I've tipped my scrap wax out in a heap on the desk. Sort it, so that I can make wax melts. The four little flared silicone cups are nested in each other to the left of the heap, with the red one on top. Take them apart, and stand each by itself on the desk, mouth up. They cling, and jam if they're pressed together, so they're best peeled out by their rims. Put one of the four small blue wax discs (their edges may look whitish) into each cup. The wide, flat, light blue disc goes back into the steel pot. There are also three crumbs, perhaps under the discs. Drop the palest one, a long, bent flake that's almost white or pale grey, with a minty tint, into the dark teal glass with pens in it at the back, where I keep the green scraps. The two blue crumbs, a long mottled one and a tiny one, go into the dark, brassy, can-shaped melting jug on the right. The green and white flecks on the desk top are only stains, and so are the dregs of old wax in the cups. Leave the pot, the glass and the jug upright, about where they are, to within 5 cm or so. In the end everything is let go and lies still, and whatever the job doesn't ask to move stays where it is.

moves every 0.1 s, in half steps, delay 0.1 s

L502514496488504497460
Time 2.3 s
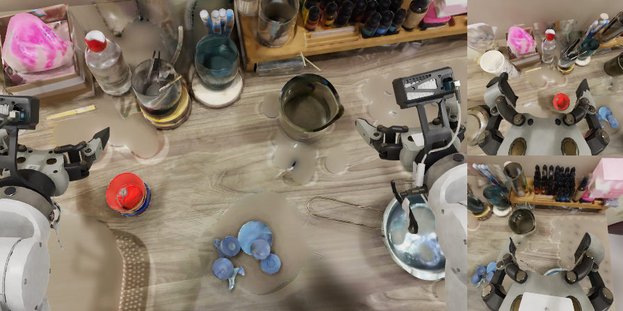C576 R559676313481560578597500524121e582670193 L439668306504556583600498496121e442666182

L503528490477508492460
L501542488461514486460
L502556484447518483460
L500560484441520482460e364458576
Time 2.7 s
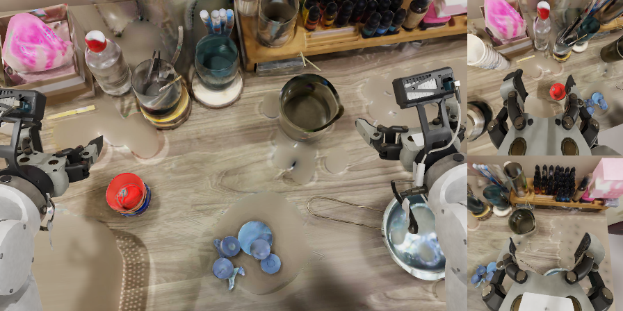C576 R559676313481560578597500524121e582670193 L441677302516573567599488489071e436664189

L502564484439522482463e299416569
L486574475437524490479
L488572475437524488491
L496562476445520487500e432408586
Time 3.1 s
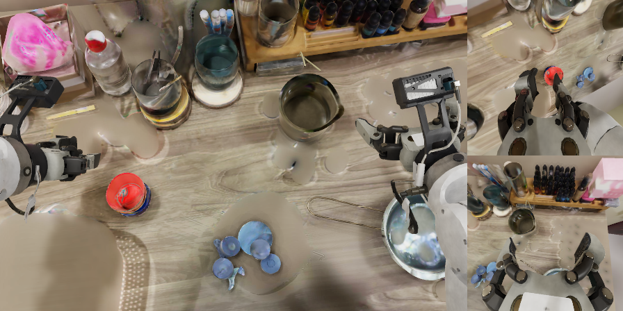C576 R559676313481560578597500524121e582670193 L443689297535589531594469483029e410652203

L492554475453516490500
L496536474470508495500
L501520472486504501500
L502510480494502499500e484484498
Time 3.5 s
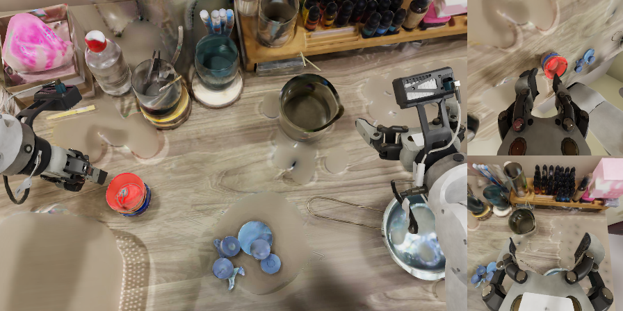C576 R559676313481560578597500524121e582670193 L444700291545589495588455485028e401638217

L501504492e488486501
L494500499
L498500502
hold
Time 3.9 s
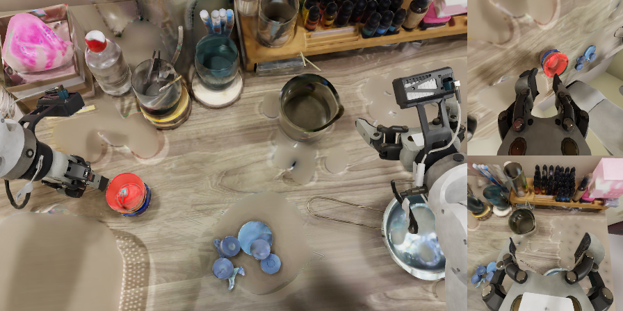C576 R559676313481560578597500524121e582670193 L445701289545589493588454486028e400637217

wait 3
L510520497
L519538494500500502500
L521544488
L519538492e495490506
L511522495e489484505
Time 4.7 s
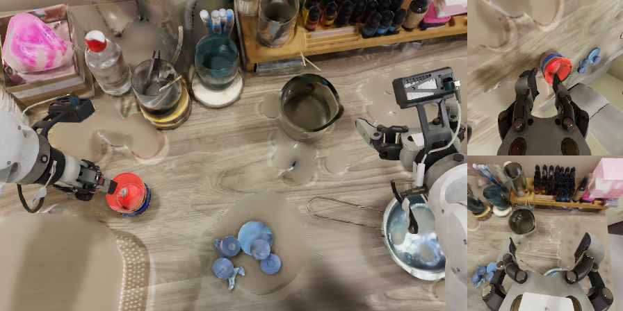C576 R559676313481560578597500524121e582670193 L448707288545589494588455486028e401638217

L496506496
hold
hold
hold
L498500500502500502473
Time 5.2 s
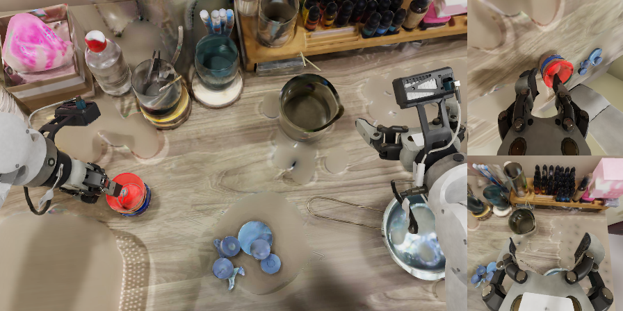C576 R559676313481560578597500524121e582670193 L449709288544589493588455486027e400637218

L498500500502500502473
L500502500500500500486
L500502498
hold
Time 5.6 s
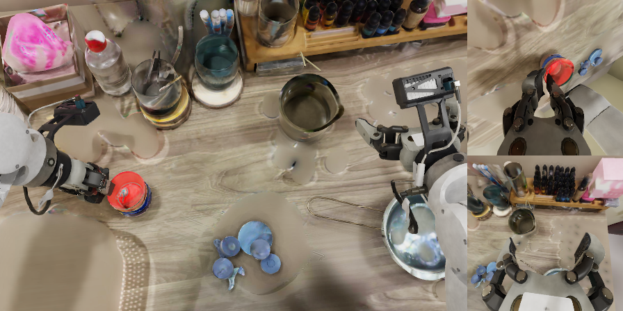C576 R559676313481560578597500524121e582670193 L448709288544590494589456485001e400636218

hold
L500492500
L498484500
L496466502
L496454504e475464506
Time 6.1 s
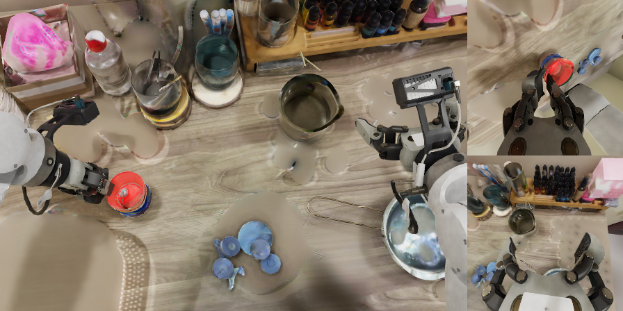C576 R559676313481560578597500524121e582670193 L448708288544590493588456486001e400636218

L497452506e473458508
L492456503
L498474502
L498492500
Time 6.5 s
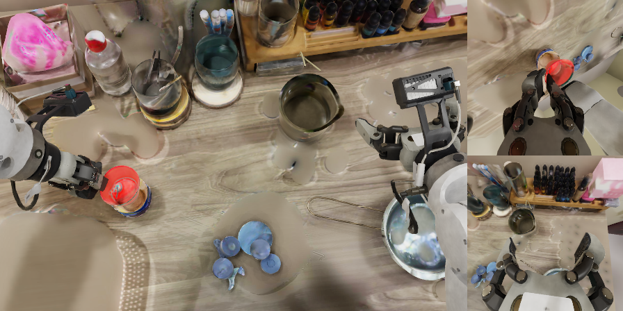C576 R559676313481560578597500524121e582670193 L448698288544590494588455486001e396630219

hold
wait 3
L500502478502500502500
L500502458506500505500
L501506426509500509500
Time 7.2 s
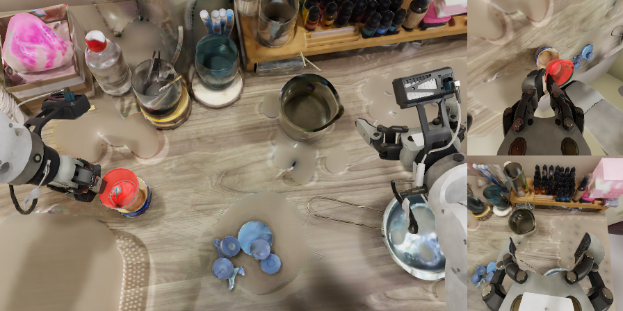C576 R559676313481560578597500524121e582670193 L448697286543590495589457485001e393628215

L501508402511500513500e449458423
L502510398509502511500e455452427
L499514403507504511500
L500534432503502508500
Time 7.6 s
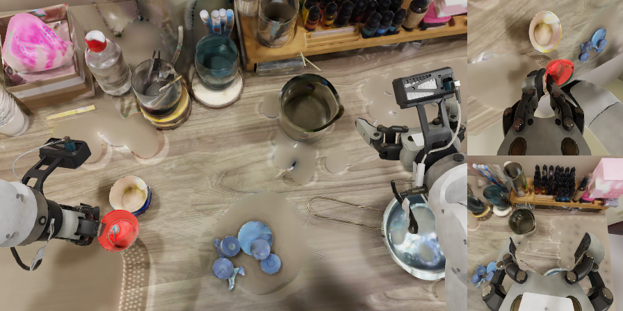C576 R559676313481560578597500524121e582670193 L448699268536593503592465483001e385622202

L500552454502502504500
L500562478
L501566490
L502554498
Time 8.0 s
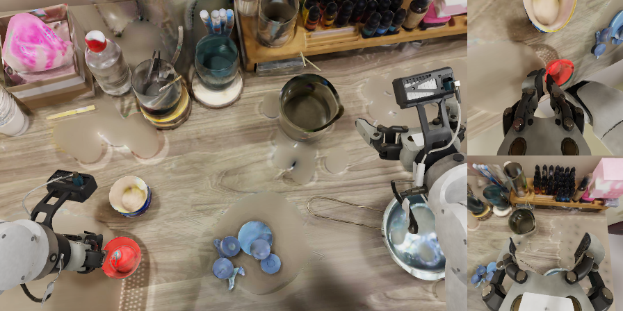C576 R559676313481560578597500524121e582670193 L447709261533594504593468481001e384621197

L502542496
L502522500
L504508498
hold
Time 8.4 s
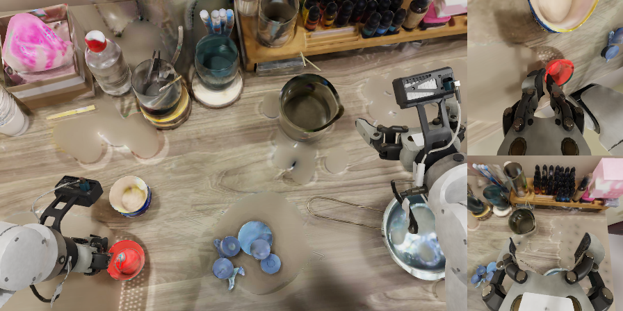C576 R559676313481560578597500524121e582670193 L448716260533594503593468481001e386625198

hold
L502500502502500500526
L502500502502500500526
L502500500500500500519
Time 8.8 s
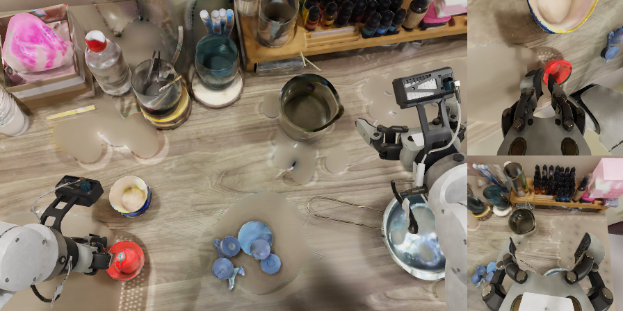C576 R559676313481560578597500524121e582670193 L448716260533594504593468481015e386625198

hold
hold
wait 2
L500480500
L500458500
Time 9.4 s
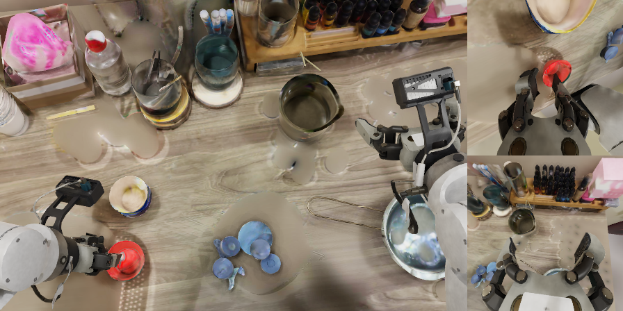C576 R559676313481560578597500524121e582670193 L448715260533594504593468481026e385624198

L497440506
L497436508
L495454528500500500500
L494474546498500500500
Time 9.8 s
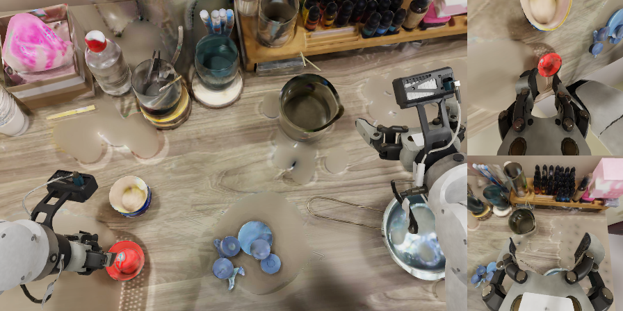C576 R559676313481560578597500524121e582670193 L448705261533594503593468482026e384621198

L495488576494498497500
L495494598492498497500
L494496602494498497500
L496498590496500498500
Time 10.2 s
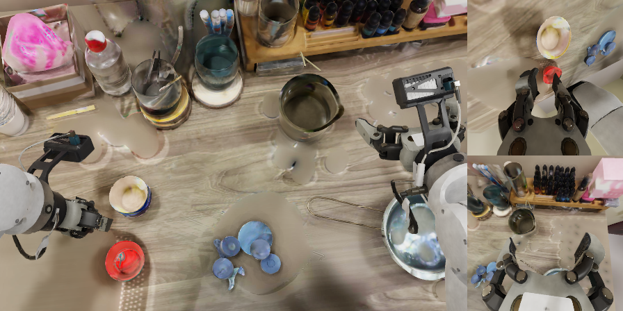C576 R559676313481560578597500524121e582670193 L446703276534594498593466484026e389626208

L496498566496500500500
L497498548
L500498526
L501498508e501490510
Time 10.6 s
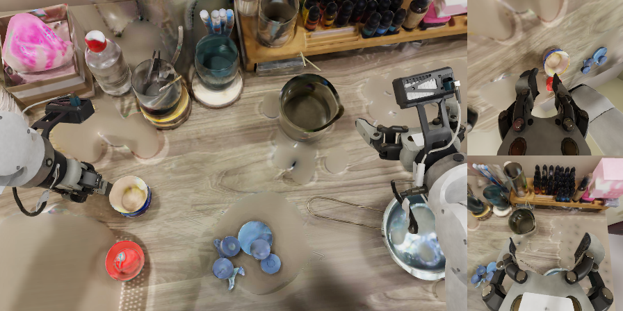C576 R559676313481560578597500524121e582670193 L446703288534594496593465485026e395629218

Le497490506
L496500502
hold
hold
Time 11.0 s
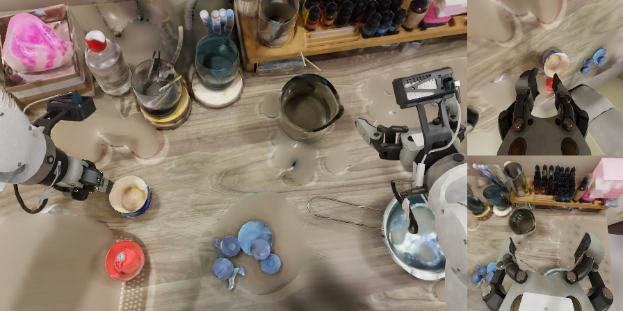C576 R559676313481560578597500524121e582670193 L446703288534594495593465485026e395628220

L504520500498500498500
L512540497498500496500
L517546492499500494500
L515540491
L508522497
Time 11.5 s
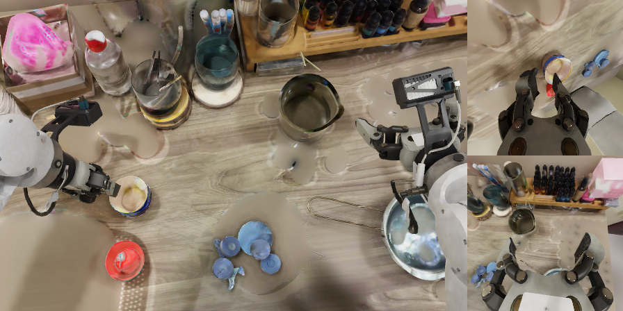C576 R559676313481560578597500524121e582670193 L448709288537593495592463485026e397630220

L504508498e499494506
Le496492504
hold
hold
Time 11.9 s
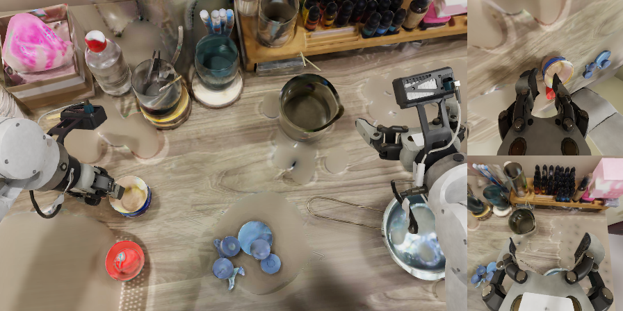C576 R559676313481560578597500524121e582670193 L449711287537593495591462485026e397630220

hold
L498500500500500500474
L500500500500500500474
L500500500500500500486
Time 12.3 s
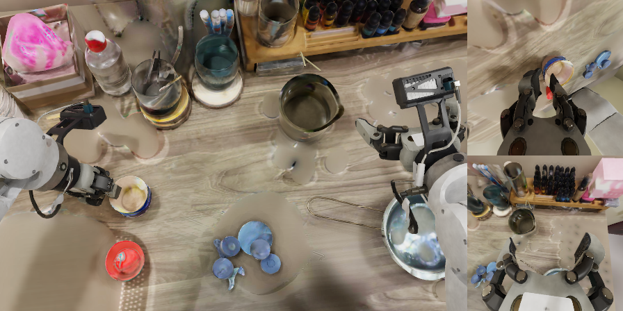C576 R559676313481560578597500524121e582670193 L449711287537593495591462485015e397630220

hold
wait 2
L500490500
L500482502
L500466502
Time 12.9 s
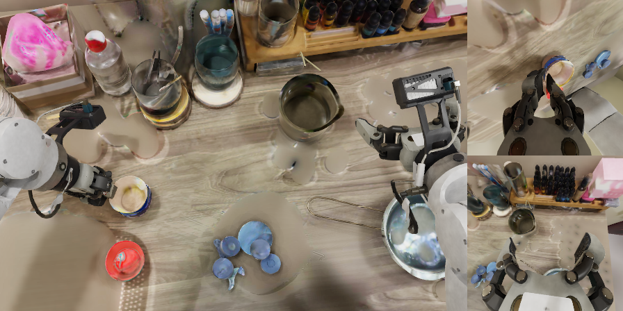C576 R559676313481560578597500524121e582670193 L449711287537593495591462485001e397630220

L500454504
L499452506
L501454506e485470505
L502472502e489476505
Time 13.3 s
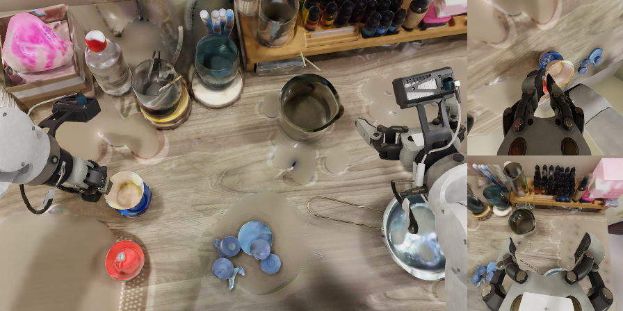C576 R559676313481560578597500524121e582670193 L449702288537593494591462485001e395627220

L498490502
hold
hold
hold
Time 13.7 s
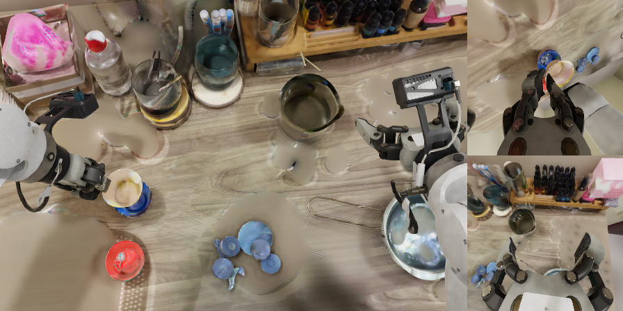C576 R559676313481560578597500524121e582670193 L448700288537593495591462485001e394625221

L479502484502500500500
L459504466506500503500
L427508441508498505500
L411508423510500505500
L412518427509500507500
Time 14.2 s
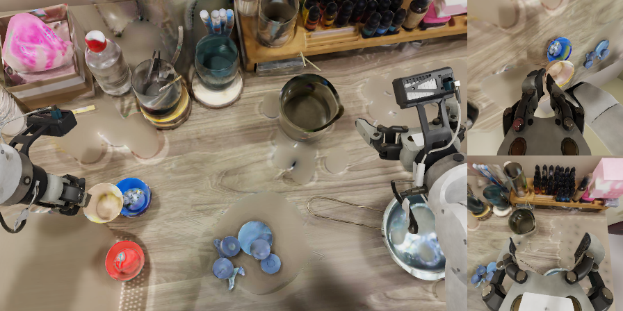C576 R559676313481560578597500524121e582670193 L441700282536593499592464484001e388621213

L430526437508500505500
L462550460
L480572478
L499568490
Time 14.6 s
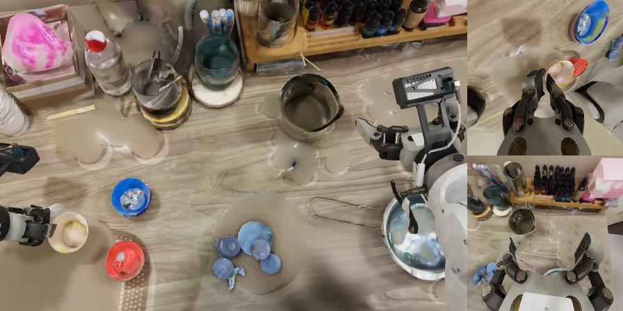C576 R559676313481560578597500524121e582670193 L426708271533594505593468482001e382614199

L503554494
L504528496
L502510496
hold
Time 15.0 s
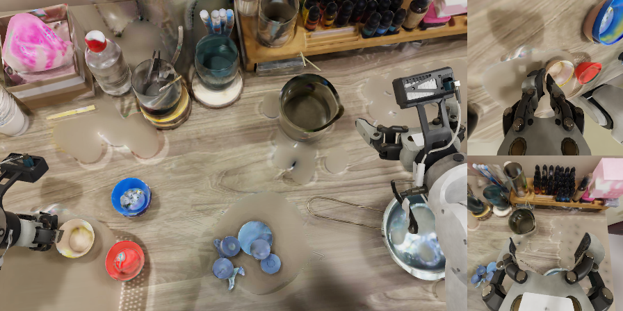C576 R559676313481560578597500524121e582670193 L426716270533594504593468482001e383618201

hold
L502502500500500500526
L502502500500500500526
L502502500500500500519
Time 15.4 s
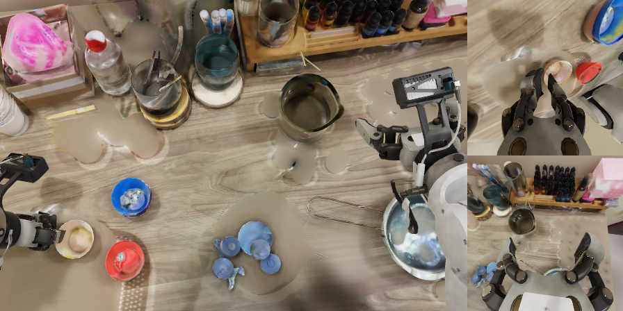C576 R559676313481560578597500524121e582670193 L426716270533594504593468482015e383618201

hold
hold
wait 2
L500474500
L500450500
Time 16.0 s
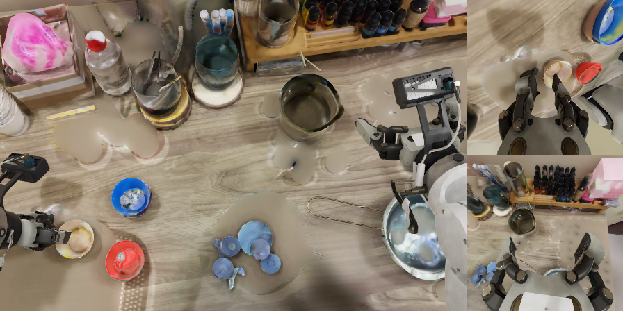C576 R559676313481560578597500524121e582670193 L426717270533594504593468482026e384618201

L505442509
L513450515498502498500
L541470538493502493500
L563488560491500491500
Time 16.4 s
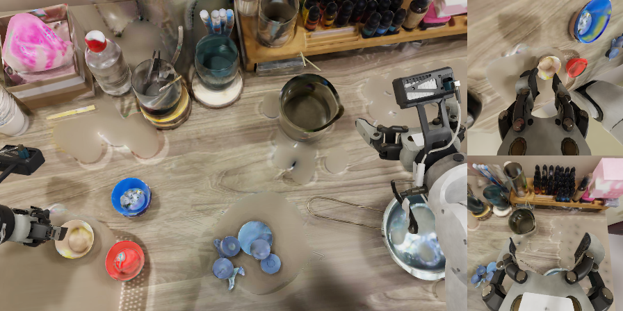C576 R559676313481560578597500524121e582670193 L428707271534594502593467483026e383616202

L578496570491500489500
L574500569489500491500
L559502554492502495500
L543504538
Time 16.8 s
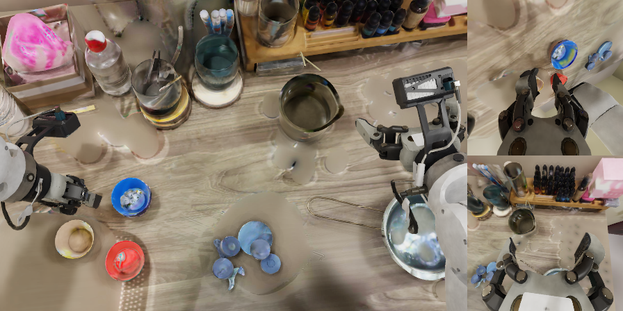C576 R559676313481560578597500524121e582670193 L442706284540592495590460485026e391625215

L518502518
L506500505
hold
hold
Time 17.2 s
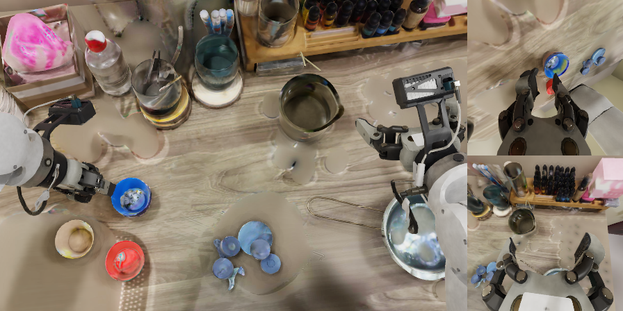C576 R559676313481560578597500524121e582670193 L446707288540592495590460485026e395627220

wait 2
L508520497498500496500
L517540494499500492500
L519546490499500494500
L517540492499500494500
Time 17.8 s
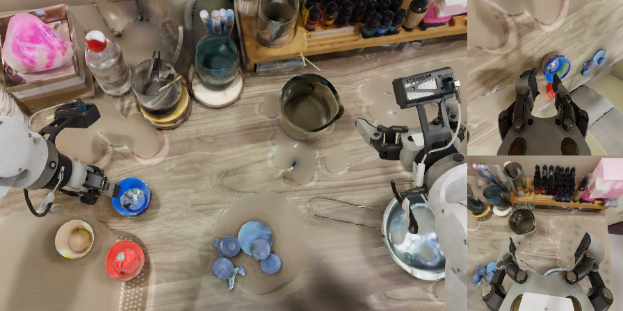C576 R559676313481560578597500524121e582670193 L448712287543590494589457485026e396629221

L510522497
L502508496
hold
hold
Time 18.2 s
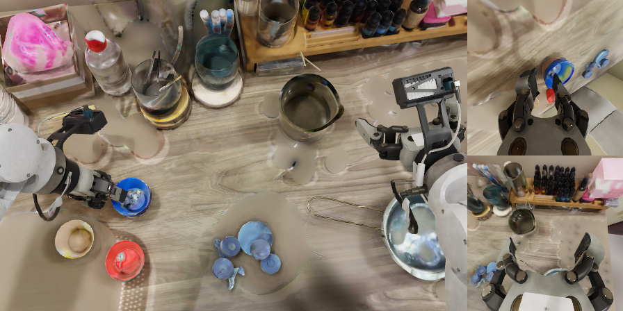C576 R559676313481560578597500524121e582670193 L450715286545589494588455485026e398631221

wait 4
L500498502500500500475
L500500500500500500475
L500500500500500500486
hold
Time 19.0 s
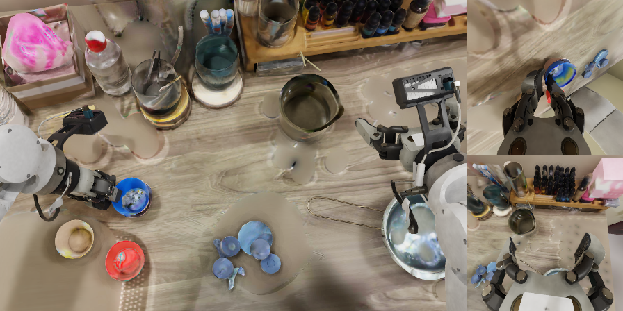C576 R559676313481560578597500524121e582670193 L450715286545589494588455485003e397631221

hold
hold
L500490502
L500480502
L498464504
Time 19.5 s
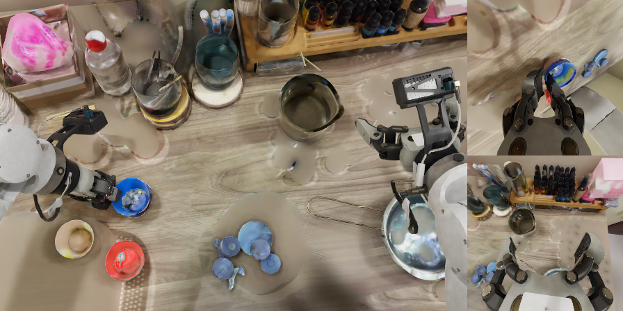C576 R559676313481560578597500524121e582670193 L450715286545589493588455485003e397631221

L496456504
L496454504
L498454502
L498472502
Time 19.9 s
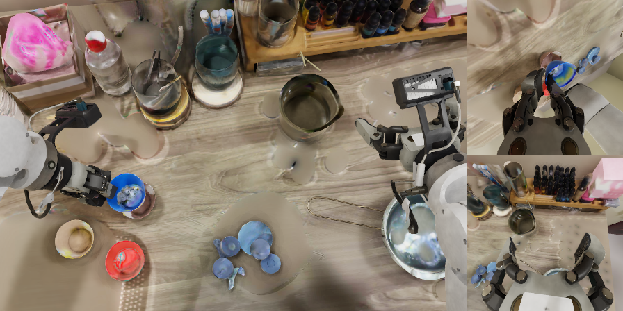C576 R559676313481560578597500524121e582670193 L450706286545589493588455485003e395628220

L500490502
hold
hold
L522502502501498506499
L546502504503498508499
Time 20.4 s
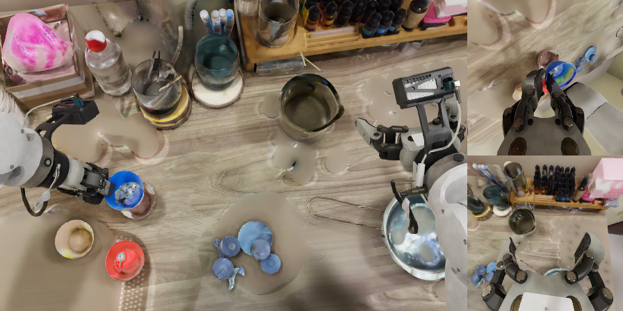C576 R559676313481560578597500524121e582670193 L450704287544590494589456486003e395627220

L590502506507504511499
L612506509509502515499
L616508507511504513499
L598512505509504513499
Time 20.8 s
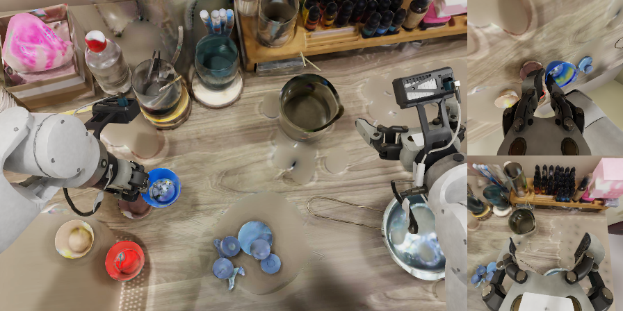C576 R559676313481560578597500524121e582670193 L466706289535594499593466485003e400630225

L564534502505504509499
L540554502
L512558499
L506546497
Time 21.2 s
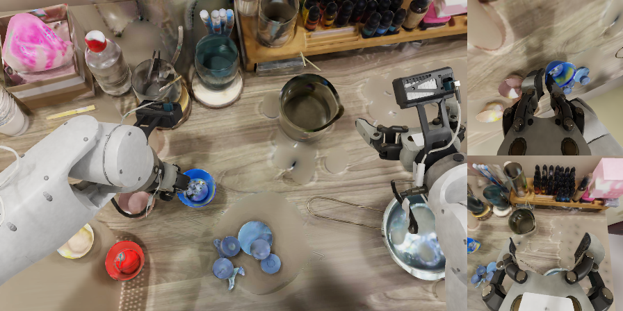C576 R559676313481560578597500524121e582670193 L477712290530595502594471482003e408634230

L502524498
L502510498
hold
hold
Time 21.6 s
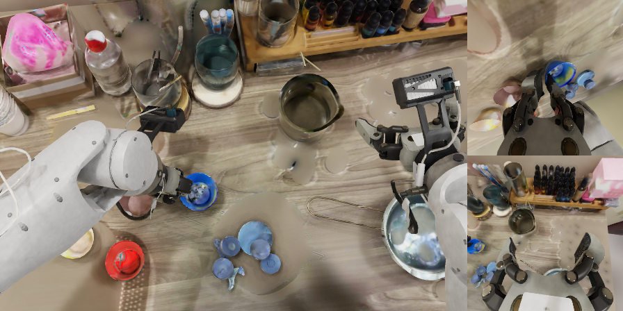C576 R559676313481560578597500524121e582670193 L478717289530595502594471482003e410636230

hold
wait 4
L500500500500500500525
L500500500500500500525
L500500500500500500518
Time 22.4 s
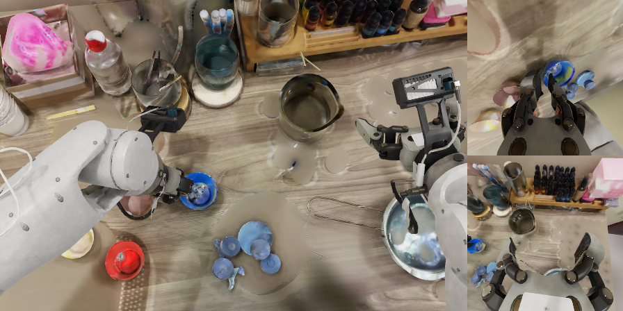C576 R559676313481560578597500524121e582670193 L478718289530595502594471482015e410636230

hold
hold
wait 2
L500478500
L502456498
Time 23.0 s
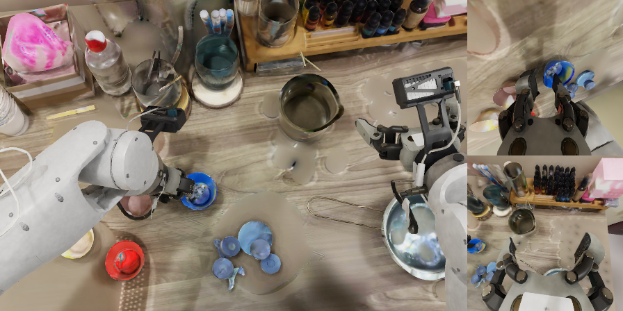C576 R559676313481560578597500524121e582670193 L478718289530595502594471482026e410636230

L511456495504514502500
L519466488506528505500
L537484471507548509500
L552494463509562511500
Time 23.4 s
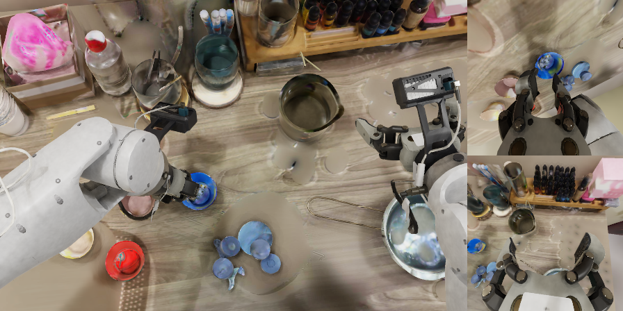C576 R559676313481560578597500524121e582670193 L480711288528596500592473472026e409633232

L560498455509570513500
L560498455511574513500
L562496456511576513500
L560498455509574513500
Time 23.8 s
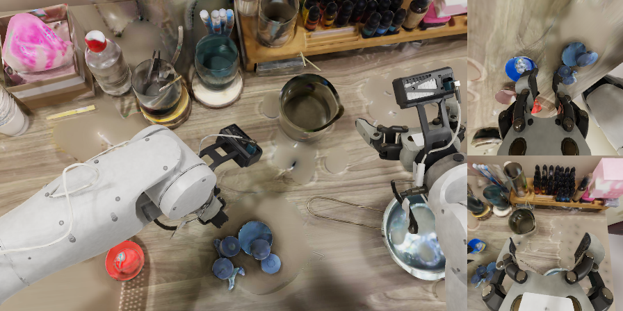C576 R559676313481560578597500524121e582670193 L493710278517598495564485424026e417631240

L560498457509572513500e558470548
L558498457511572513500e562466546
L552496465511566511500
L545498468509556509500
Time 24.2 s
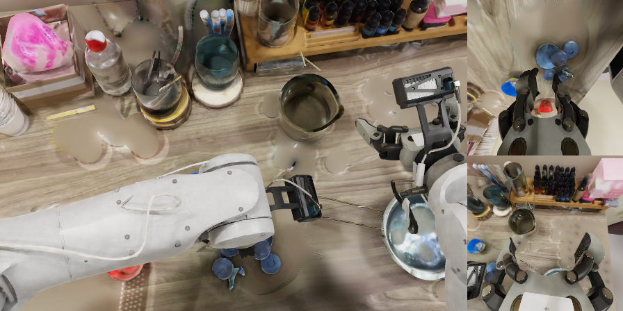C576 R559676313481560578597500524121e582670193 L505710269506600496517495402026e429627248

L532500477507540507500
L524498482503530506500e538466524
L509498493502516504500e522468520
L499498506504504502500
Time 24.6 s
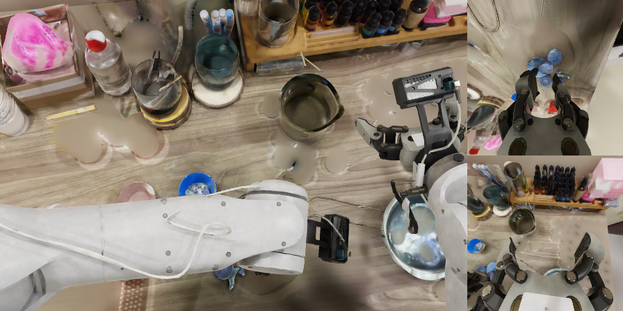C576 R559676313481560578597500524121e582670193 L512710263501600498489498401026e437623252

L496500504
hold
hold
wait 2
L498502502500514500529
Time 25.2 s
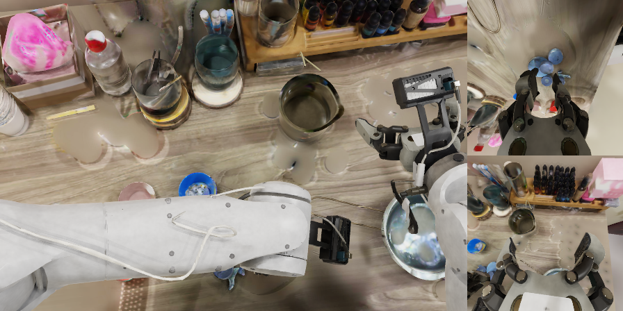C576 R559676313481560578597500524121e582670193 L512710264501600499488499401026e438622253

L498504500500530500529
L496510498500540500519
L498512498500544500500e511478511
L498518498500530502500e513484509
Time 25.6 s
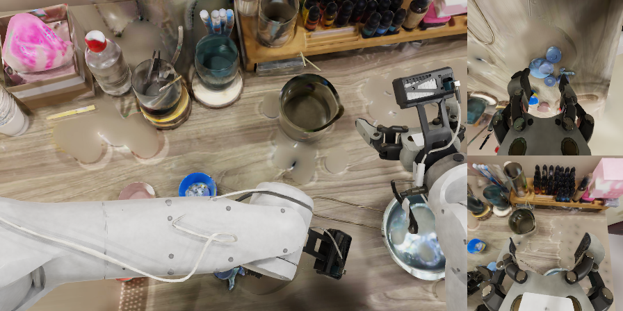C576 R559676313481560578597500524121e582670193 L511712263501600499466499406054e438620254

L498522502502516502500
L500526500500508500500
L500526498
L500526498
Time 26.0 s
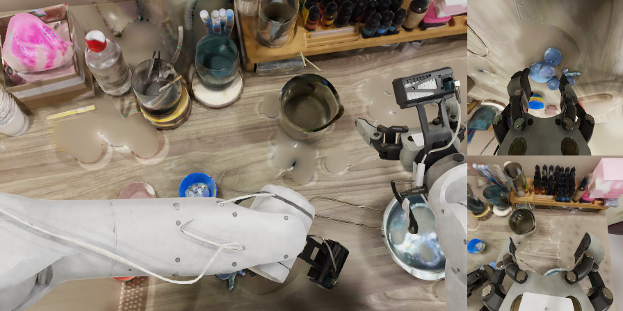C576 R559676313481560578597500524121e582670193 L511716264501600499455500411055e440619254

L500526496
L500514496
L502504496
L502500498
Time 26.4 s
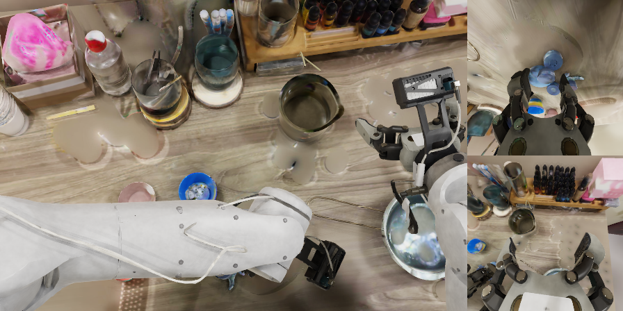C576 R559676313481560578597500524121e582670193 L511720264500600499455499411055e440621254

hold
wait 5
L502500498500500500460
L502500498500500500460
L500500500500500500460
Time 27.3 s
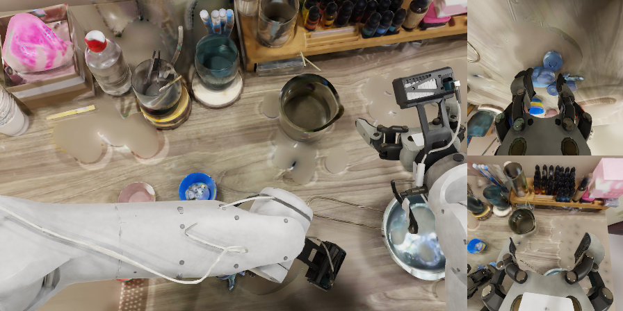C576 R559676313481560578597500524121e582670193 L511720263500600499455499411038e441621254

L500500500500500500468
L500500500500500500468
L500500500500500500468
L500476500
L498452500
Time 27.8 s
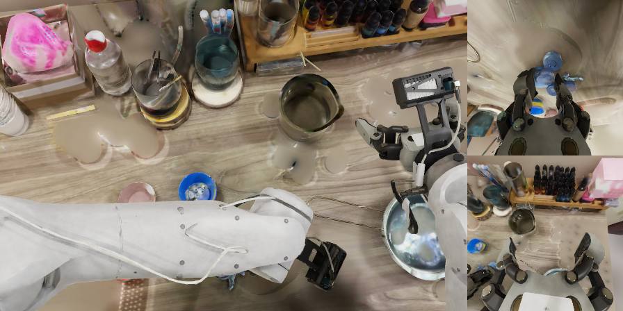C576 R559676313481560578597500524121e582670193 L511720263501600499455499411033e441621254

L477442508502494500490
L455446510502488500490
L417470510502480500490
L391488510502474500490
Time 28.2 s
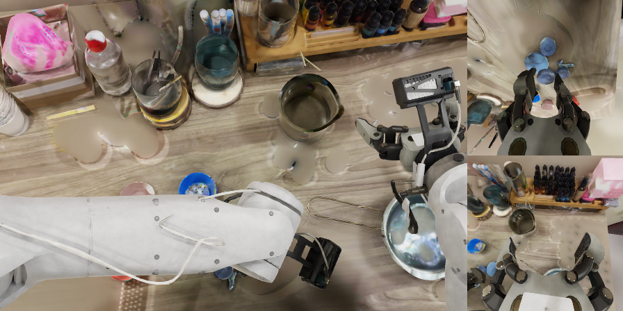C576 R559676313481560578597500524121e582670193 L505709263501600498460499408033e432616254

L371498508500470502490
L367498507500470502490
L365500509502468500490
L365500507502468500490
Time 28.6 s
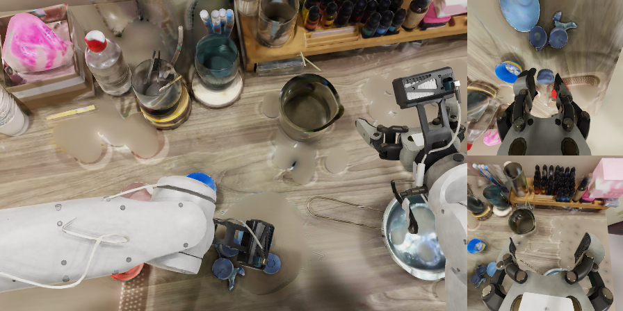C576 R559676313481560578597500524121e582670193 L480708265501600499480499402033e411611245

L363500505500468502490e407490417
L365498507500468502490e418492412
L371500506500468500490
L377500506500470500490
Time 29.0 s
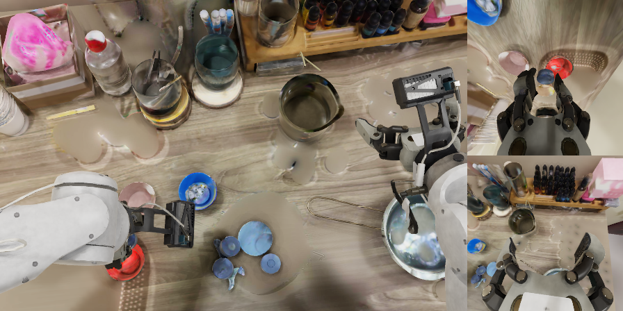C576 R559676313481560578597500524121e582670193 L452708266501600499502499400033e394608230

L399510505500476500490
L421520505502480500490
L456532500500490502490
L480538498
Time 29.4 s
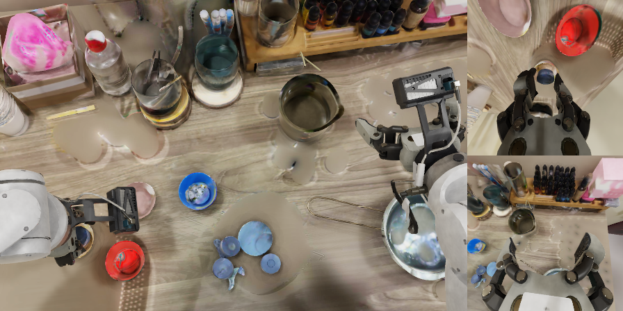C576 R559676313481560578597500524121e582670193 L435710268502600500517500401033e387606220

L498524498
L498508498
hold
hold
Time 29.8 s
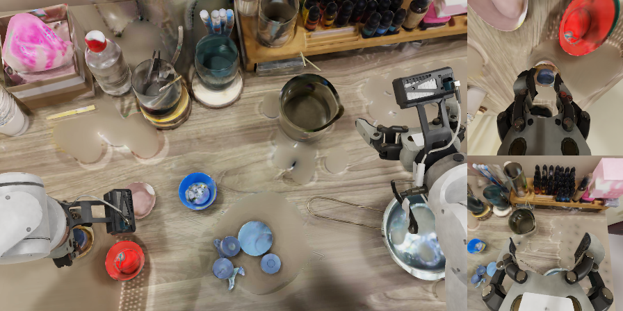C576 R559676313481560578597500524121e582670193 L433715267501600499518499402033e387607220

L500500500500498500523
L500500500500498500523
L500500500500500500519
hold
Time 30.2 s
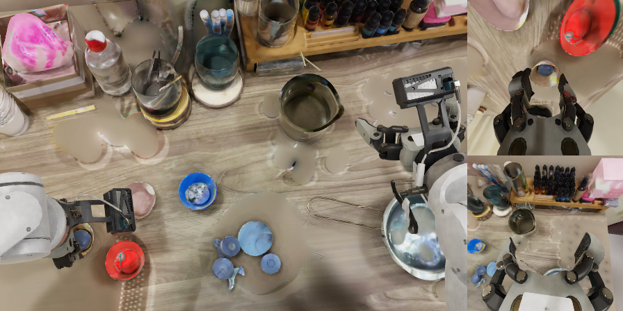C576 R559676313481560578597500524121e582670193 L433715267501600500519499402053e387607220

hold
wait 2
L506484499
L510466499500498500500
L544468500502488500500
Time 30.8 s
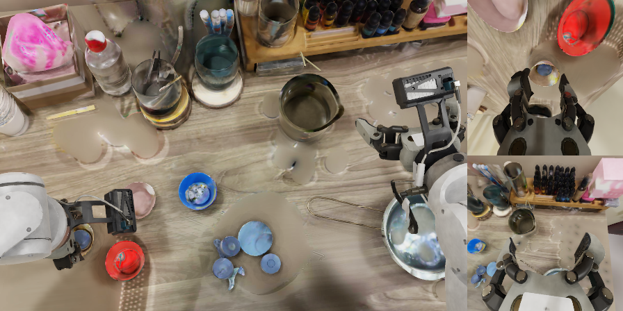C576 R559676313481560578597500524121e582670193 L433714267500600499519499402054e387607220

L574482501502482500500
L613492495498480498500
L627498494500476498500
L637500493500476498500e563552560
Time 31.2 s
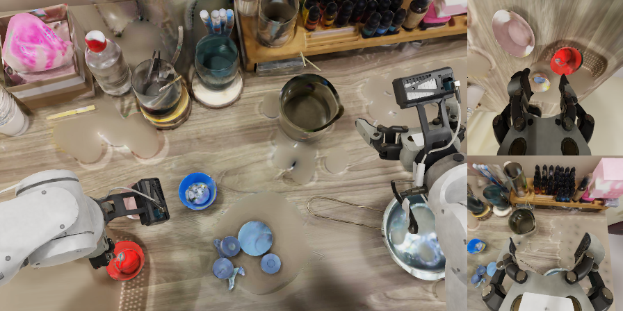C576 R559676313481560578597500524121e582670193 L450710267500600500535500406054e393610228

L636502489498474498500e571556557
L635502491498474498500
L631500490498474500500
L619502491500480498500
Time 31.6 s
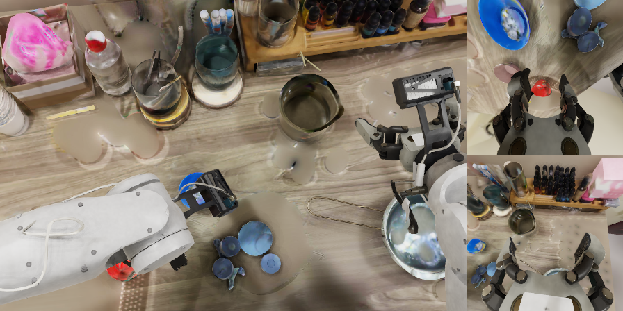C576 R559676313481560578597500524121e582670193 L477710266500600500554500416054e407620239

L605504492500484498500
L573508495498490500500
L553508497e548496527
L524506498e524488518
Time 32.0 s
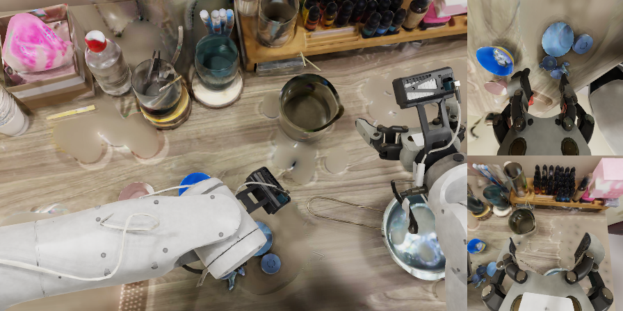C576 R559676313481560578597500524121e582670193 L496711265501600500562499421054e422625246

L506500503
hold
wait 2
L498522500
L498544500
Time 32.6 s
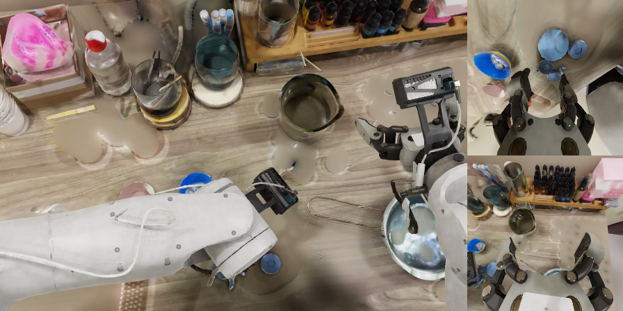C576 R559676313481560578597500524121e582670193 L498712265501600500562500421054e425625248

L498550496
L500544496
L500526496
L498510496
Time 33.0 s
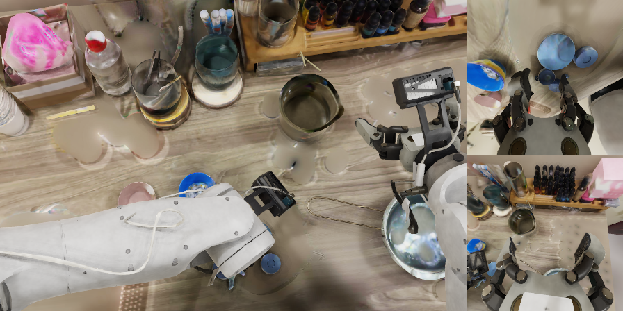C576 R559676313481560578597500524121e582670193 L498721265501600500562500422054e426628247

hold
hold
L500500500500500500460
L500500500500500500460
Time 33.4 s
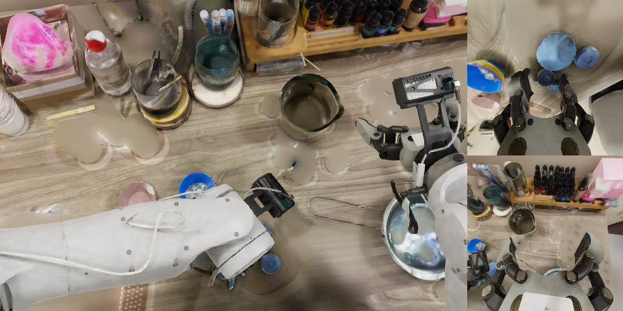C576 R559676313481560578597500524121e582670193 L498721265501600500562499422054e426628247

L500500500500500500460
L500500500500500500469
L500500500500500500469
L500500500500500500469
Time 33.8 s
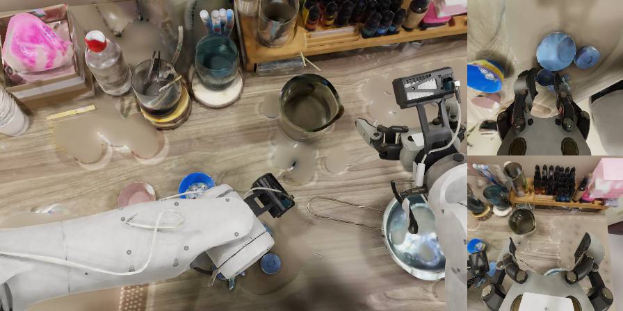C576 R559676313481560578597500524121e582670193 L498721265501600500562499422033e426628247

L500476500
L500452500
L488436503
L474432500
L438456494500496500490
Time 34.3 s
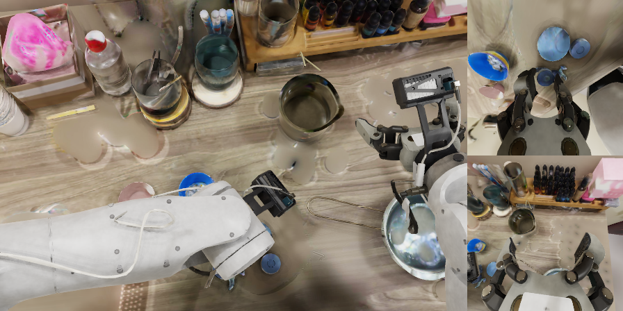C576 R559676313481560578597500524121e582670193 L497712264501600500562499421033e422624247

L410478492e420456474
L383494485500496500490e406456457
L373496484502496502490
L373500482
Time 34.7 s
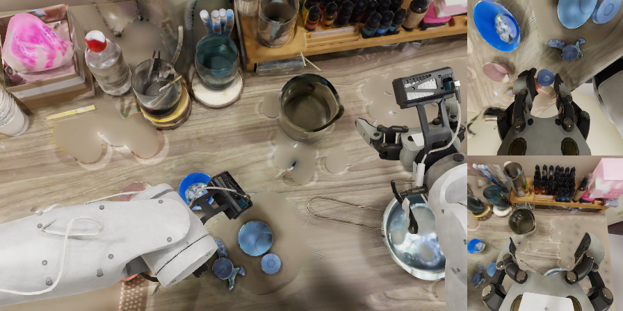C576 R559676313481560578597500524121e582670193 L478708262502600500563499422033e407616241

L381500483500496500490
L405512487
L429524489500494500490
L465532493
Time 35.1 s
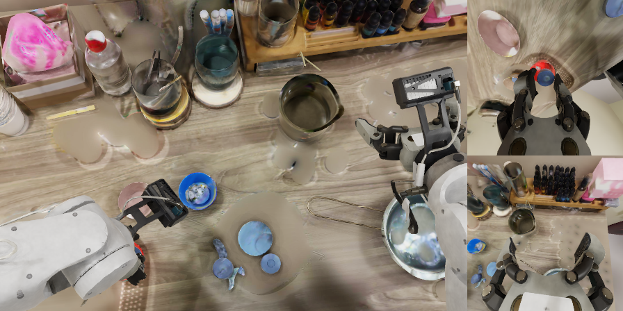C576 R559676313481560578597500524121e582670193 L457709259502600501565500424033e393611228

L484536497
L498522498
L498508496
hold
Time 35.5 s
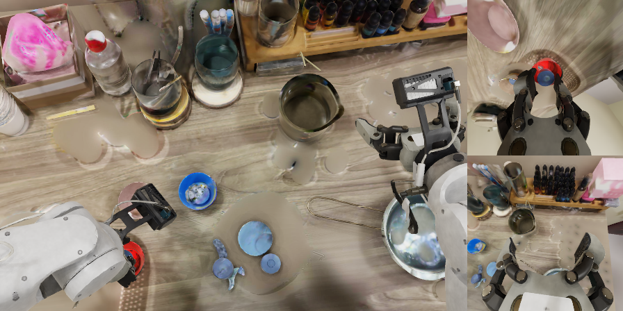C576 R559676313481560578597500524121e582670193 L453715259501600500566499425033e392612226

hold
R500500500500500500460 L500500500500500500516
R500500500500500500460 L500500500500500500516
R500500500500500500472 L500500500500500500513
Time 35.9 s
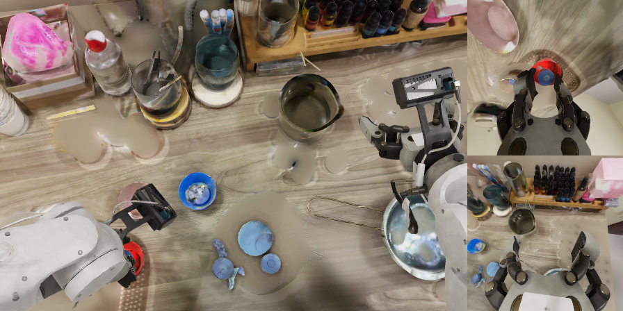C576 R559676313481560578597500524099e582670193 L453715259501600500566499425039e392612226

R500500500500500500490
hold
hold
hold
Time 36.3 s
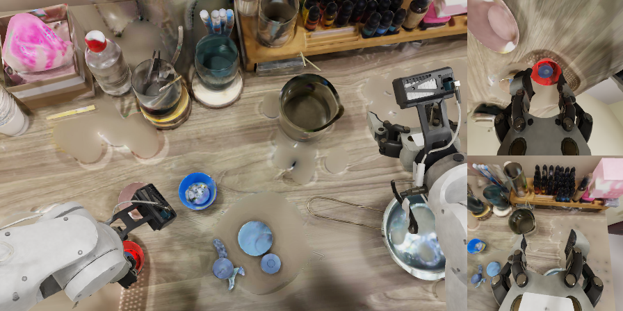C576 R559676313481560578597500524081e582669194 L453715259501600500566499425047e391612225

hold
R481514484493488493500 L496480502
R463526468485478485500 L493460505
R439540448476464474500 L469440527507496493500
R422550434469452467500 L448430545513494487500
R412556427467446465500 L430428558517490486500
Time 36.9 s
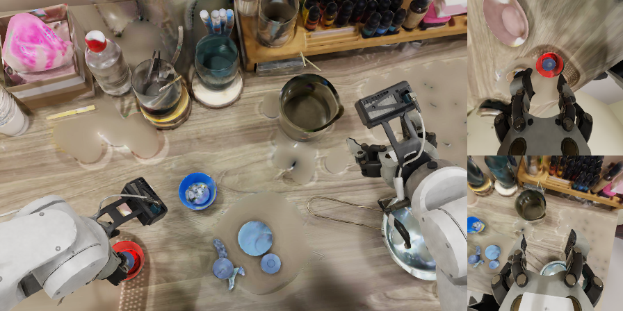C576 R550684304476574563590492544081e587668198 L450706261505600502566498425047e388607221

R410558427465444463500e572474593 L428428561518490484500
R409560425465444463500e635422667 L432436556515490485500
R426564431468442457500 L441444549515490489500
R440568432468440451500e542366717 L456460536511494493500
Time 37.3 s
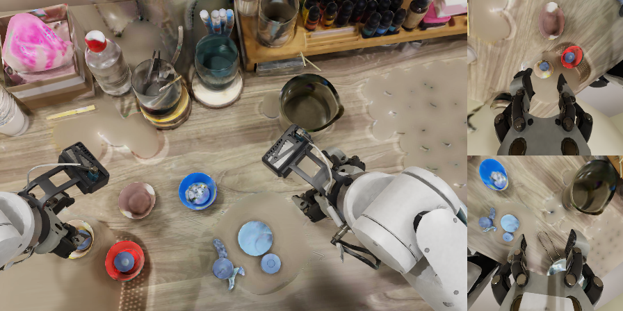C576 R531694289473590535567491574081e599663215 L438694271515598513569499428047e381600208

R436566434466440451500e461372703 L467470527507496493500
R437560444474448457500e417406655 L483484514504496496500
R440552456481458466500e394442602 L491492507
R451538469492476483500
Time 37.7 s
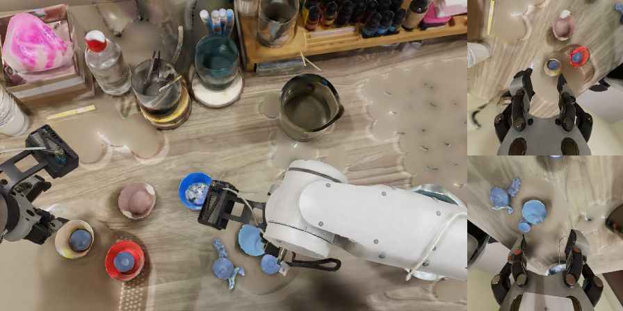C576 R516708272496600502529499596081e595642251 L431688276519596518572499430047e380598203

R462528480499490494500
R481516488e477492512
R491506493e491488511
R500498504
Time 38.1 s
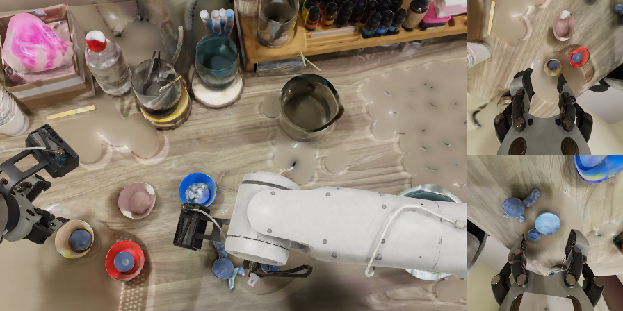C576 R510713267501600499521501598081e586640256 L431688277519596519572499430047e380598203

hold
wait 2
R500522500
R500546500
R502554496
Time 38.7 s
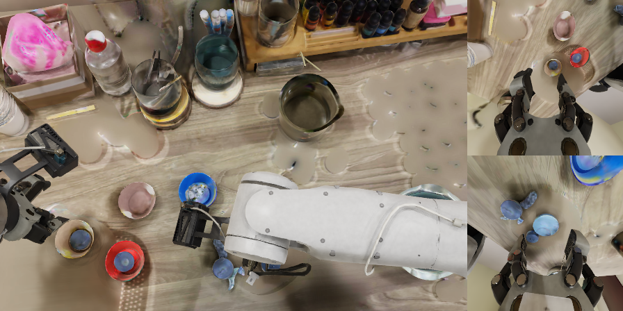C576 R509716269500600500521500598081e585639257 L431688277519596519572500430047e380598203

R503548494e489492509
R500528496e493484513
R505506507
R500498504
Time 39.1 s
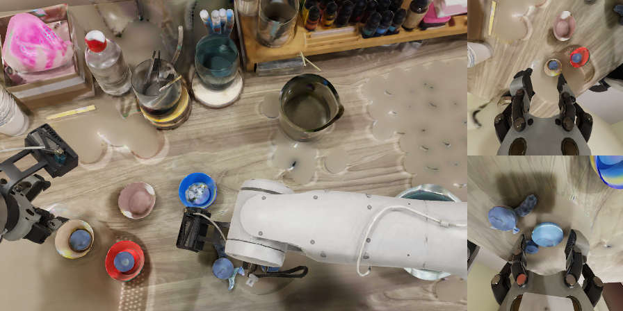C576 R510723268501600499521501598081e584639257 L431688277519596519572500430047e380598203

hold
hold
hold
R500500500500502500460
R500500500500502500460
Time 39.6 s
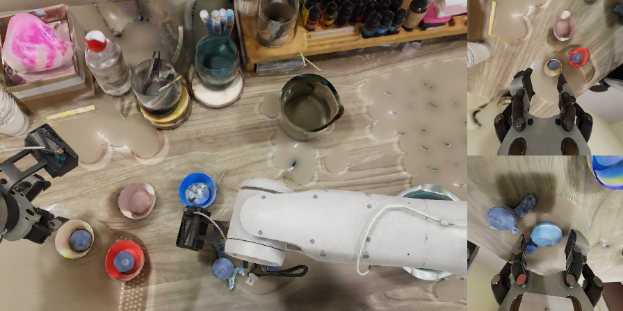C576 R510723268501600500521500598081e584639258 L431688277519596519572500430047e380598203

R500500500500500500460
R500500500500500500460
R500500500500500500460
R500500500500500500460
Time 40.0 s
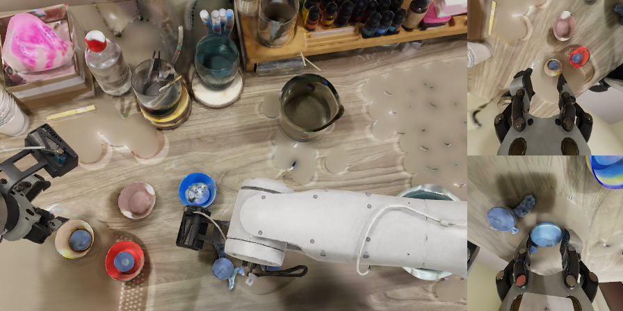C576 R510723268501600500522500598059e584639258 L431688277519596519572500430047e380598203

R500474500
R500446500
R502418504
R508404505e519438532
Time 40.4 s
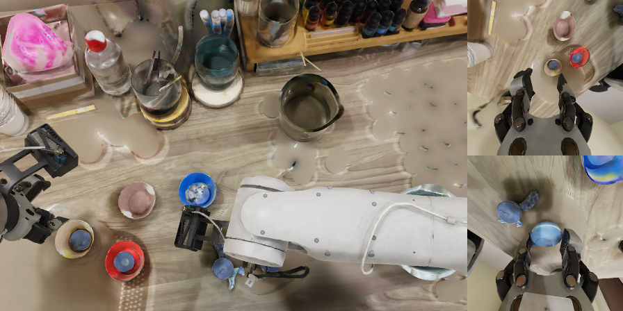C576 R510718267501600499522501598059e584637259 L431688277519596519572500430047e380598203

R535426509e544432524
R567454516
R609484512
R632496510
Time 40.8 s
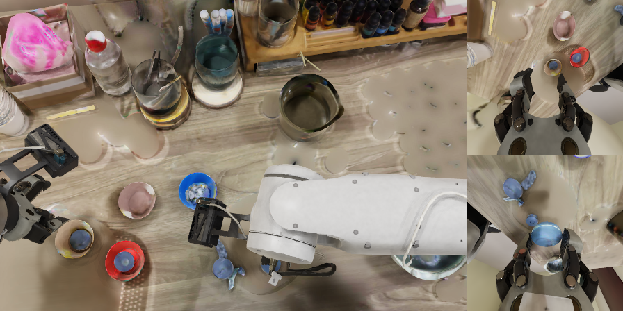C576 R519703268500600500521500598059e595626261 L431688277519596519572500430047e380598203

R648502512e623448449
R648500510e616444437
R650498512
R650498510
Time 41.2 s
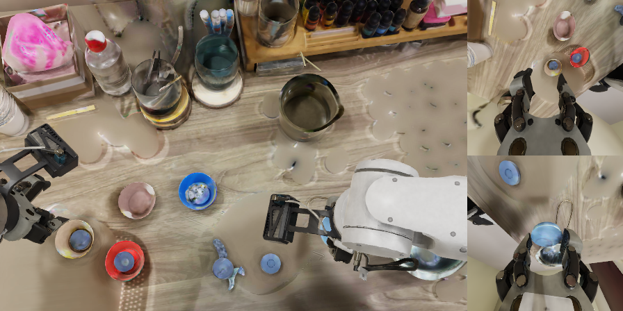C576 R546703270500600499520501598059e617618250 L431688277519596519572500430047e380598203

R644500510
R636500507
R608516506
R582532504
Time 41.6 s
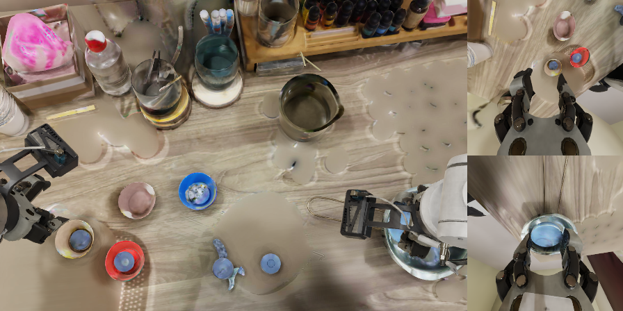C576 R572704272500600500520500598059e632611234 L431688277519596519572500430047e380598203

R546556498
R523572494
R507566493
R503552492
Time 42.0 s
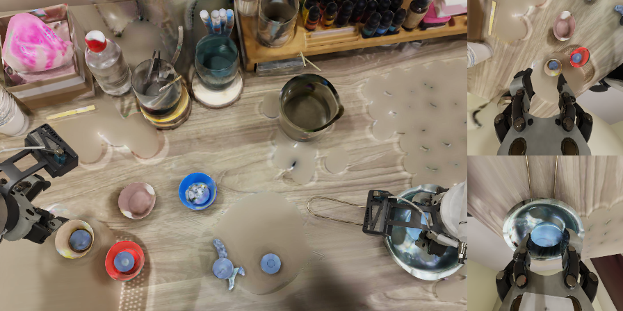C576 R581715273501600501522499598059e634612231 L431688277519596519572500430047e380598203

R500528496
R500512496
hold
hold
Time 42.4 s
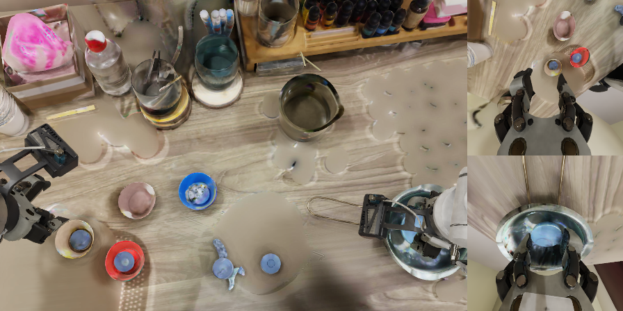C576 R581719272501600500522500598059e633614233 L431688277519596519572500430047e380598203

hold
R502502498500500500515 L500500500500500500509
R500500498500500500515 L500500500500500500509
R500500498500500500513 L500500500500500500505
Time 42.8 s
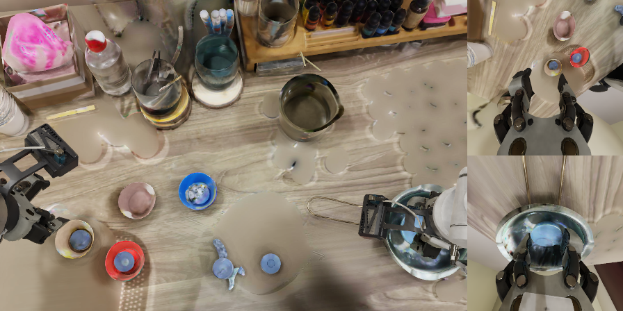C576 R581720272501600500522500598065e633614233 L431688277519596519572500430052e380598203

hold
hold
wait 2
R502480500 L525508494498504502500
R502462500 L549514489498508504500
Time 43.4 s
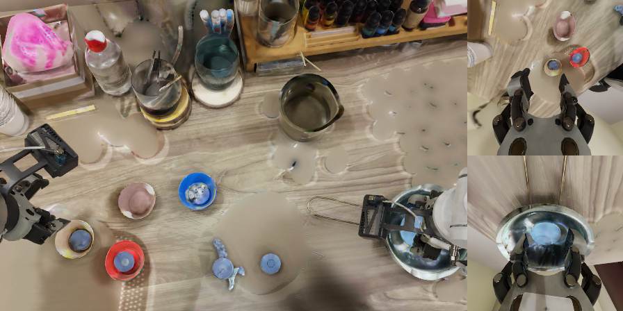C576 R581719272501600500522500598073e633614232 L432688277518596519572500430054e380598204

R499430506 L592526479495516506500
R499410506 L615534471493518507500
R499410510 L632536466491520507500
R501420508 L632538466491520509500
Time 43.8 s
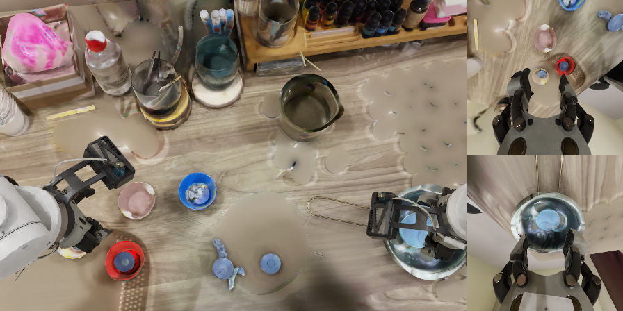C576 R581706271501600499522501598073e636610228 L450693273515598514566501425054e385602216

R501440506 L634538466491522509500e571562595
R499454508 L634538466491522507500e586566590
R499474506 L636536469493520505500
R499490506 L634536468493520509500
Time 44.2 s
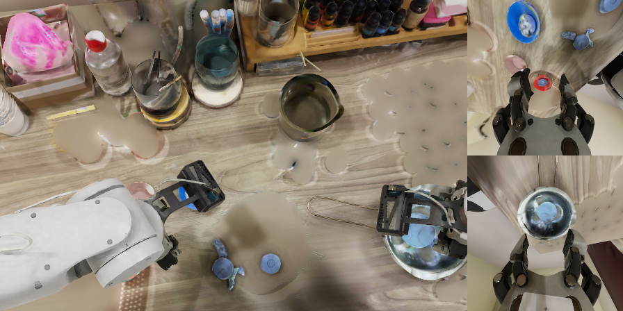C576 R581695271501600499522500598073e637607225 L476700267509599507555501417054e400613235

L632538466493520509500
L630538468493520509500
L613536473493516507500
L603534476495512506500
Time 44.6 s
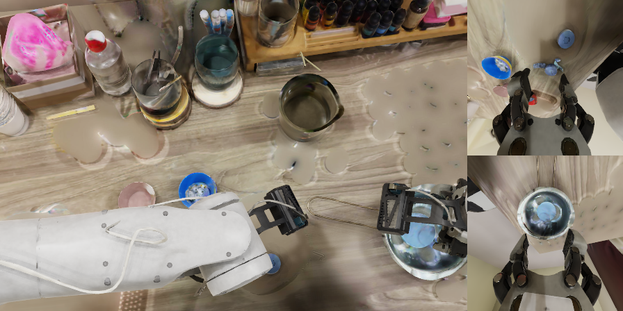C576 R581695272501600500522500598073e637606225 L502708261503600502544500410054e424621249

L572530481498506504500e585508518
L552526485e561498514
L522516498
L508506501
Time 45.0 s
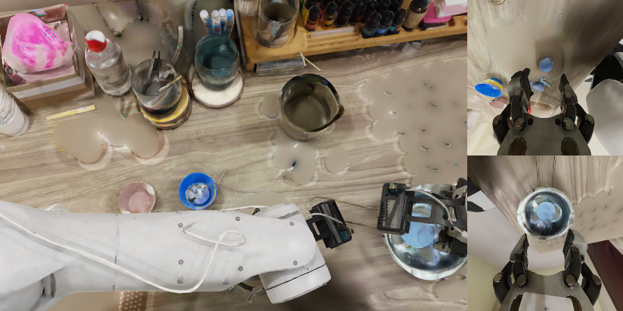C576 R581695272501600500522500598073e637606225 L515713257501600500540499408054e440624253

hold
hold
hold
L502522498
L502546498498502500500
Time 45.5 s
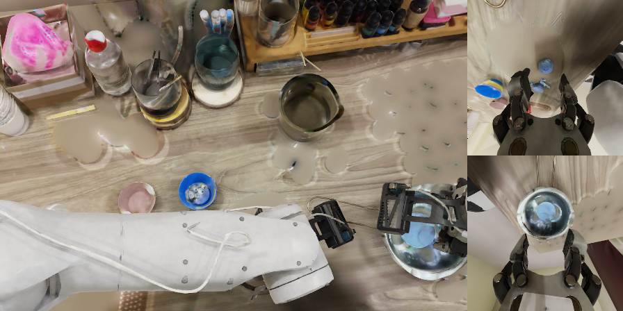C576 R581694272501600500522500598073e637606225 L516714258501600500540500408054e441624253

L498552496
L500546498
L500526496
L500508496
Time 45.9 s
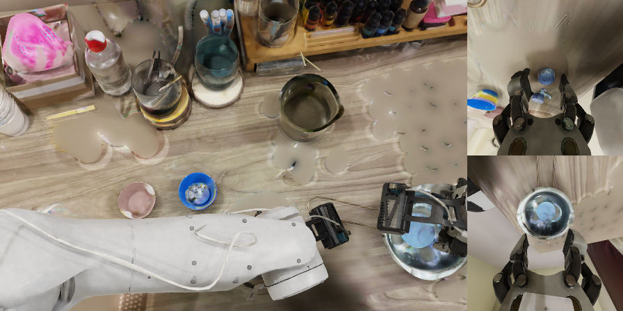C576 R581694272501600500522500598073e637606225 L516723258501600499540499408054e443628251

hold
hold
L502500498500502500460
L502500498500502500460
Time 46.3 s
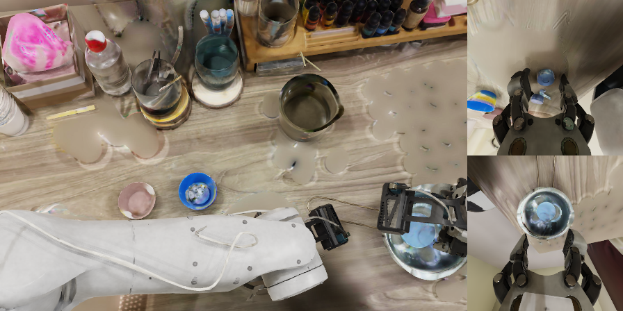C576 R581694272501600500522500598073e637606225 L516723257501600499539499408048e443628251

L500502500500500500460
L498502500500500500469
L498502500500500500469
L498502500500500500469
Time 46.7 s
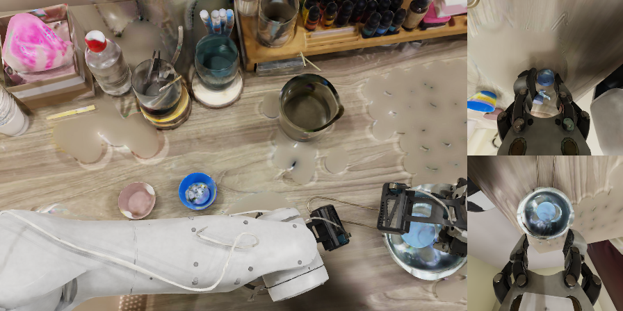C576 R581694272501600500522500598073e637606225 L516723257501600499539499408033e443628251

L498476500
L498450500
L487432511
L474432518
L438456534
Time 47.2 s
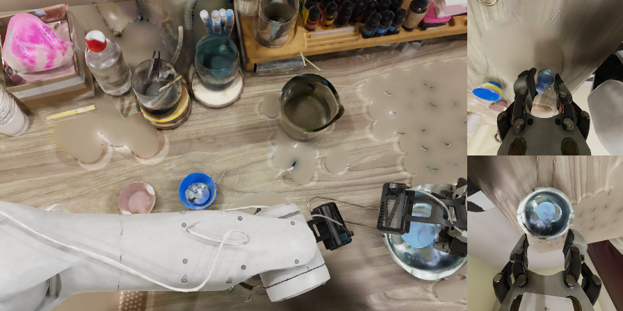C576 R581694272501600500522500598073e637606225 L514713258501600499539498408033e439623252

L411480546502496500490e424456499
L386496558502494500490e413458488
L378498561
L372498562500494502490
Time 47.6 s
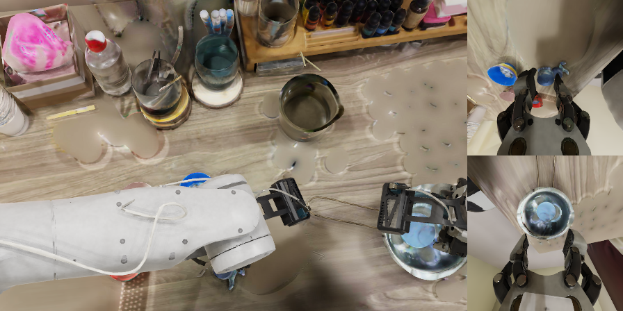C576 R581694272501600500522500598073e637606225 L496710267502600499539499408033e424616251

L374498562502494502490
L378498561502494502490
L380500559
L401508551
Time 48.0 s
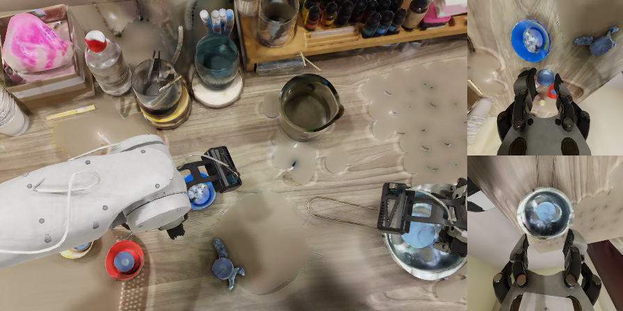C576 R581694272501600500522500598073e637606225 L471710279501600499541499409033e410611245

L422518539e472510475
L458530520e489522485
L481538506
L498524498
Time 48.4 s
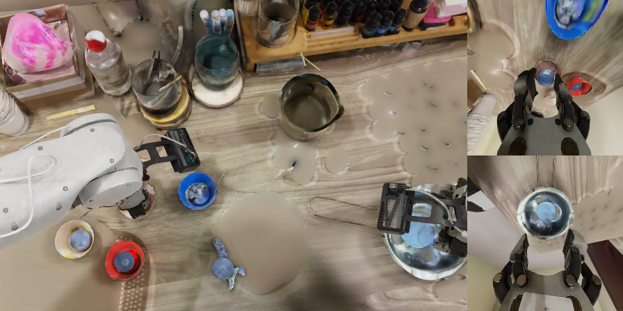C576 R581694272501600500522500598073e637606225 L458714286501600500542500409033e405611241

L500508496
hold
hold
L502500500500498500523
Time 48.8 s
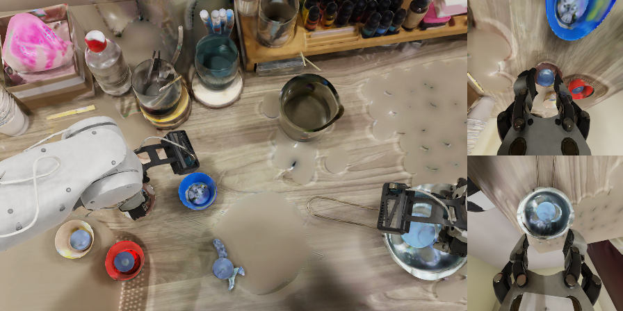C576 R581694272501600500522500598073e637606225 L458716285501600500542499409033e405613241

L502500500500498500523
L502500500500500500520
L500500500500500500505
hold
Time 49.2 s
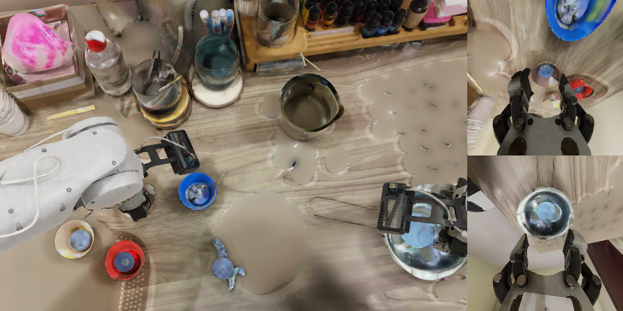C576 R581694272501600500522500598073e637606225 L458716285501600500543500410054e405612241

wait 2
L504482498
L507466495500504500500
L530468479500518498500
L552480459500532500500
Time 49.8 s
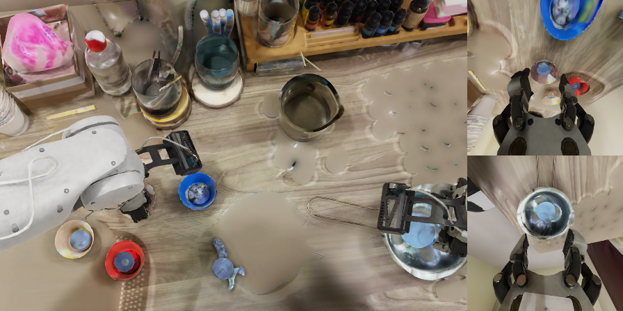C576 R581694272501600500522500598073e637606225 L460712284501600500540499408054e405611242

L576490437500546500500
L593496426500554500500
L598498421500556500500
L596498421500556500500e550524525
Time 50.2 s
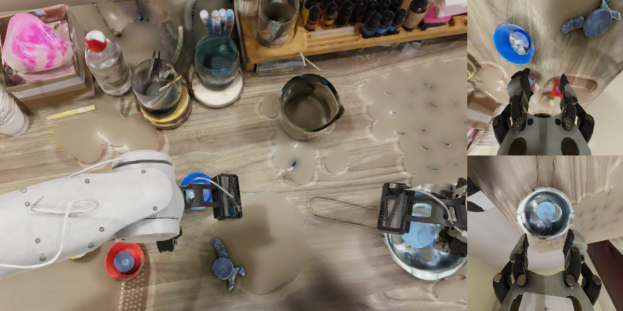C576 R581694272501600500522500598073e637606225 L476710272501600500508500400054e410612245

L583502430500546500500e550524523
L576504437498536500500
L552508455498522500500
L537510467500510500500
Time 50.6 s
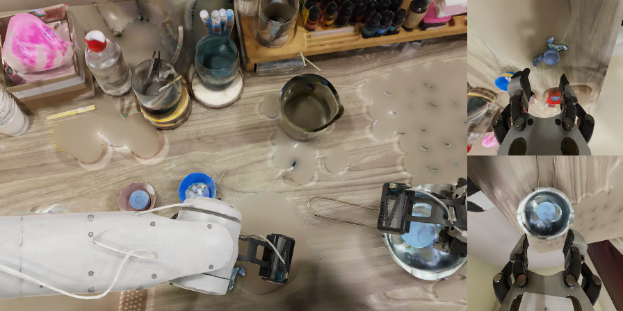C576 R581694272501600500522500598073e637606225 L491710259501600500479500402054e419615249

L516508483
L505504492
L498500500
L500500500
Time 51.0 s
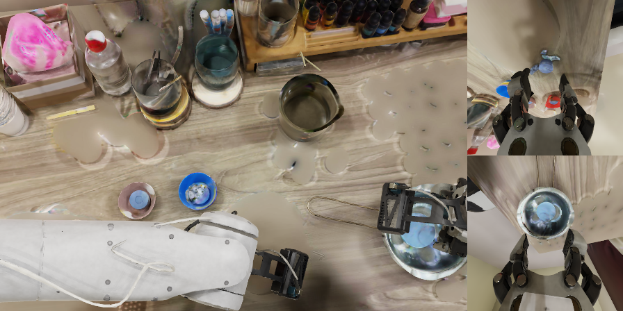C576 R581694272501600500522500598073e637606225 L496712255501600499475500403054e422617250

hold
L496508498512500497500
L494516497525498494500
L493534489520500496500
L495546491515500495500
L496546496506500499500
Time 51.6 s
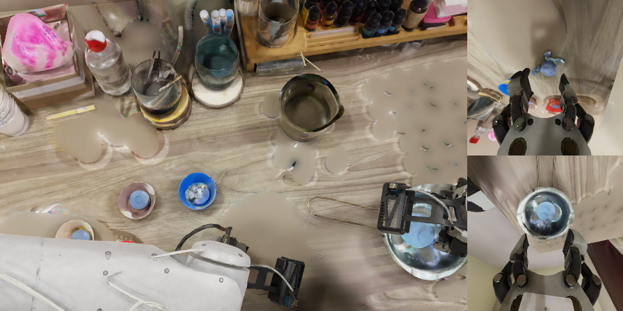C576 R581694272501600500522500598073e637606225 L495716256505599515476515404054e421619249

L496540500
L502522504
L500508500
hold
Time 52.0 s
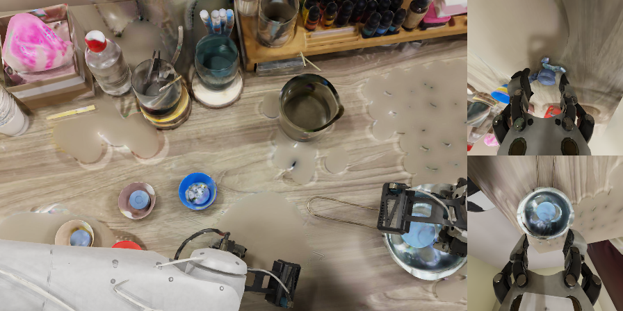C576 R581694272501600500522500598073e637606225 L495723256505599516476517404054e422623248

hold
L500500498500500500460
L500500498500500500460
L500500498500500500460
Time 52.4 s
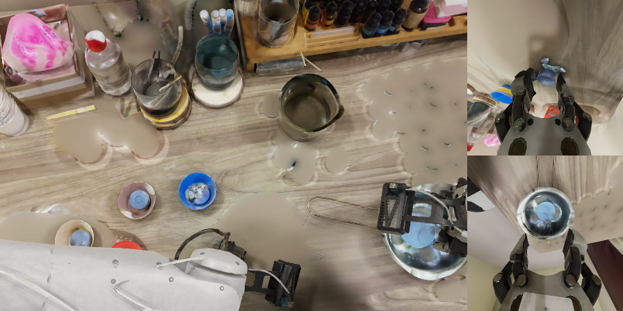C576 R581694272501600500522500598073e637606225 L495723256505599516476517404039e422623248

L500500500500500500467
L500500500500500500467
L500500500500500500467
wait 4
L500476500
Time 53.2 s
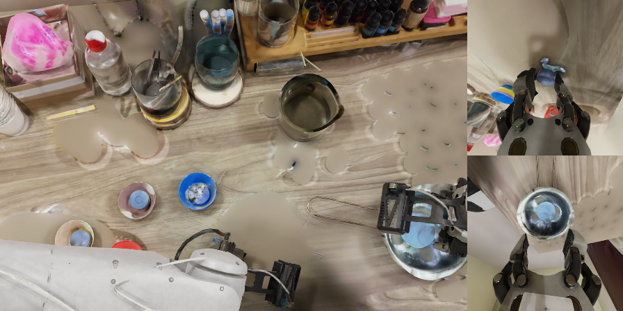C576 R581694272501600500522500598073e637606225 L495723256505599516476517404035e422622248

L500450500
L494434518
L489432531498498500490
L477454568492494501490
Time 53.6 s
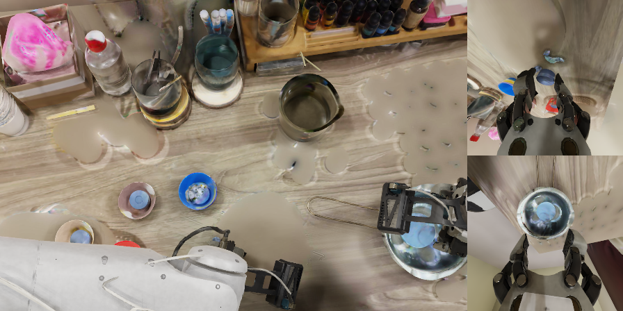C576 R581694272501600500522500598073e637606225 L494713256505599514476515404035e420618249

L469478597490492503490
L458492621489488505490
L458494623486488503490
L466504605490490503490e517506508
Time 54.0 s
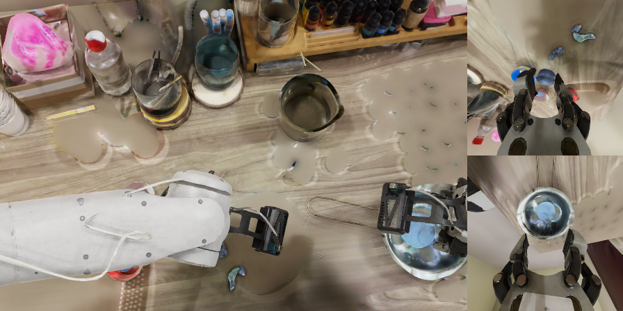C576 R581694272501600500522500598073e637606225 L488709274502600504479504402035e419613250

L472514584494492503490e524518506
L488528541494496501490
L496534518
L500522502
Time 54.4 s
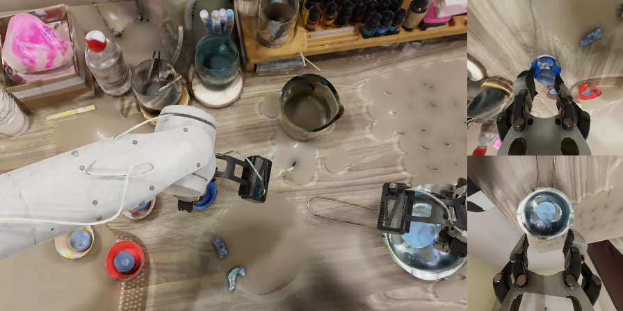C576 R581694272501600500522500598073e637606225 L483713288500600500483500401035e423614251

L498508498
hold
hold
R500500500500500500460 L500500500500498500514
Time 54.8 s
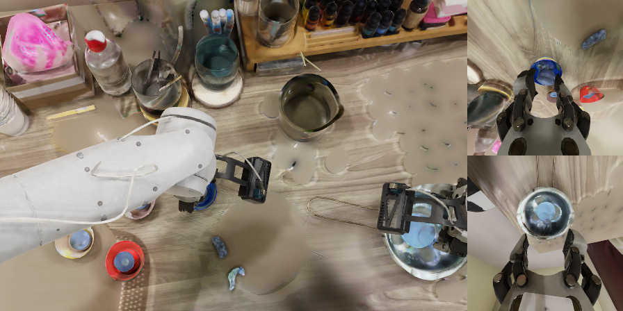C576 R581694272501600500522500598073e637606225 L483715288500600499483499401035e423616251

R500500500500500500460 L500500500500498500514
R500500500500500500472 L500500502500500500512
R500500500500500500491
hold
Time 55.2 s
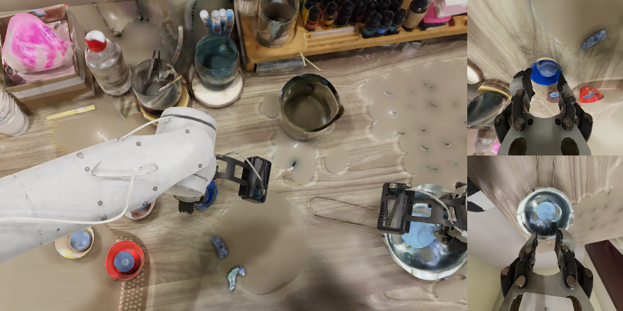C576 R581694272501600500522500598034e637606225 L483715288500600499484499401047e423616251

hold
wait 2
R474504498500506500500 L494478497500496498500
R448508495500514500500 L486456497500492498500
R407516487500518500500 L444446493505472492500
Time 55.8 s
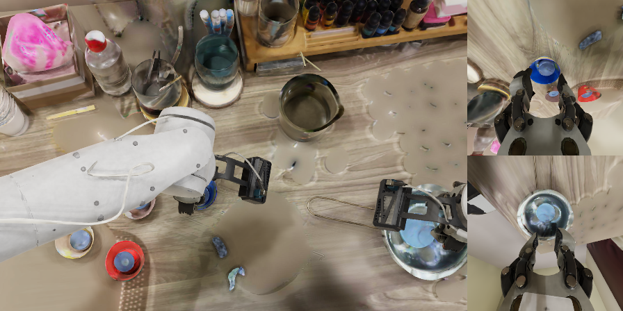C576 R578695272501600500527499596033e636607228 L483712287501600498485499401047e420614250

R381522485498524500500 L409446483507454487500
R361526479498524502500 L378450474505442486500
R361526483500526502500 L374448472503438484500
R359526481498526502500 L372448472504438482500e390482371
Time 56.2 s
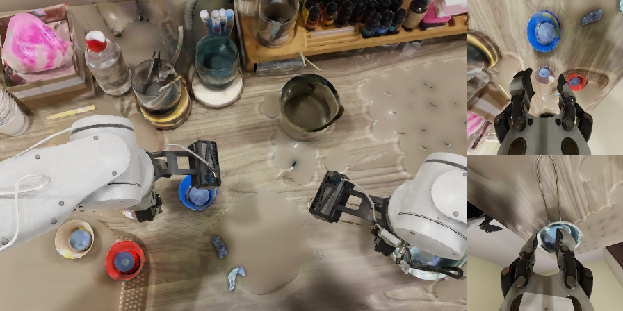C576 R556699270502600501547499588033e624614244 L464702284510599504520502402047e401608237

R357526480498528502500 L374448472506436482500e407480363
R355526480498528502500 L386456469505442486500
R357526480498528502500 L400460472505450488500
R357524480500528502500e371532544 L425470481503462490500
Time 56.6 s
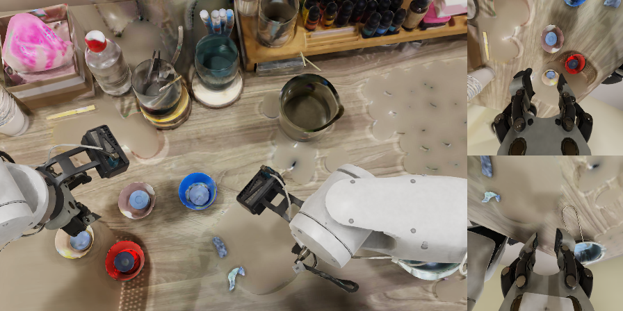C576 R528704268501600500567499574033e603623258 L441692279518597514559501420047e383603213

R359524479500528502500e368528532 L443478487501472492500
R377528484500520500500 L473490493500486496500
R393532484498516502500 L488498497
R423532485498510502500
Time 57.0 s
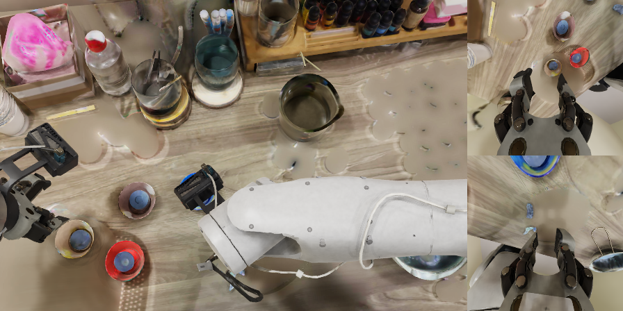C576 R505709266501600500579499561033e581629264 L431688277519596518572499430047e380600202

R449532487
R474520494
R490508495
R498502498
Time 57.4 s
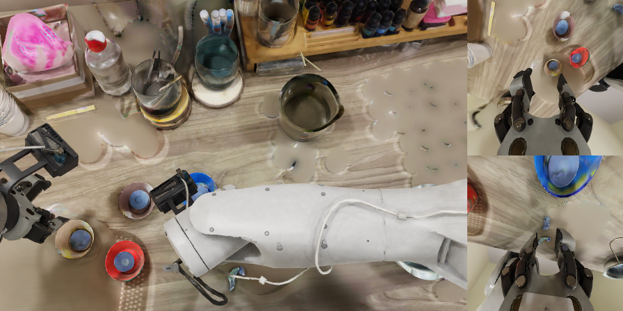C576 R494714264500600499582500557033e570634262 L431688277519596518572499430047e380599202

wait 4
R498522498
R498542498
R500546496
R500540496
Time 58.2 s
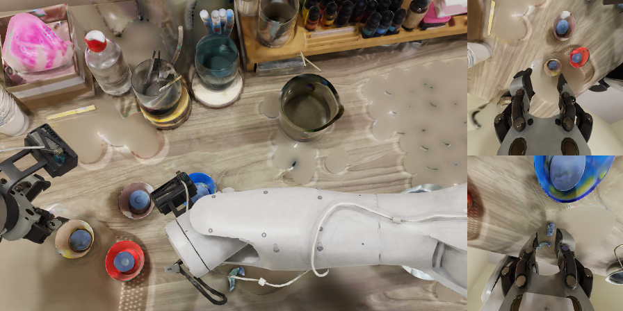C576 R494719264500600499582500558033e570637261 L431688277519596518572499430047e380599202

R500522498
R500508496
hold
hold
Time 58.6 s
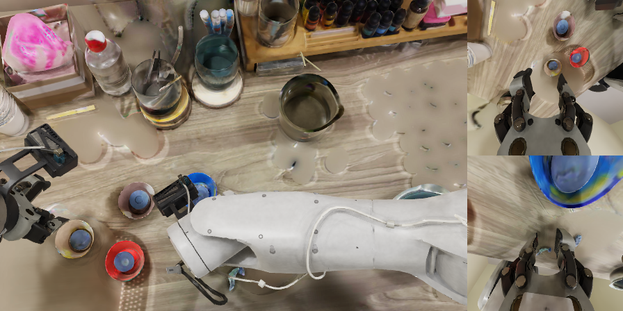C576 R494723264500600499582500558033e569639259 L431688277519596518572499430047e380599202

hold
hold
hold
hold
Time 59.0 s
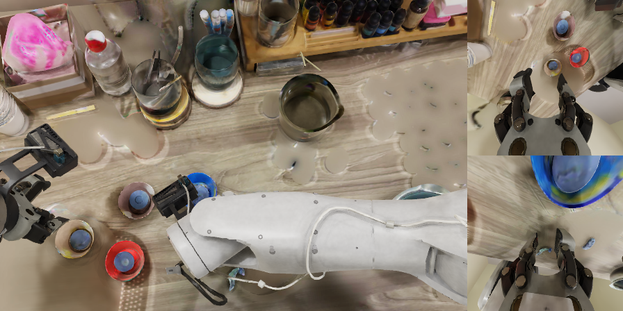C576 R494723263500600499582500558033e569639259 L431688277519596518572499430047e380599202

hold
R500472500
R500446500
R503432508
R509430511
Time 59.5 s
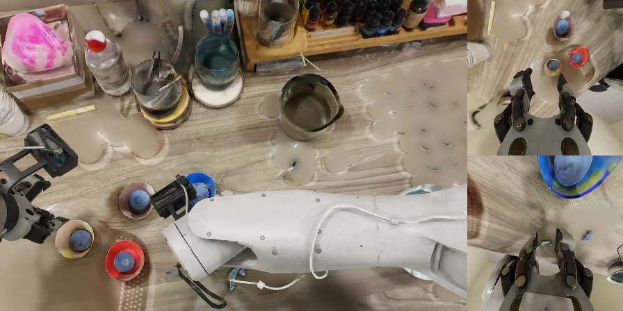C576 R494717263501600499582500558033e570636261 L431688277519596518572499430047e380599202

R542454520
R569478531
R595502535
R599512535
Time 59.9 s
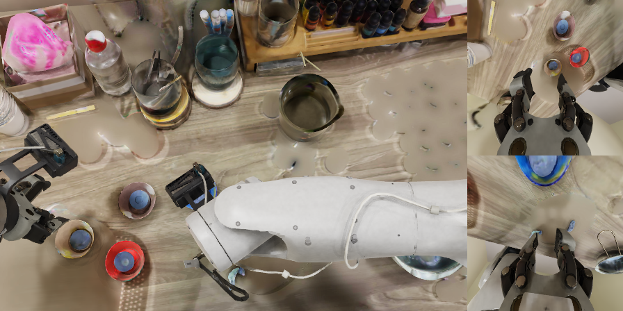C576 R501710265500600499581500558033e577631263 L431688277519596518572499430047e380599202

R578522527e563488490
R552530519e539494492
R525516508
R512504503
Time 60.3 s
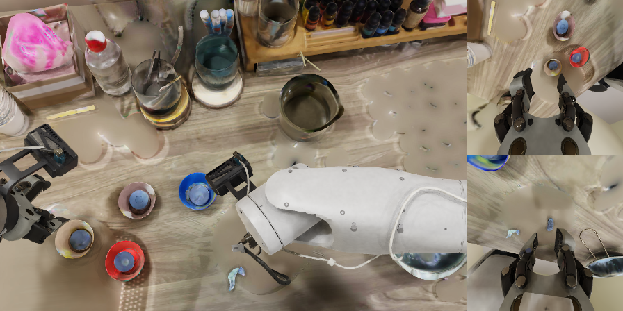C576 R515714271500600499581500558033e590629262 L431688277519596518572499430047e380599202

hold
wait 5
R500520500
R500542502
R502548500
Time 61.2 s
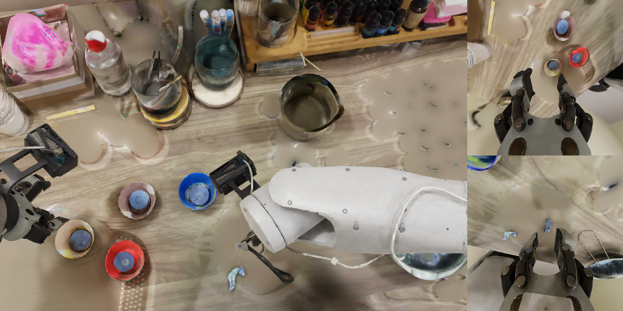C576 R517717271500600499582500558033e591630261 L431688277519596518572499430047e380599202

R500540498
R498522498
R498508498
hold
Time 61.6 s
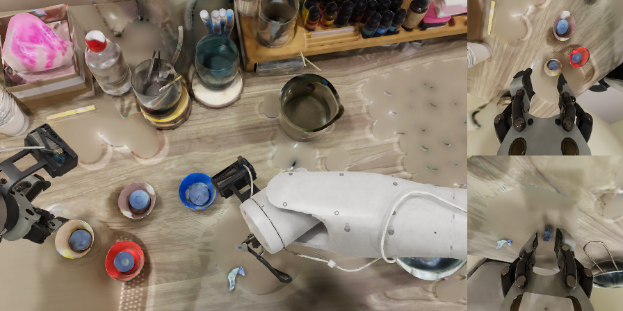C576 R517723271500600499582500557033e590634259 L431688277519596518572499430047e380599202

hold
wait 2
R500500500502500500466
R500500500502500500466
R500500498500500500480
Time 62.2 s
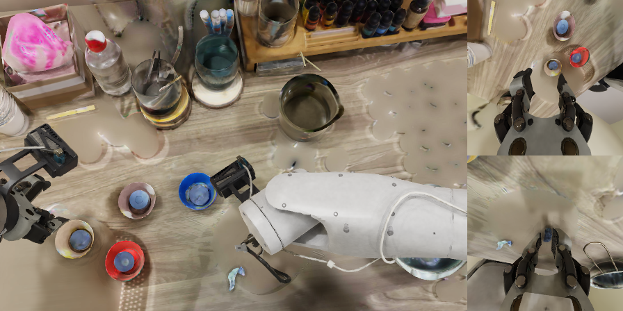C576 R517723271500600500582500558017e590634259 L431688277519596518572499430047e380599202

R502500500500500500486
R502500500500500500486
R502500500500500500486
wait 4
R500474500
R500446500
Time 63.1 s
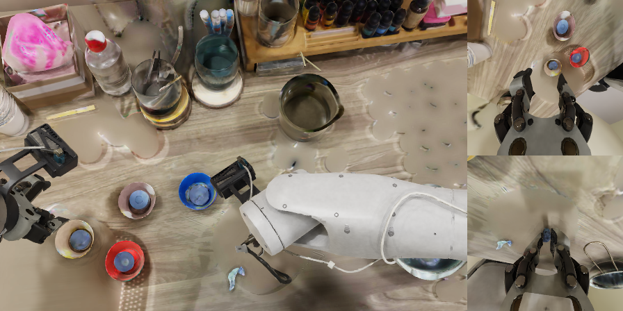C576 R517722271500600500582500558014e590633260 L431688277519596518572499430047e380599202

R504418524500494500490
R510402547502488500490
R520412590504478500490
R527428615502470500490
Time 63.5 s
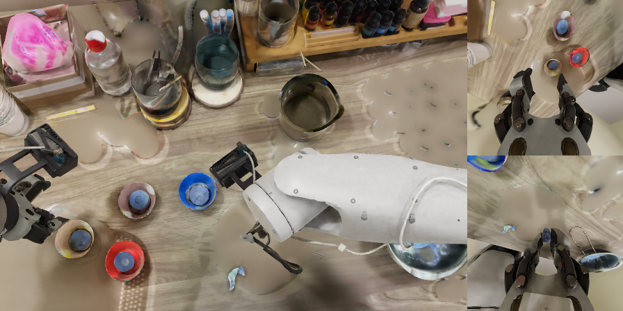C576 R519707276501600498576501565014e592624263 L431688277519596518572499430047e380599202

R536438634502472498490
R536440634504472500490
R534456634504482500490e478452518
R534472632502492500490e464462519
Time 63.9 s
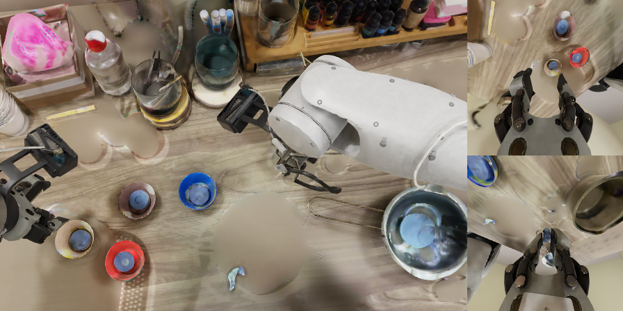C576 R526696301500600499559501581014e592615266 L431688277519596518572499430047e380599202

R531490615
R525500593
R511530553
R504558524
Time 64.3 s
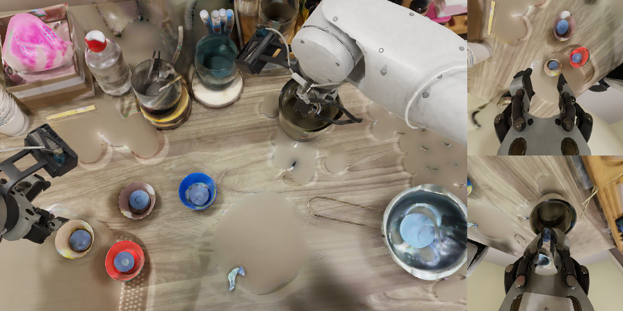C576 R532695322500600500557500582014e585612269 L431688277519596518572499430047e380599202

R500576502
R500580498
R498566496
R498552496
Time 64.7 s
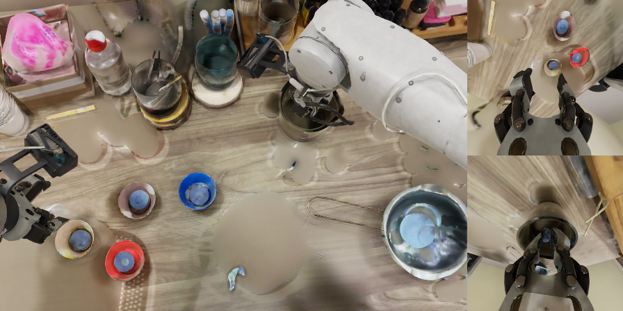C576 R532709324500600500557500582014e579618268 L431688277519596518572499430047e380599202

R498526498
R498510498
hold
hold
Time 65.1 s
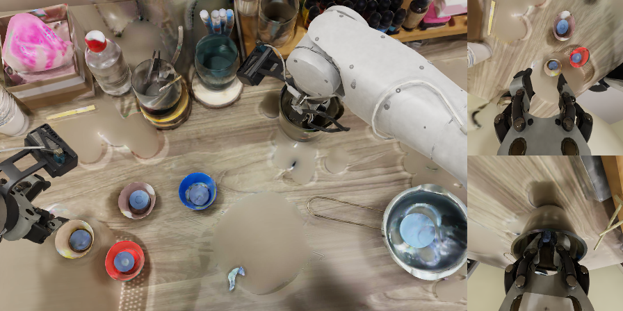C576 R532714324501600500557500582014e577620268 L431688277519596518572499430047e380599202

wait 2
R500500500500500500514
R500500500500500500508
R500500500500500500505
hold
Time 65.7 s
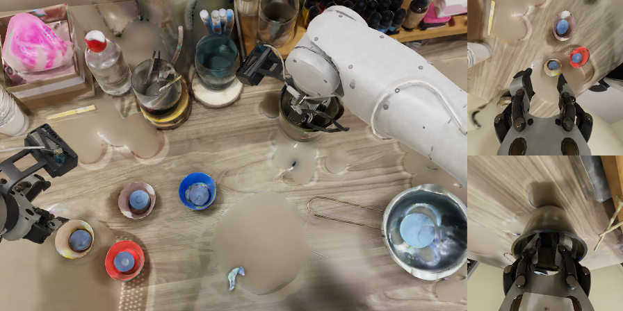C576 R532714324501600500557500582022e576621268 L431688277519596518572499430047e380599202

hold
hold
R500474500
R500448500
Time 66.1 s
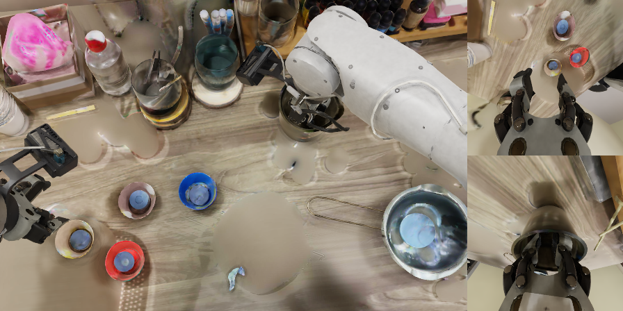C576 R532714323501600499557500582022e577620268 L431688277519596518572499430047e380599202

R498418504
R498406502
R488426479502492500500
R482454454502488500500
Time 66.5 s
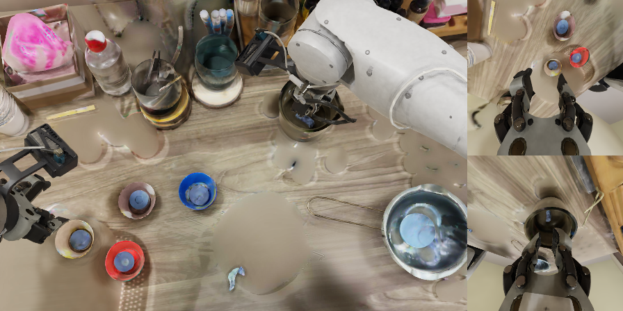C576 R531699322501600499557500582022e582614269 L431688277519596518572499430047e380599202

R470480415500480500500
R462494394500474500500
R455500377498470500500e520482498
R456500375500472500500e508480501
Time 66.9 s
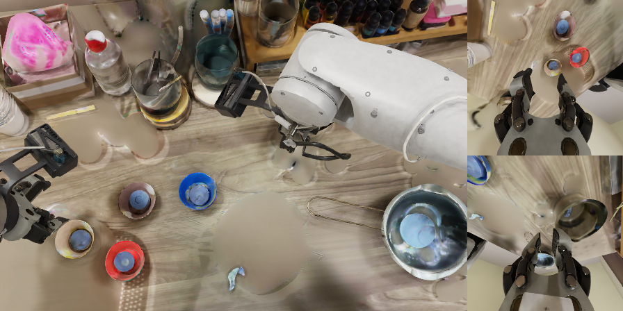C576 R525696307501600500546500589022e588611268 L431688277519596518572499430047e380599202

R456498375500470500500
R454500373500470500500
R452500375500470500500
R452502371498470500500
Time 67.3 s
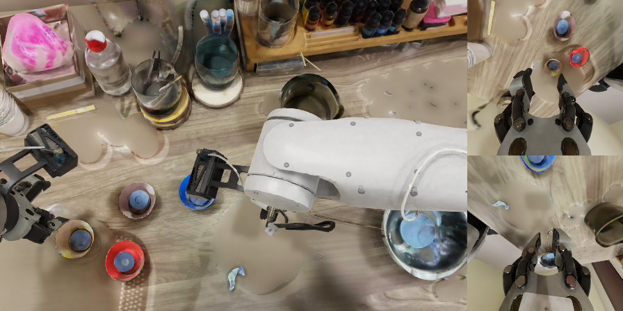C576 R515696279501600500525499597022e587609269 L431688277519596518572499430047e380599202

R460520388498476500500
R467536406500480500500e449506507
R478564436500488498500e451518503
R488580459500494498500
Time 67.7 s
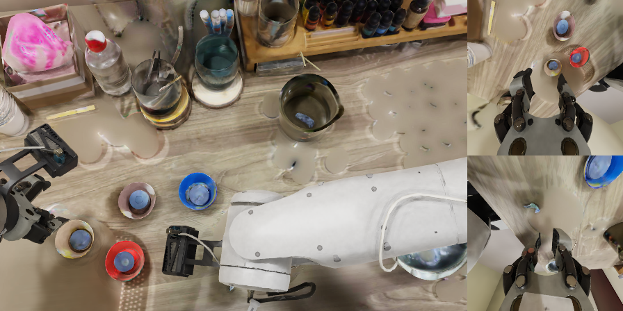C576 R507702259500600500510500599022e580612270 L431688277519596518572499430047e380599202

R494572473
R498554480
R499528492
R502510496
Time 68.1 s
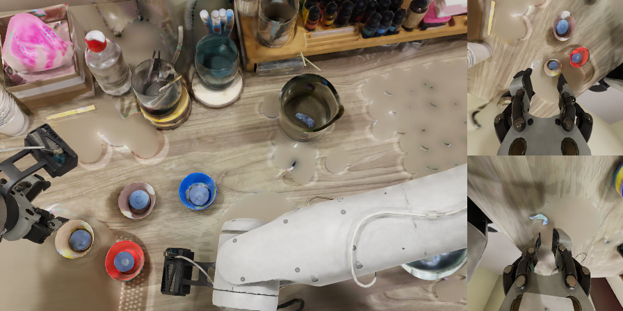C576 R505714254501600500508500600022e574618269 L431688277519596518572499430047e380599202

hold
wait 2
R500520500500500500505
R500540500500500500505
R502544498
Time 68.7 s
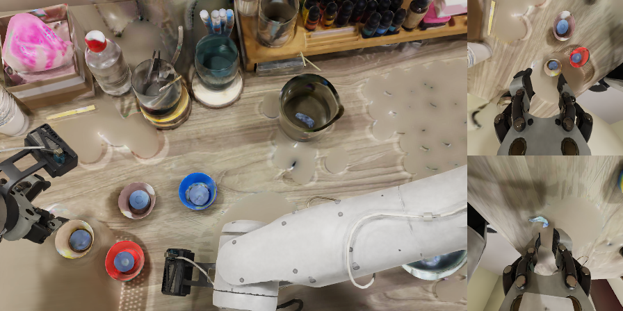C576 R505717254500600501509499600024e574620268 L431688277519596518572499430047e380599202

R502540496
R500522498
R500508498
hold
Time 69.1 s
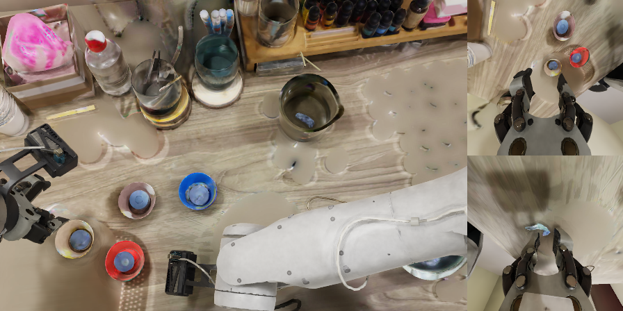C576 R505723254501600500509500600026e573623267 L431688277519596518572499430047e380599202

hold
hold
R500500500500500500473
R500500500500500500473
R500500500500500500486
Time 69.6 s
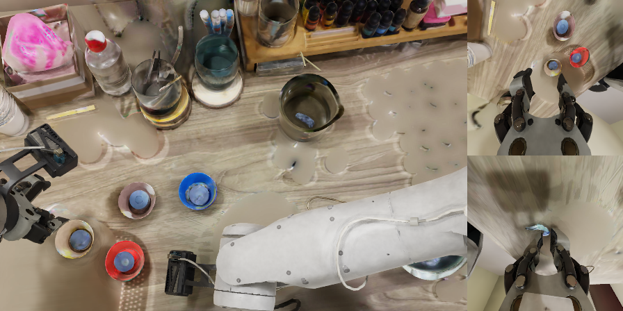C576 R505723254501600500509500600013e573623267 L431688277519596518572499430047e380599202

R500500500500500500489
R500500500500500500489
R500500500500500500489
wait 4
R500474500
R500450500
R504426520
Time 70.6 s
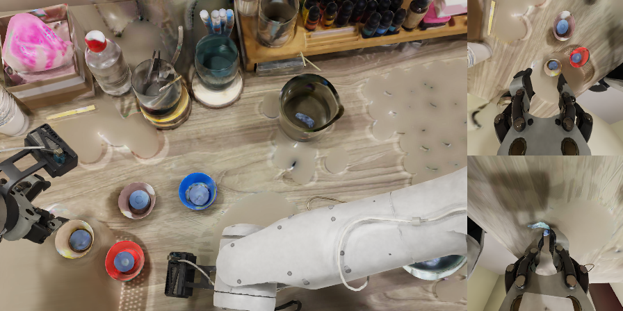C576 R505720253501600500508500600010e573622268 L431688277519596518572499430047e380599202

R513414537
R525426575
R537446602
R549458623
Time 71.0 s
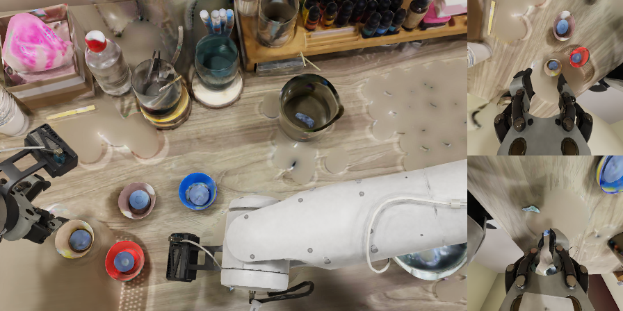C576 R509706262501600499507501600010e579613269 L431688277519596518572499430047e380599202

R550460627
R550460629
R550460627
R550464627
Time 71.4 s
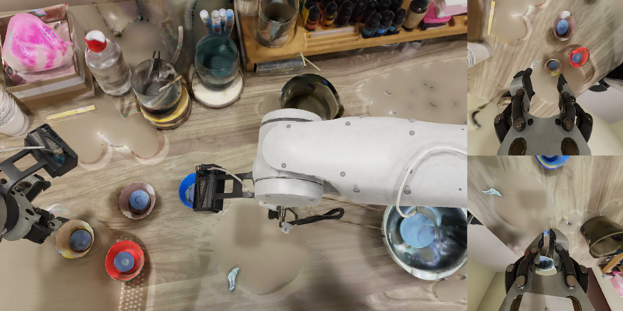C576 R518699286501600499507501600010e587606269 L431688277519596518572499430047e380599202

R550466629
R549478623
R545486619
R533500594
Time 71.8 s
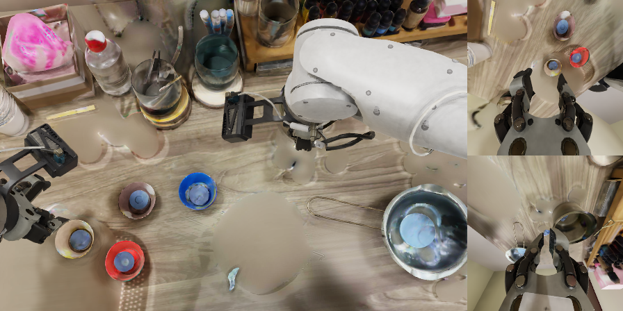C576 R528694311501600500507500600010e587604269 L431688277519596518572499430047e380599202

R525510573
R512540539
R506562519
R502576498
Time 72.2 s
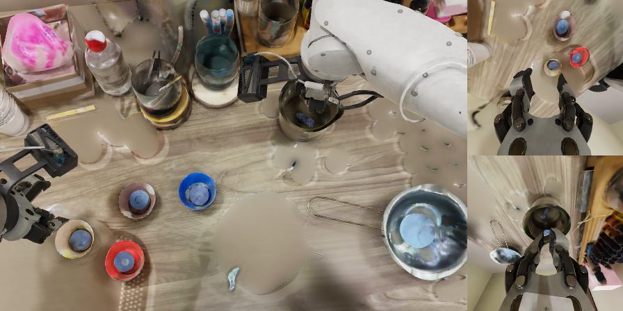C576 R533699324500600501509499600010e582607270 L431688277519596518572499430047e380599202

R500576496
R500562496
R500548496
R500524498
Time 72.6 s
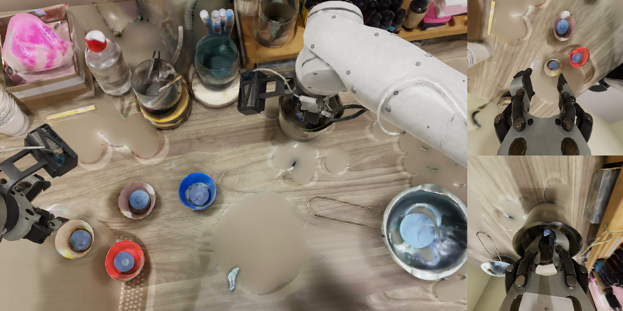C576 R533711324501600500509499600010e577614269 L431688277519596518572499430047e380599202

R500508496e496514498
Re498510498
hold
hold
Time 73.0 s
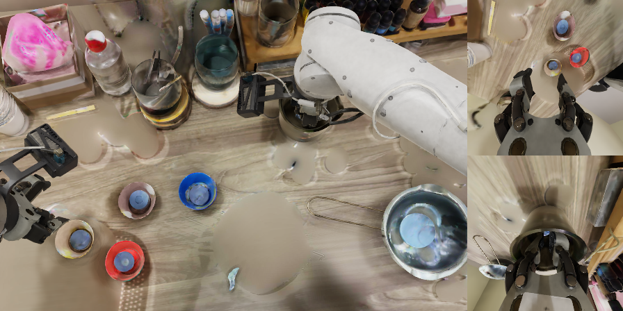C576 R533714324501600500509499600010e576617269 L431688277519596518572499430047e380599202

hold
R500500500498500498514
R500500500498500498511
R496500500500500500507
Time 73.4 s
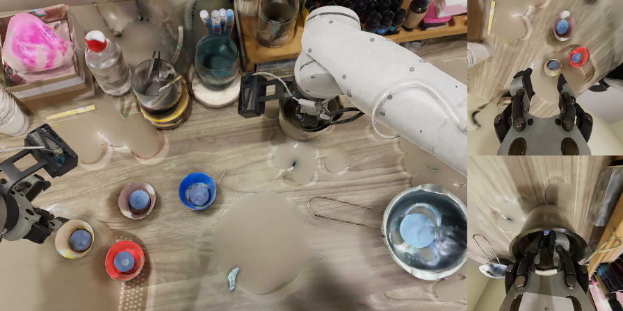C576 R533714324502600500509500600015e576617269 L431688277519596518572499430047e380599202

R498500500
hold
hold
R500476502
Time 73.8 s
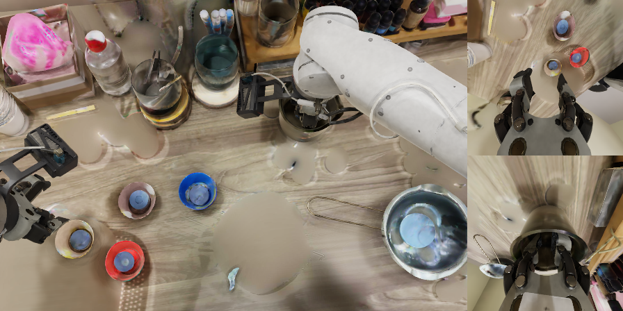C576 R533714324502600500508500600019e576617269 L431688277519596518572499430047e380599202

R500452502
R497424506
R498408504
R489424487502488502500
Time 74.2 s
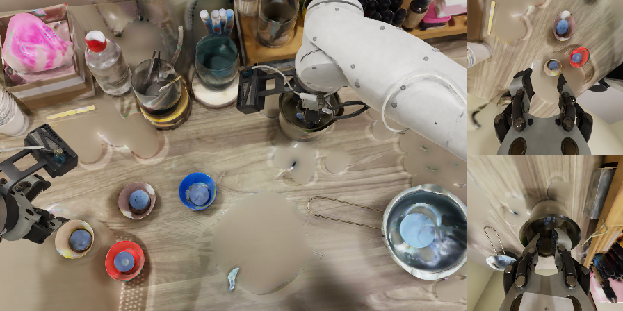C576 R533707323502600499508501600019e579613270 L431688277519596518572499430047e380599202

R483446470502478502500
R470476433500462500500
R460490410500448500500
R450500389500440500500
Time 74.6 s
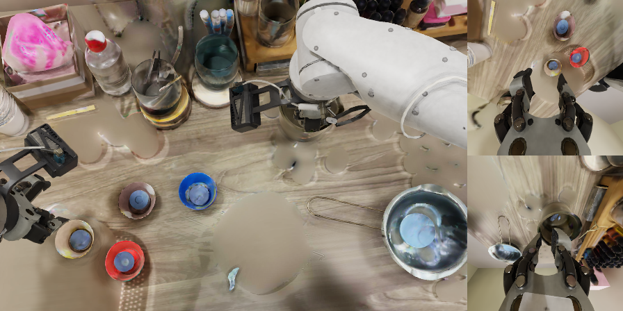C576 R528696314501600500488500599019e585606270 L431688277519596518572499430047e380599202

R450500387500440500500
R447500382498438500500
R449500385498438500500e492510501
R447500382500436502500e482512502
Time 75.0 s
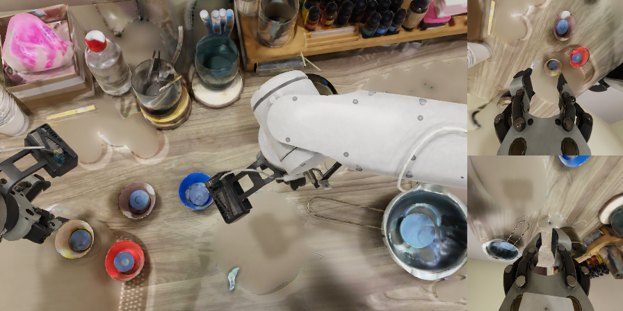C576 R519696294502600500451500587019e587605269 L431688277519596518572499430047e380599202

R445502378498438502500
R447502378498440500500
R447504382498440500500
R455524401498452500500
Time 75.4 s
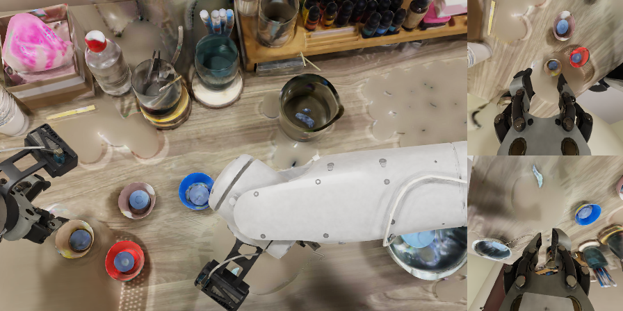C576 R507696269501600501415500553019e580607270 L431688277519596518572499430047e380599202

R465544420498464500500
R479566442498482500500e452524497
R486580458498494500500e456524496
R496568482
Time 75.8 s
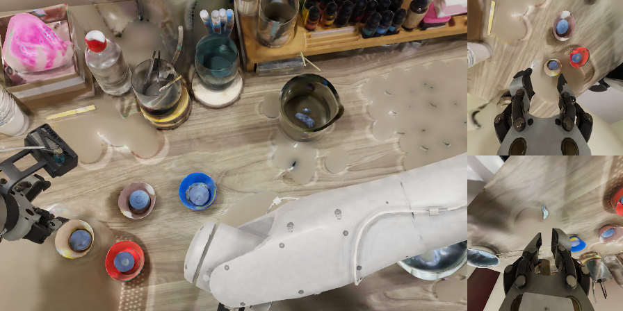C576 R500706255500600501406499535019e571613270 L431688277519596518572499430047e380599202

R498550484
R499526490
R501510494e490492501
Re490486503
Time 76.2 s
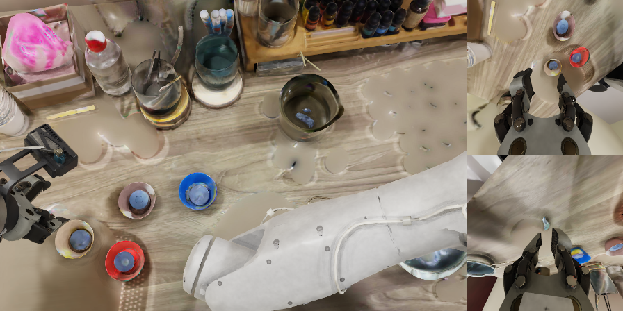C576 R500714252500600500406500534019e568617269 L431688277519596518572499430047e380599202

R500498504
hold
hold
hold
R500520502500500500511
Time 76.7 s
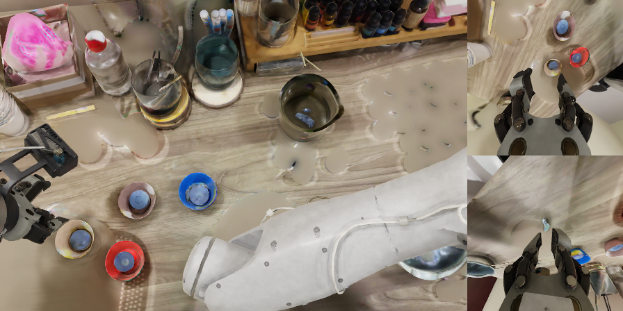C576 R499714252501600500406500534019e567615269 L431688277519596518572499430047e380599202

R500540502500500500511
R502546498500500498507
R502540496e478504498
R500524496e482492500
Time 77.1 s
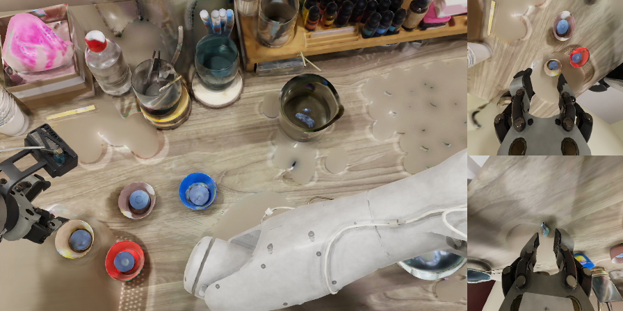C576 R499721253501600501406500534029e565619268 L431688277519596518572499430047e380599202

R502506502
hold
hold
hold
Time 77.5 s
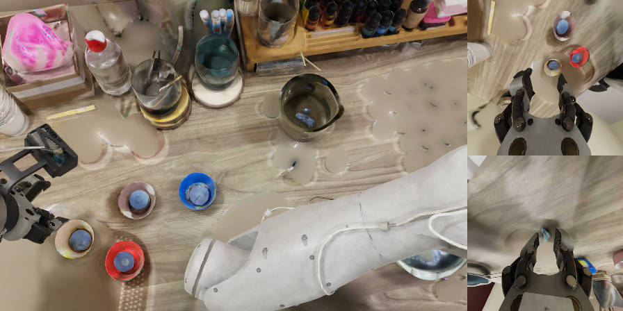C576 R499723253501600501406501534029e563618268 L431688277519596518572499430047e380599202

R500500500500500500470
R500500500500500500470
R500500500500500500483
R500500500500500500489
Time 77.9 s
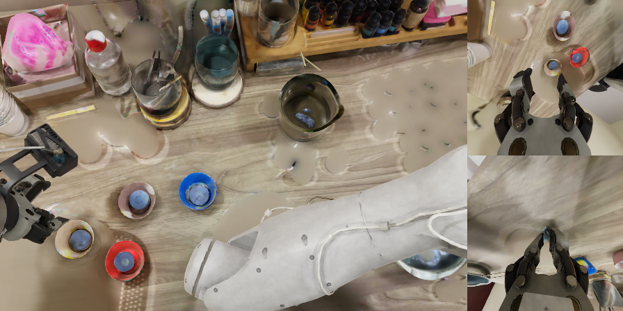C576 R499723253501600501406501534011e563618268 L431688277519596518572499430047e380599202

R500500500500500500489
R500500500500500500489
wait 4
R500476500
R500450502
R496428522499514506490
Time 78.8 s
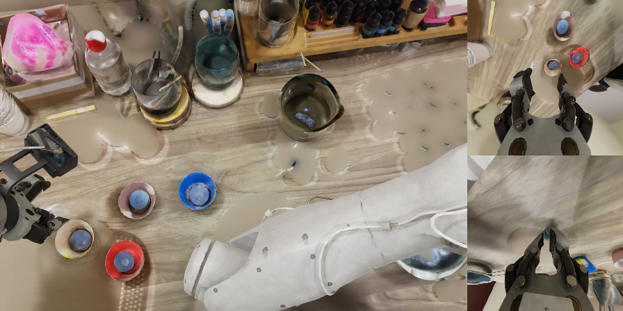C576 R500720252501600500406501534011e564616269 L431688277519596518572499430047e380599202

R494418540499526512490
R493436570500546520490e562458508
R494458590500562526490e574482501
R499472600498568526490
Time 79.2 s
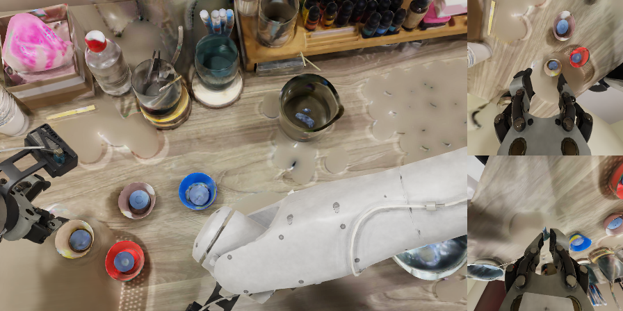C576 R498707261490600500418492556011e573608271 L431688277519596518572499430047e380599202

R496476602495572528490
R496480602495574530490
R497480600495572530490
R497482600495572530490e548544480
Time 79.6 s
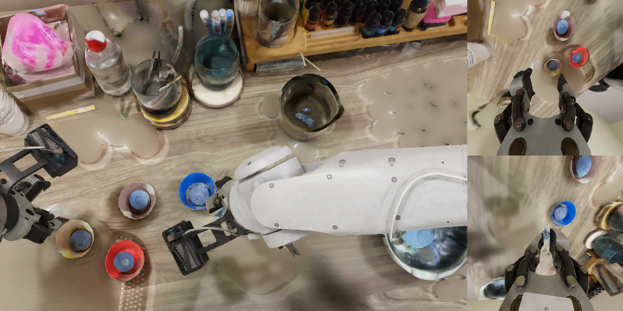C576 R496702281471595508460480590011e586611269 L431688277519596518572499430047e380599202

R497482600495572530490e538550479
R499484596493574529490
R497484596493572529490
R497484596495570530490
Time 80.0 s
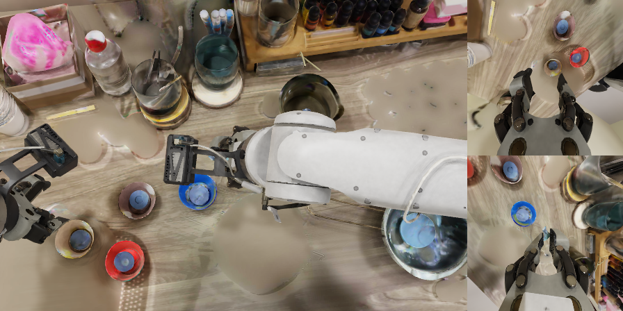C576 R495698299461589522509480597011e592617266 L431688277519596518572499430047e380599202

R497484596495572530490
R495486598495570528490
R491488600495566528490e461552490
R489500597496550522490e451548491
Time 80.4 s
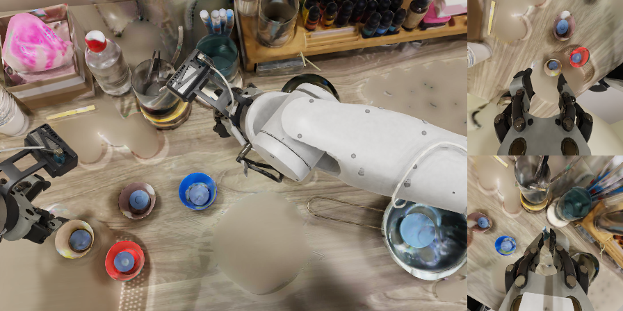C576 R494693323460580544566491575011e589625264 L431688277519596518572499430047e380599202

R490512589494536518490
R490520581497522510490
R491524573500510504490
R493522554
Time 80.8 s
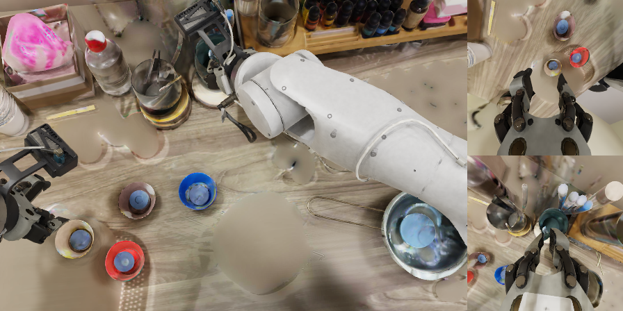C576 R492694340463577552581500559011e579630263 L431688277519596518572499430047e380599202

R496516542
R498506524
R499500508
hold
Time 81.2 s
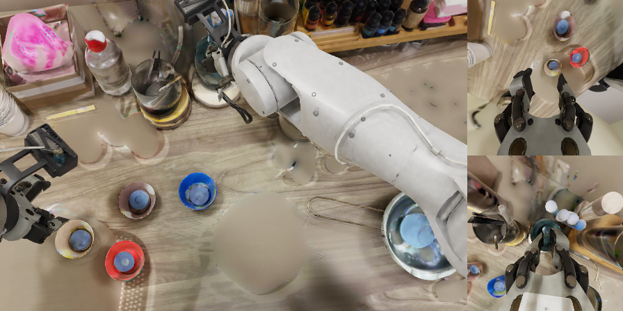C576 R491698348463577552582500557011e571630264 L431688277519596518572499430047e380599202

hold
hold
R500498500500500500518
R500498500500500500518
R500500500500500500513
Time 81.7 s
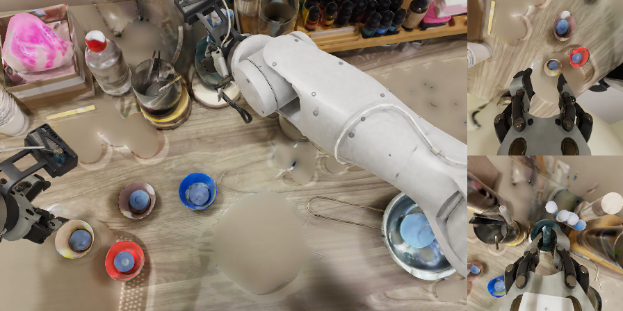C576 R491698348463577552582500557013e571630264 L431688277519596518572499430047e380599202

hold
hold
hold
hold
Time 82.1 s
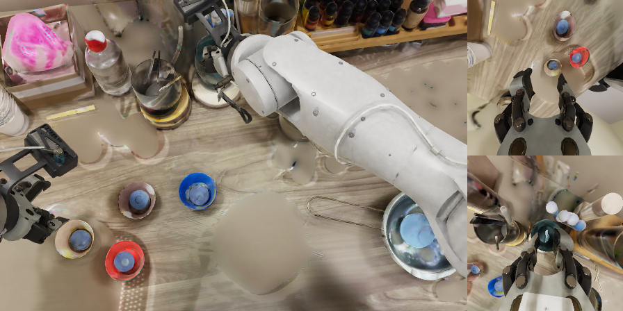C576 R491698348463577552582500557026e571630264 L431688277519596518572499430047e380599202

R502486484
R503472468
R519454448
R536442435
R548444440
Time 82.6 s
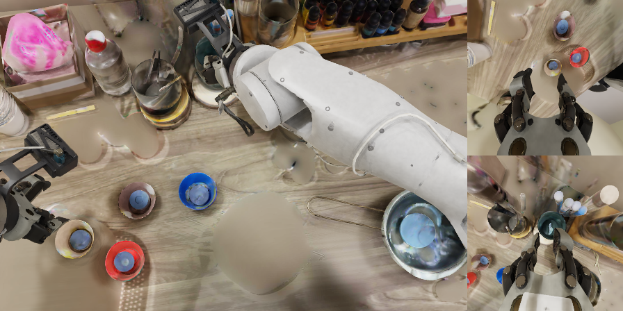C576 R493691340463577552582501557026e580629264 L431688277519596518572499430047e380599202

R553450451
R545464466
R533474475
R517488488e521504490
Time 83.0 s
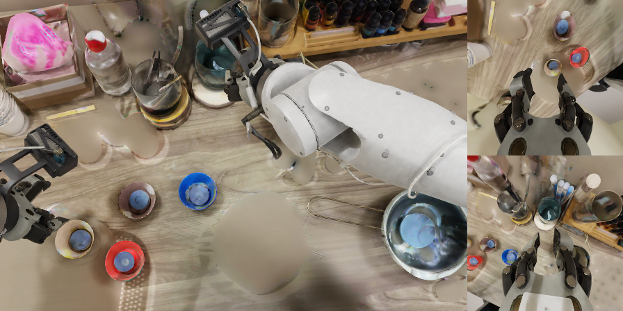C576 R500683331463577552582500558026e593627262 L431688277519596518572499430047e380599202

R508496497e507508495
R502502498
R500504496
hold
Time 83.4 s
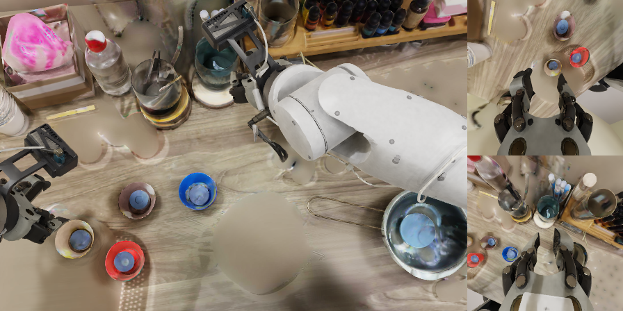C576 R502681329463577552582500557026e595627261 L431688277519596518572499430047e380599202

hold
hold
hold
hold
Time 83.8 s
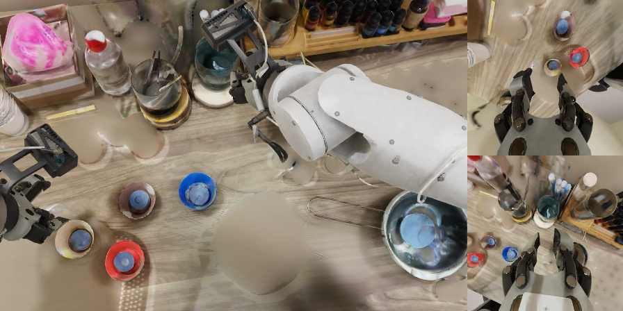C576 R502681329463577552582500557026e595627261 L431688277519596518572499430047e380599202

hold
hold
hold
hold
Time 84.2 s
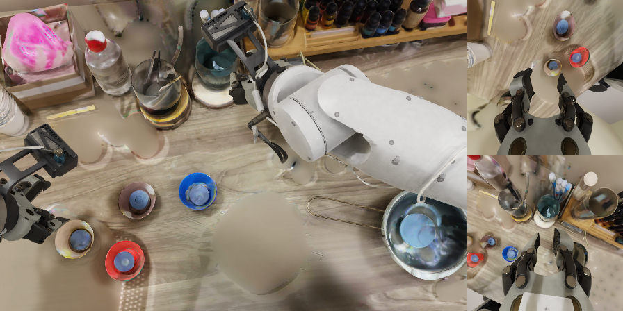C576 R502681329463577552582500557026e595627261 L431688277519596518572499430047e380599202

hold
hold
hold
hold
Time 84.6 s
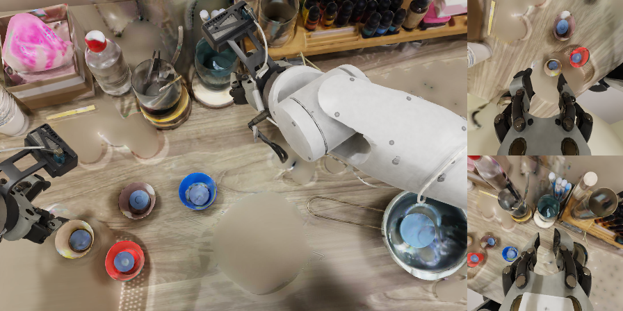C576 R502681329463577552582500557026e596627261 L431688277519596518572499430047e380599202

done
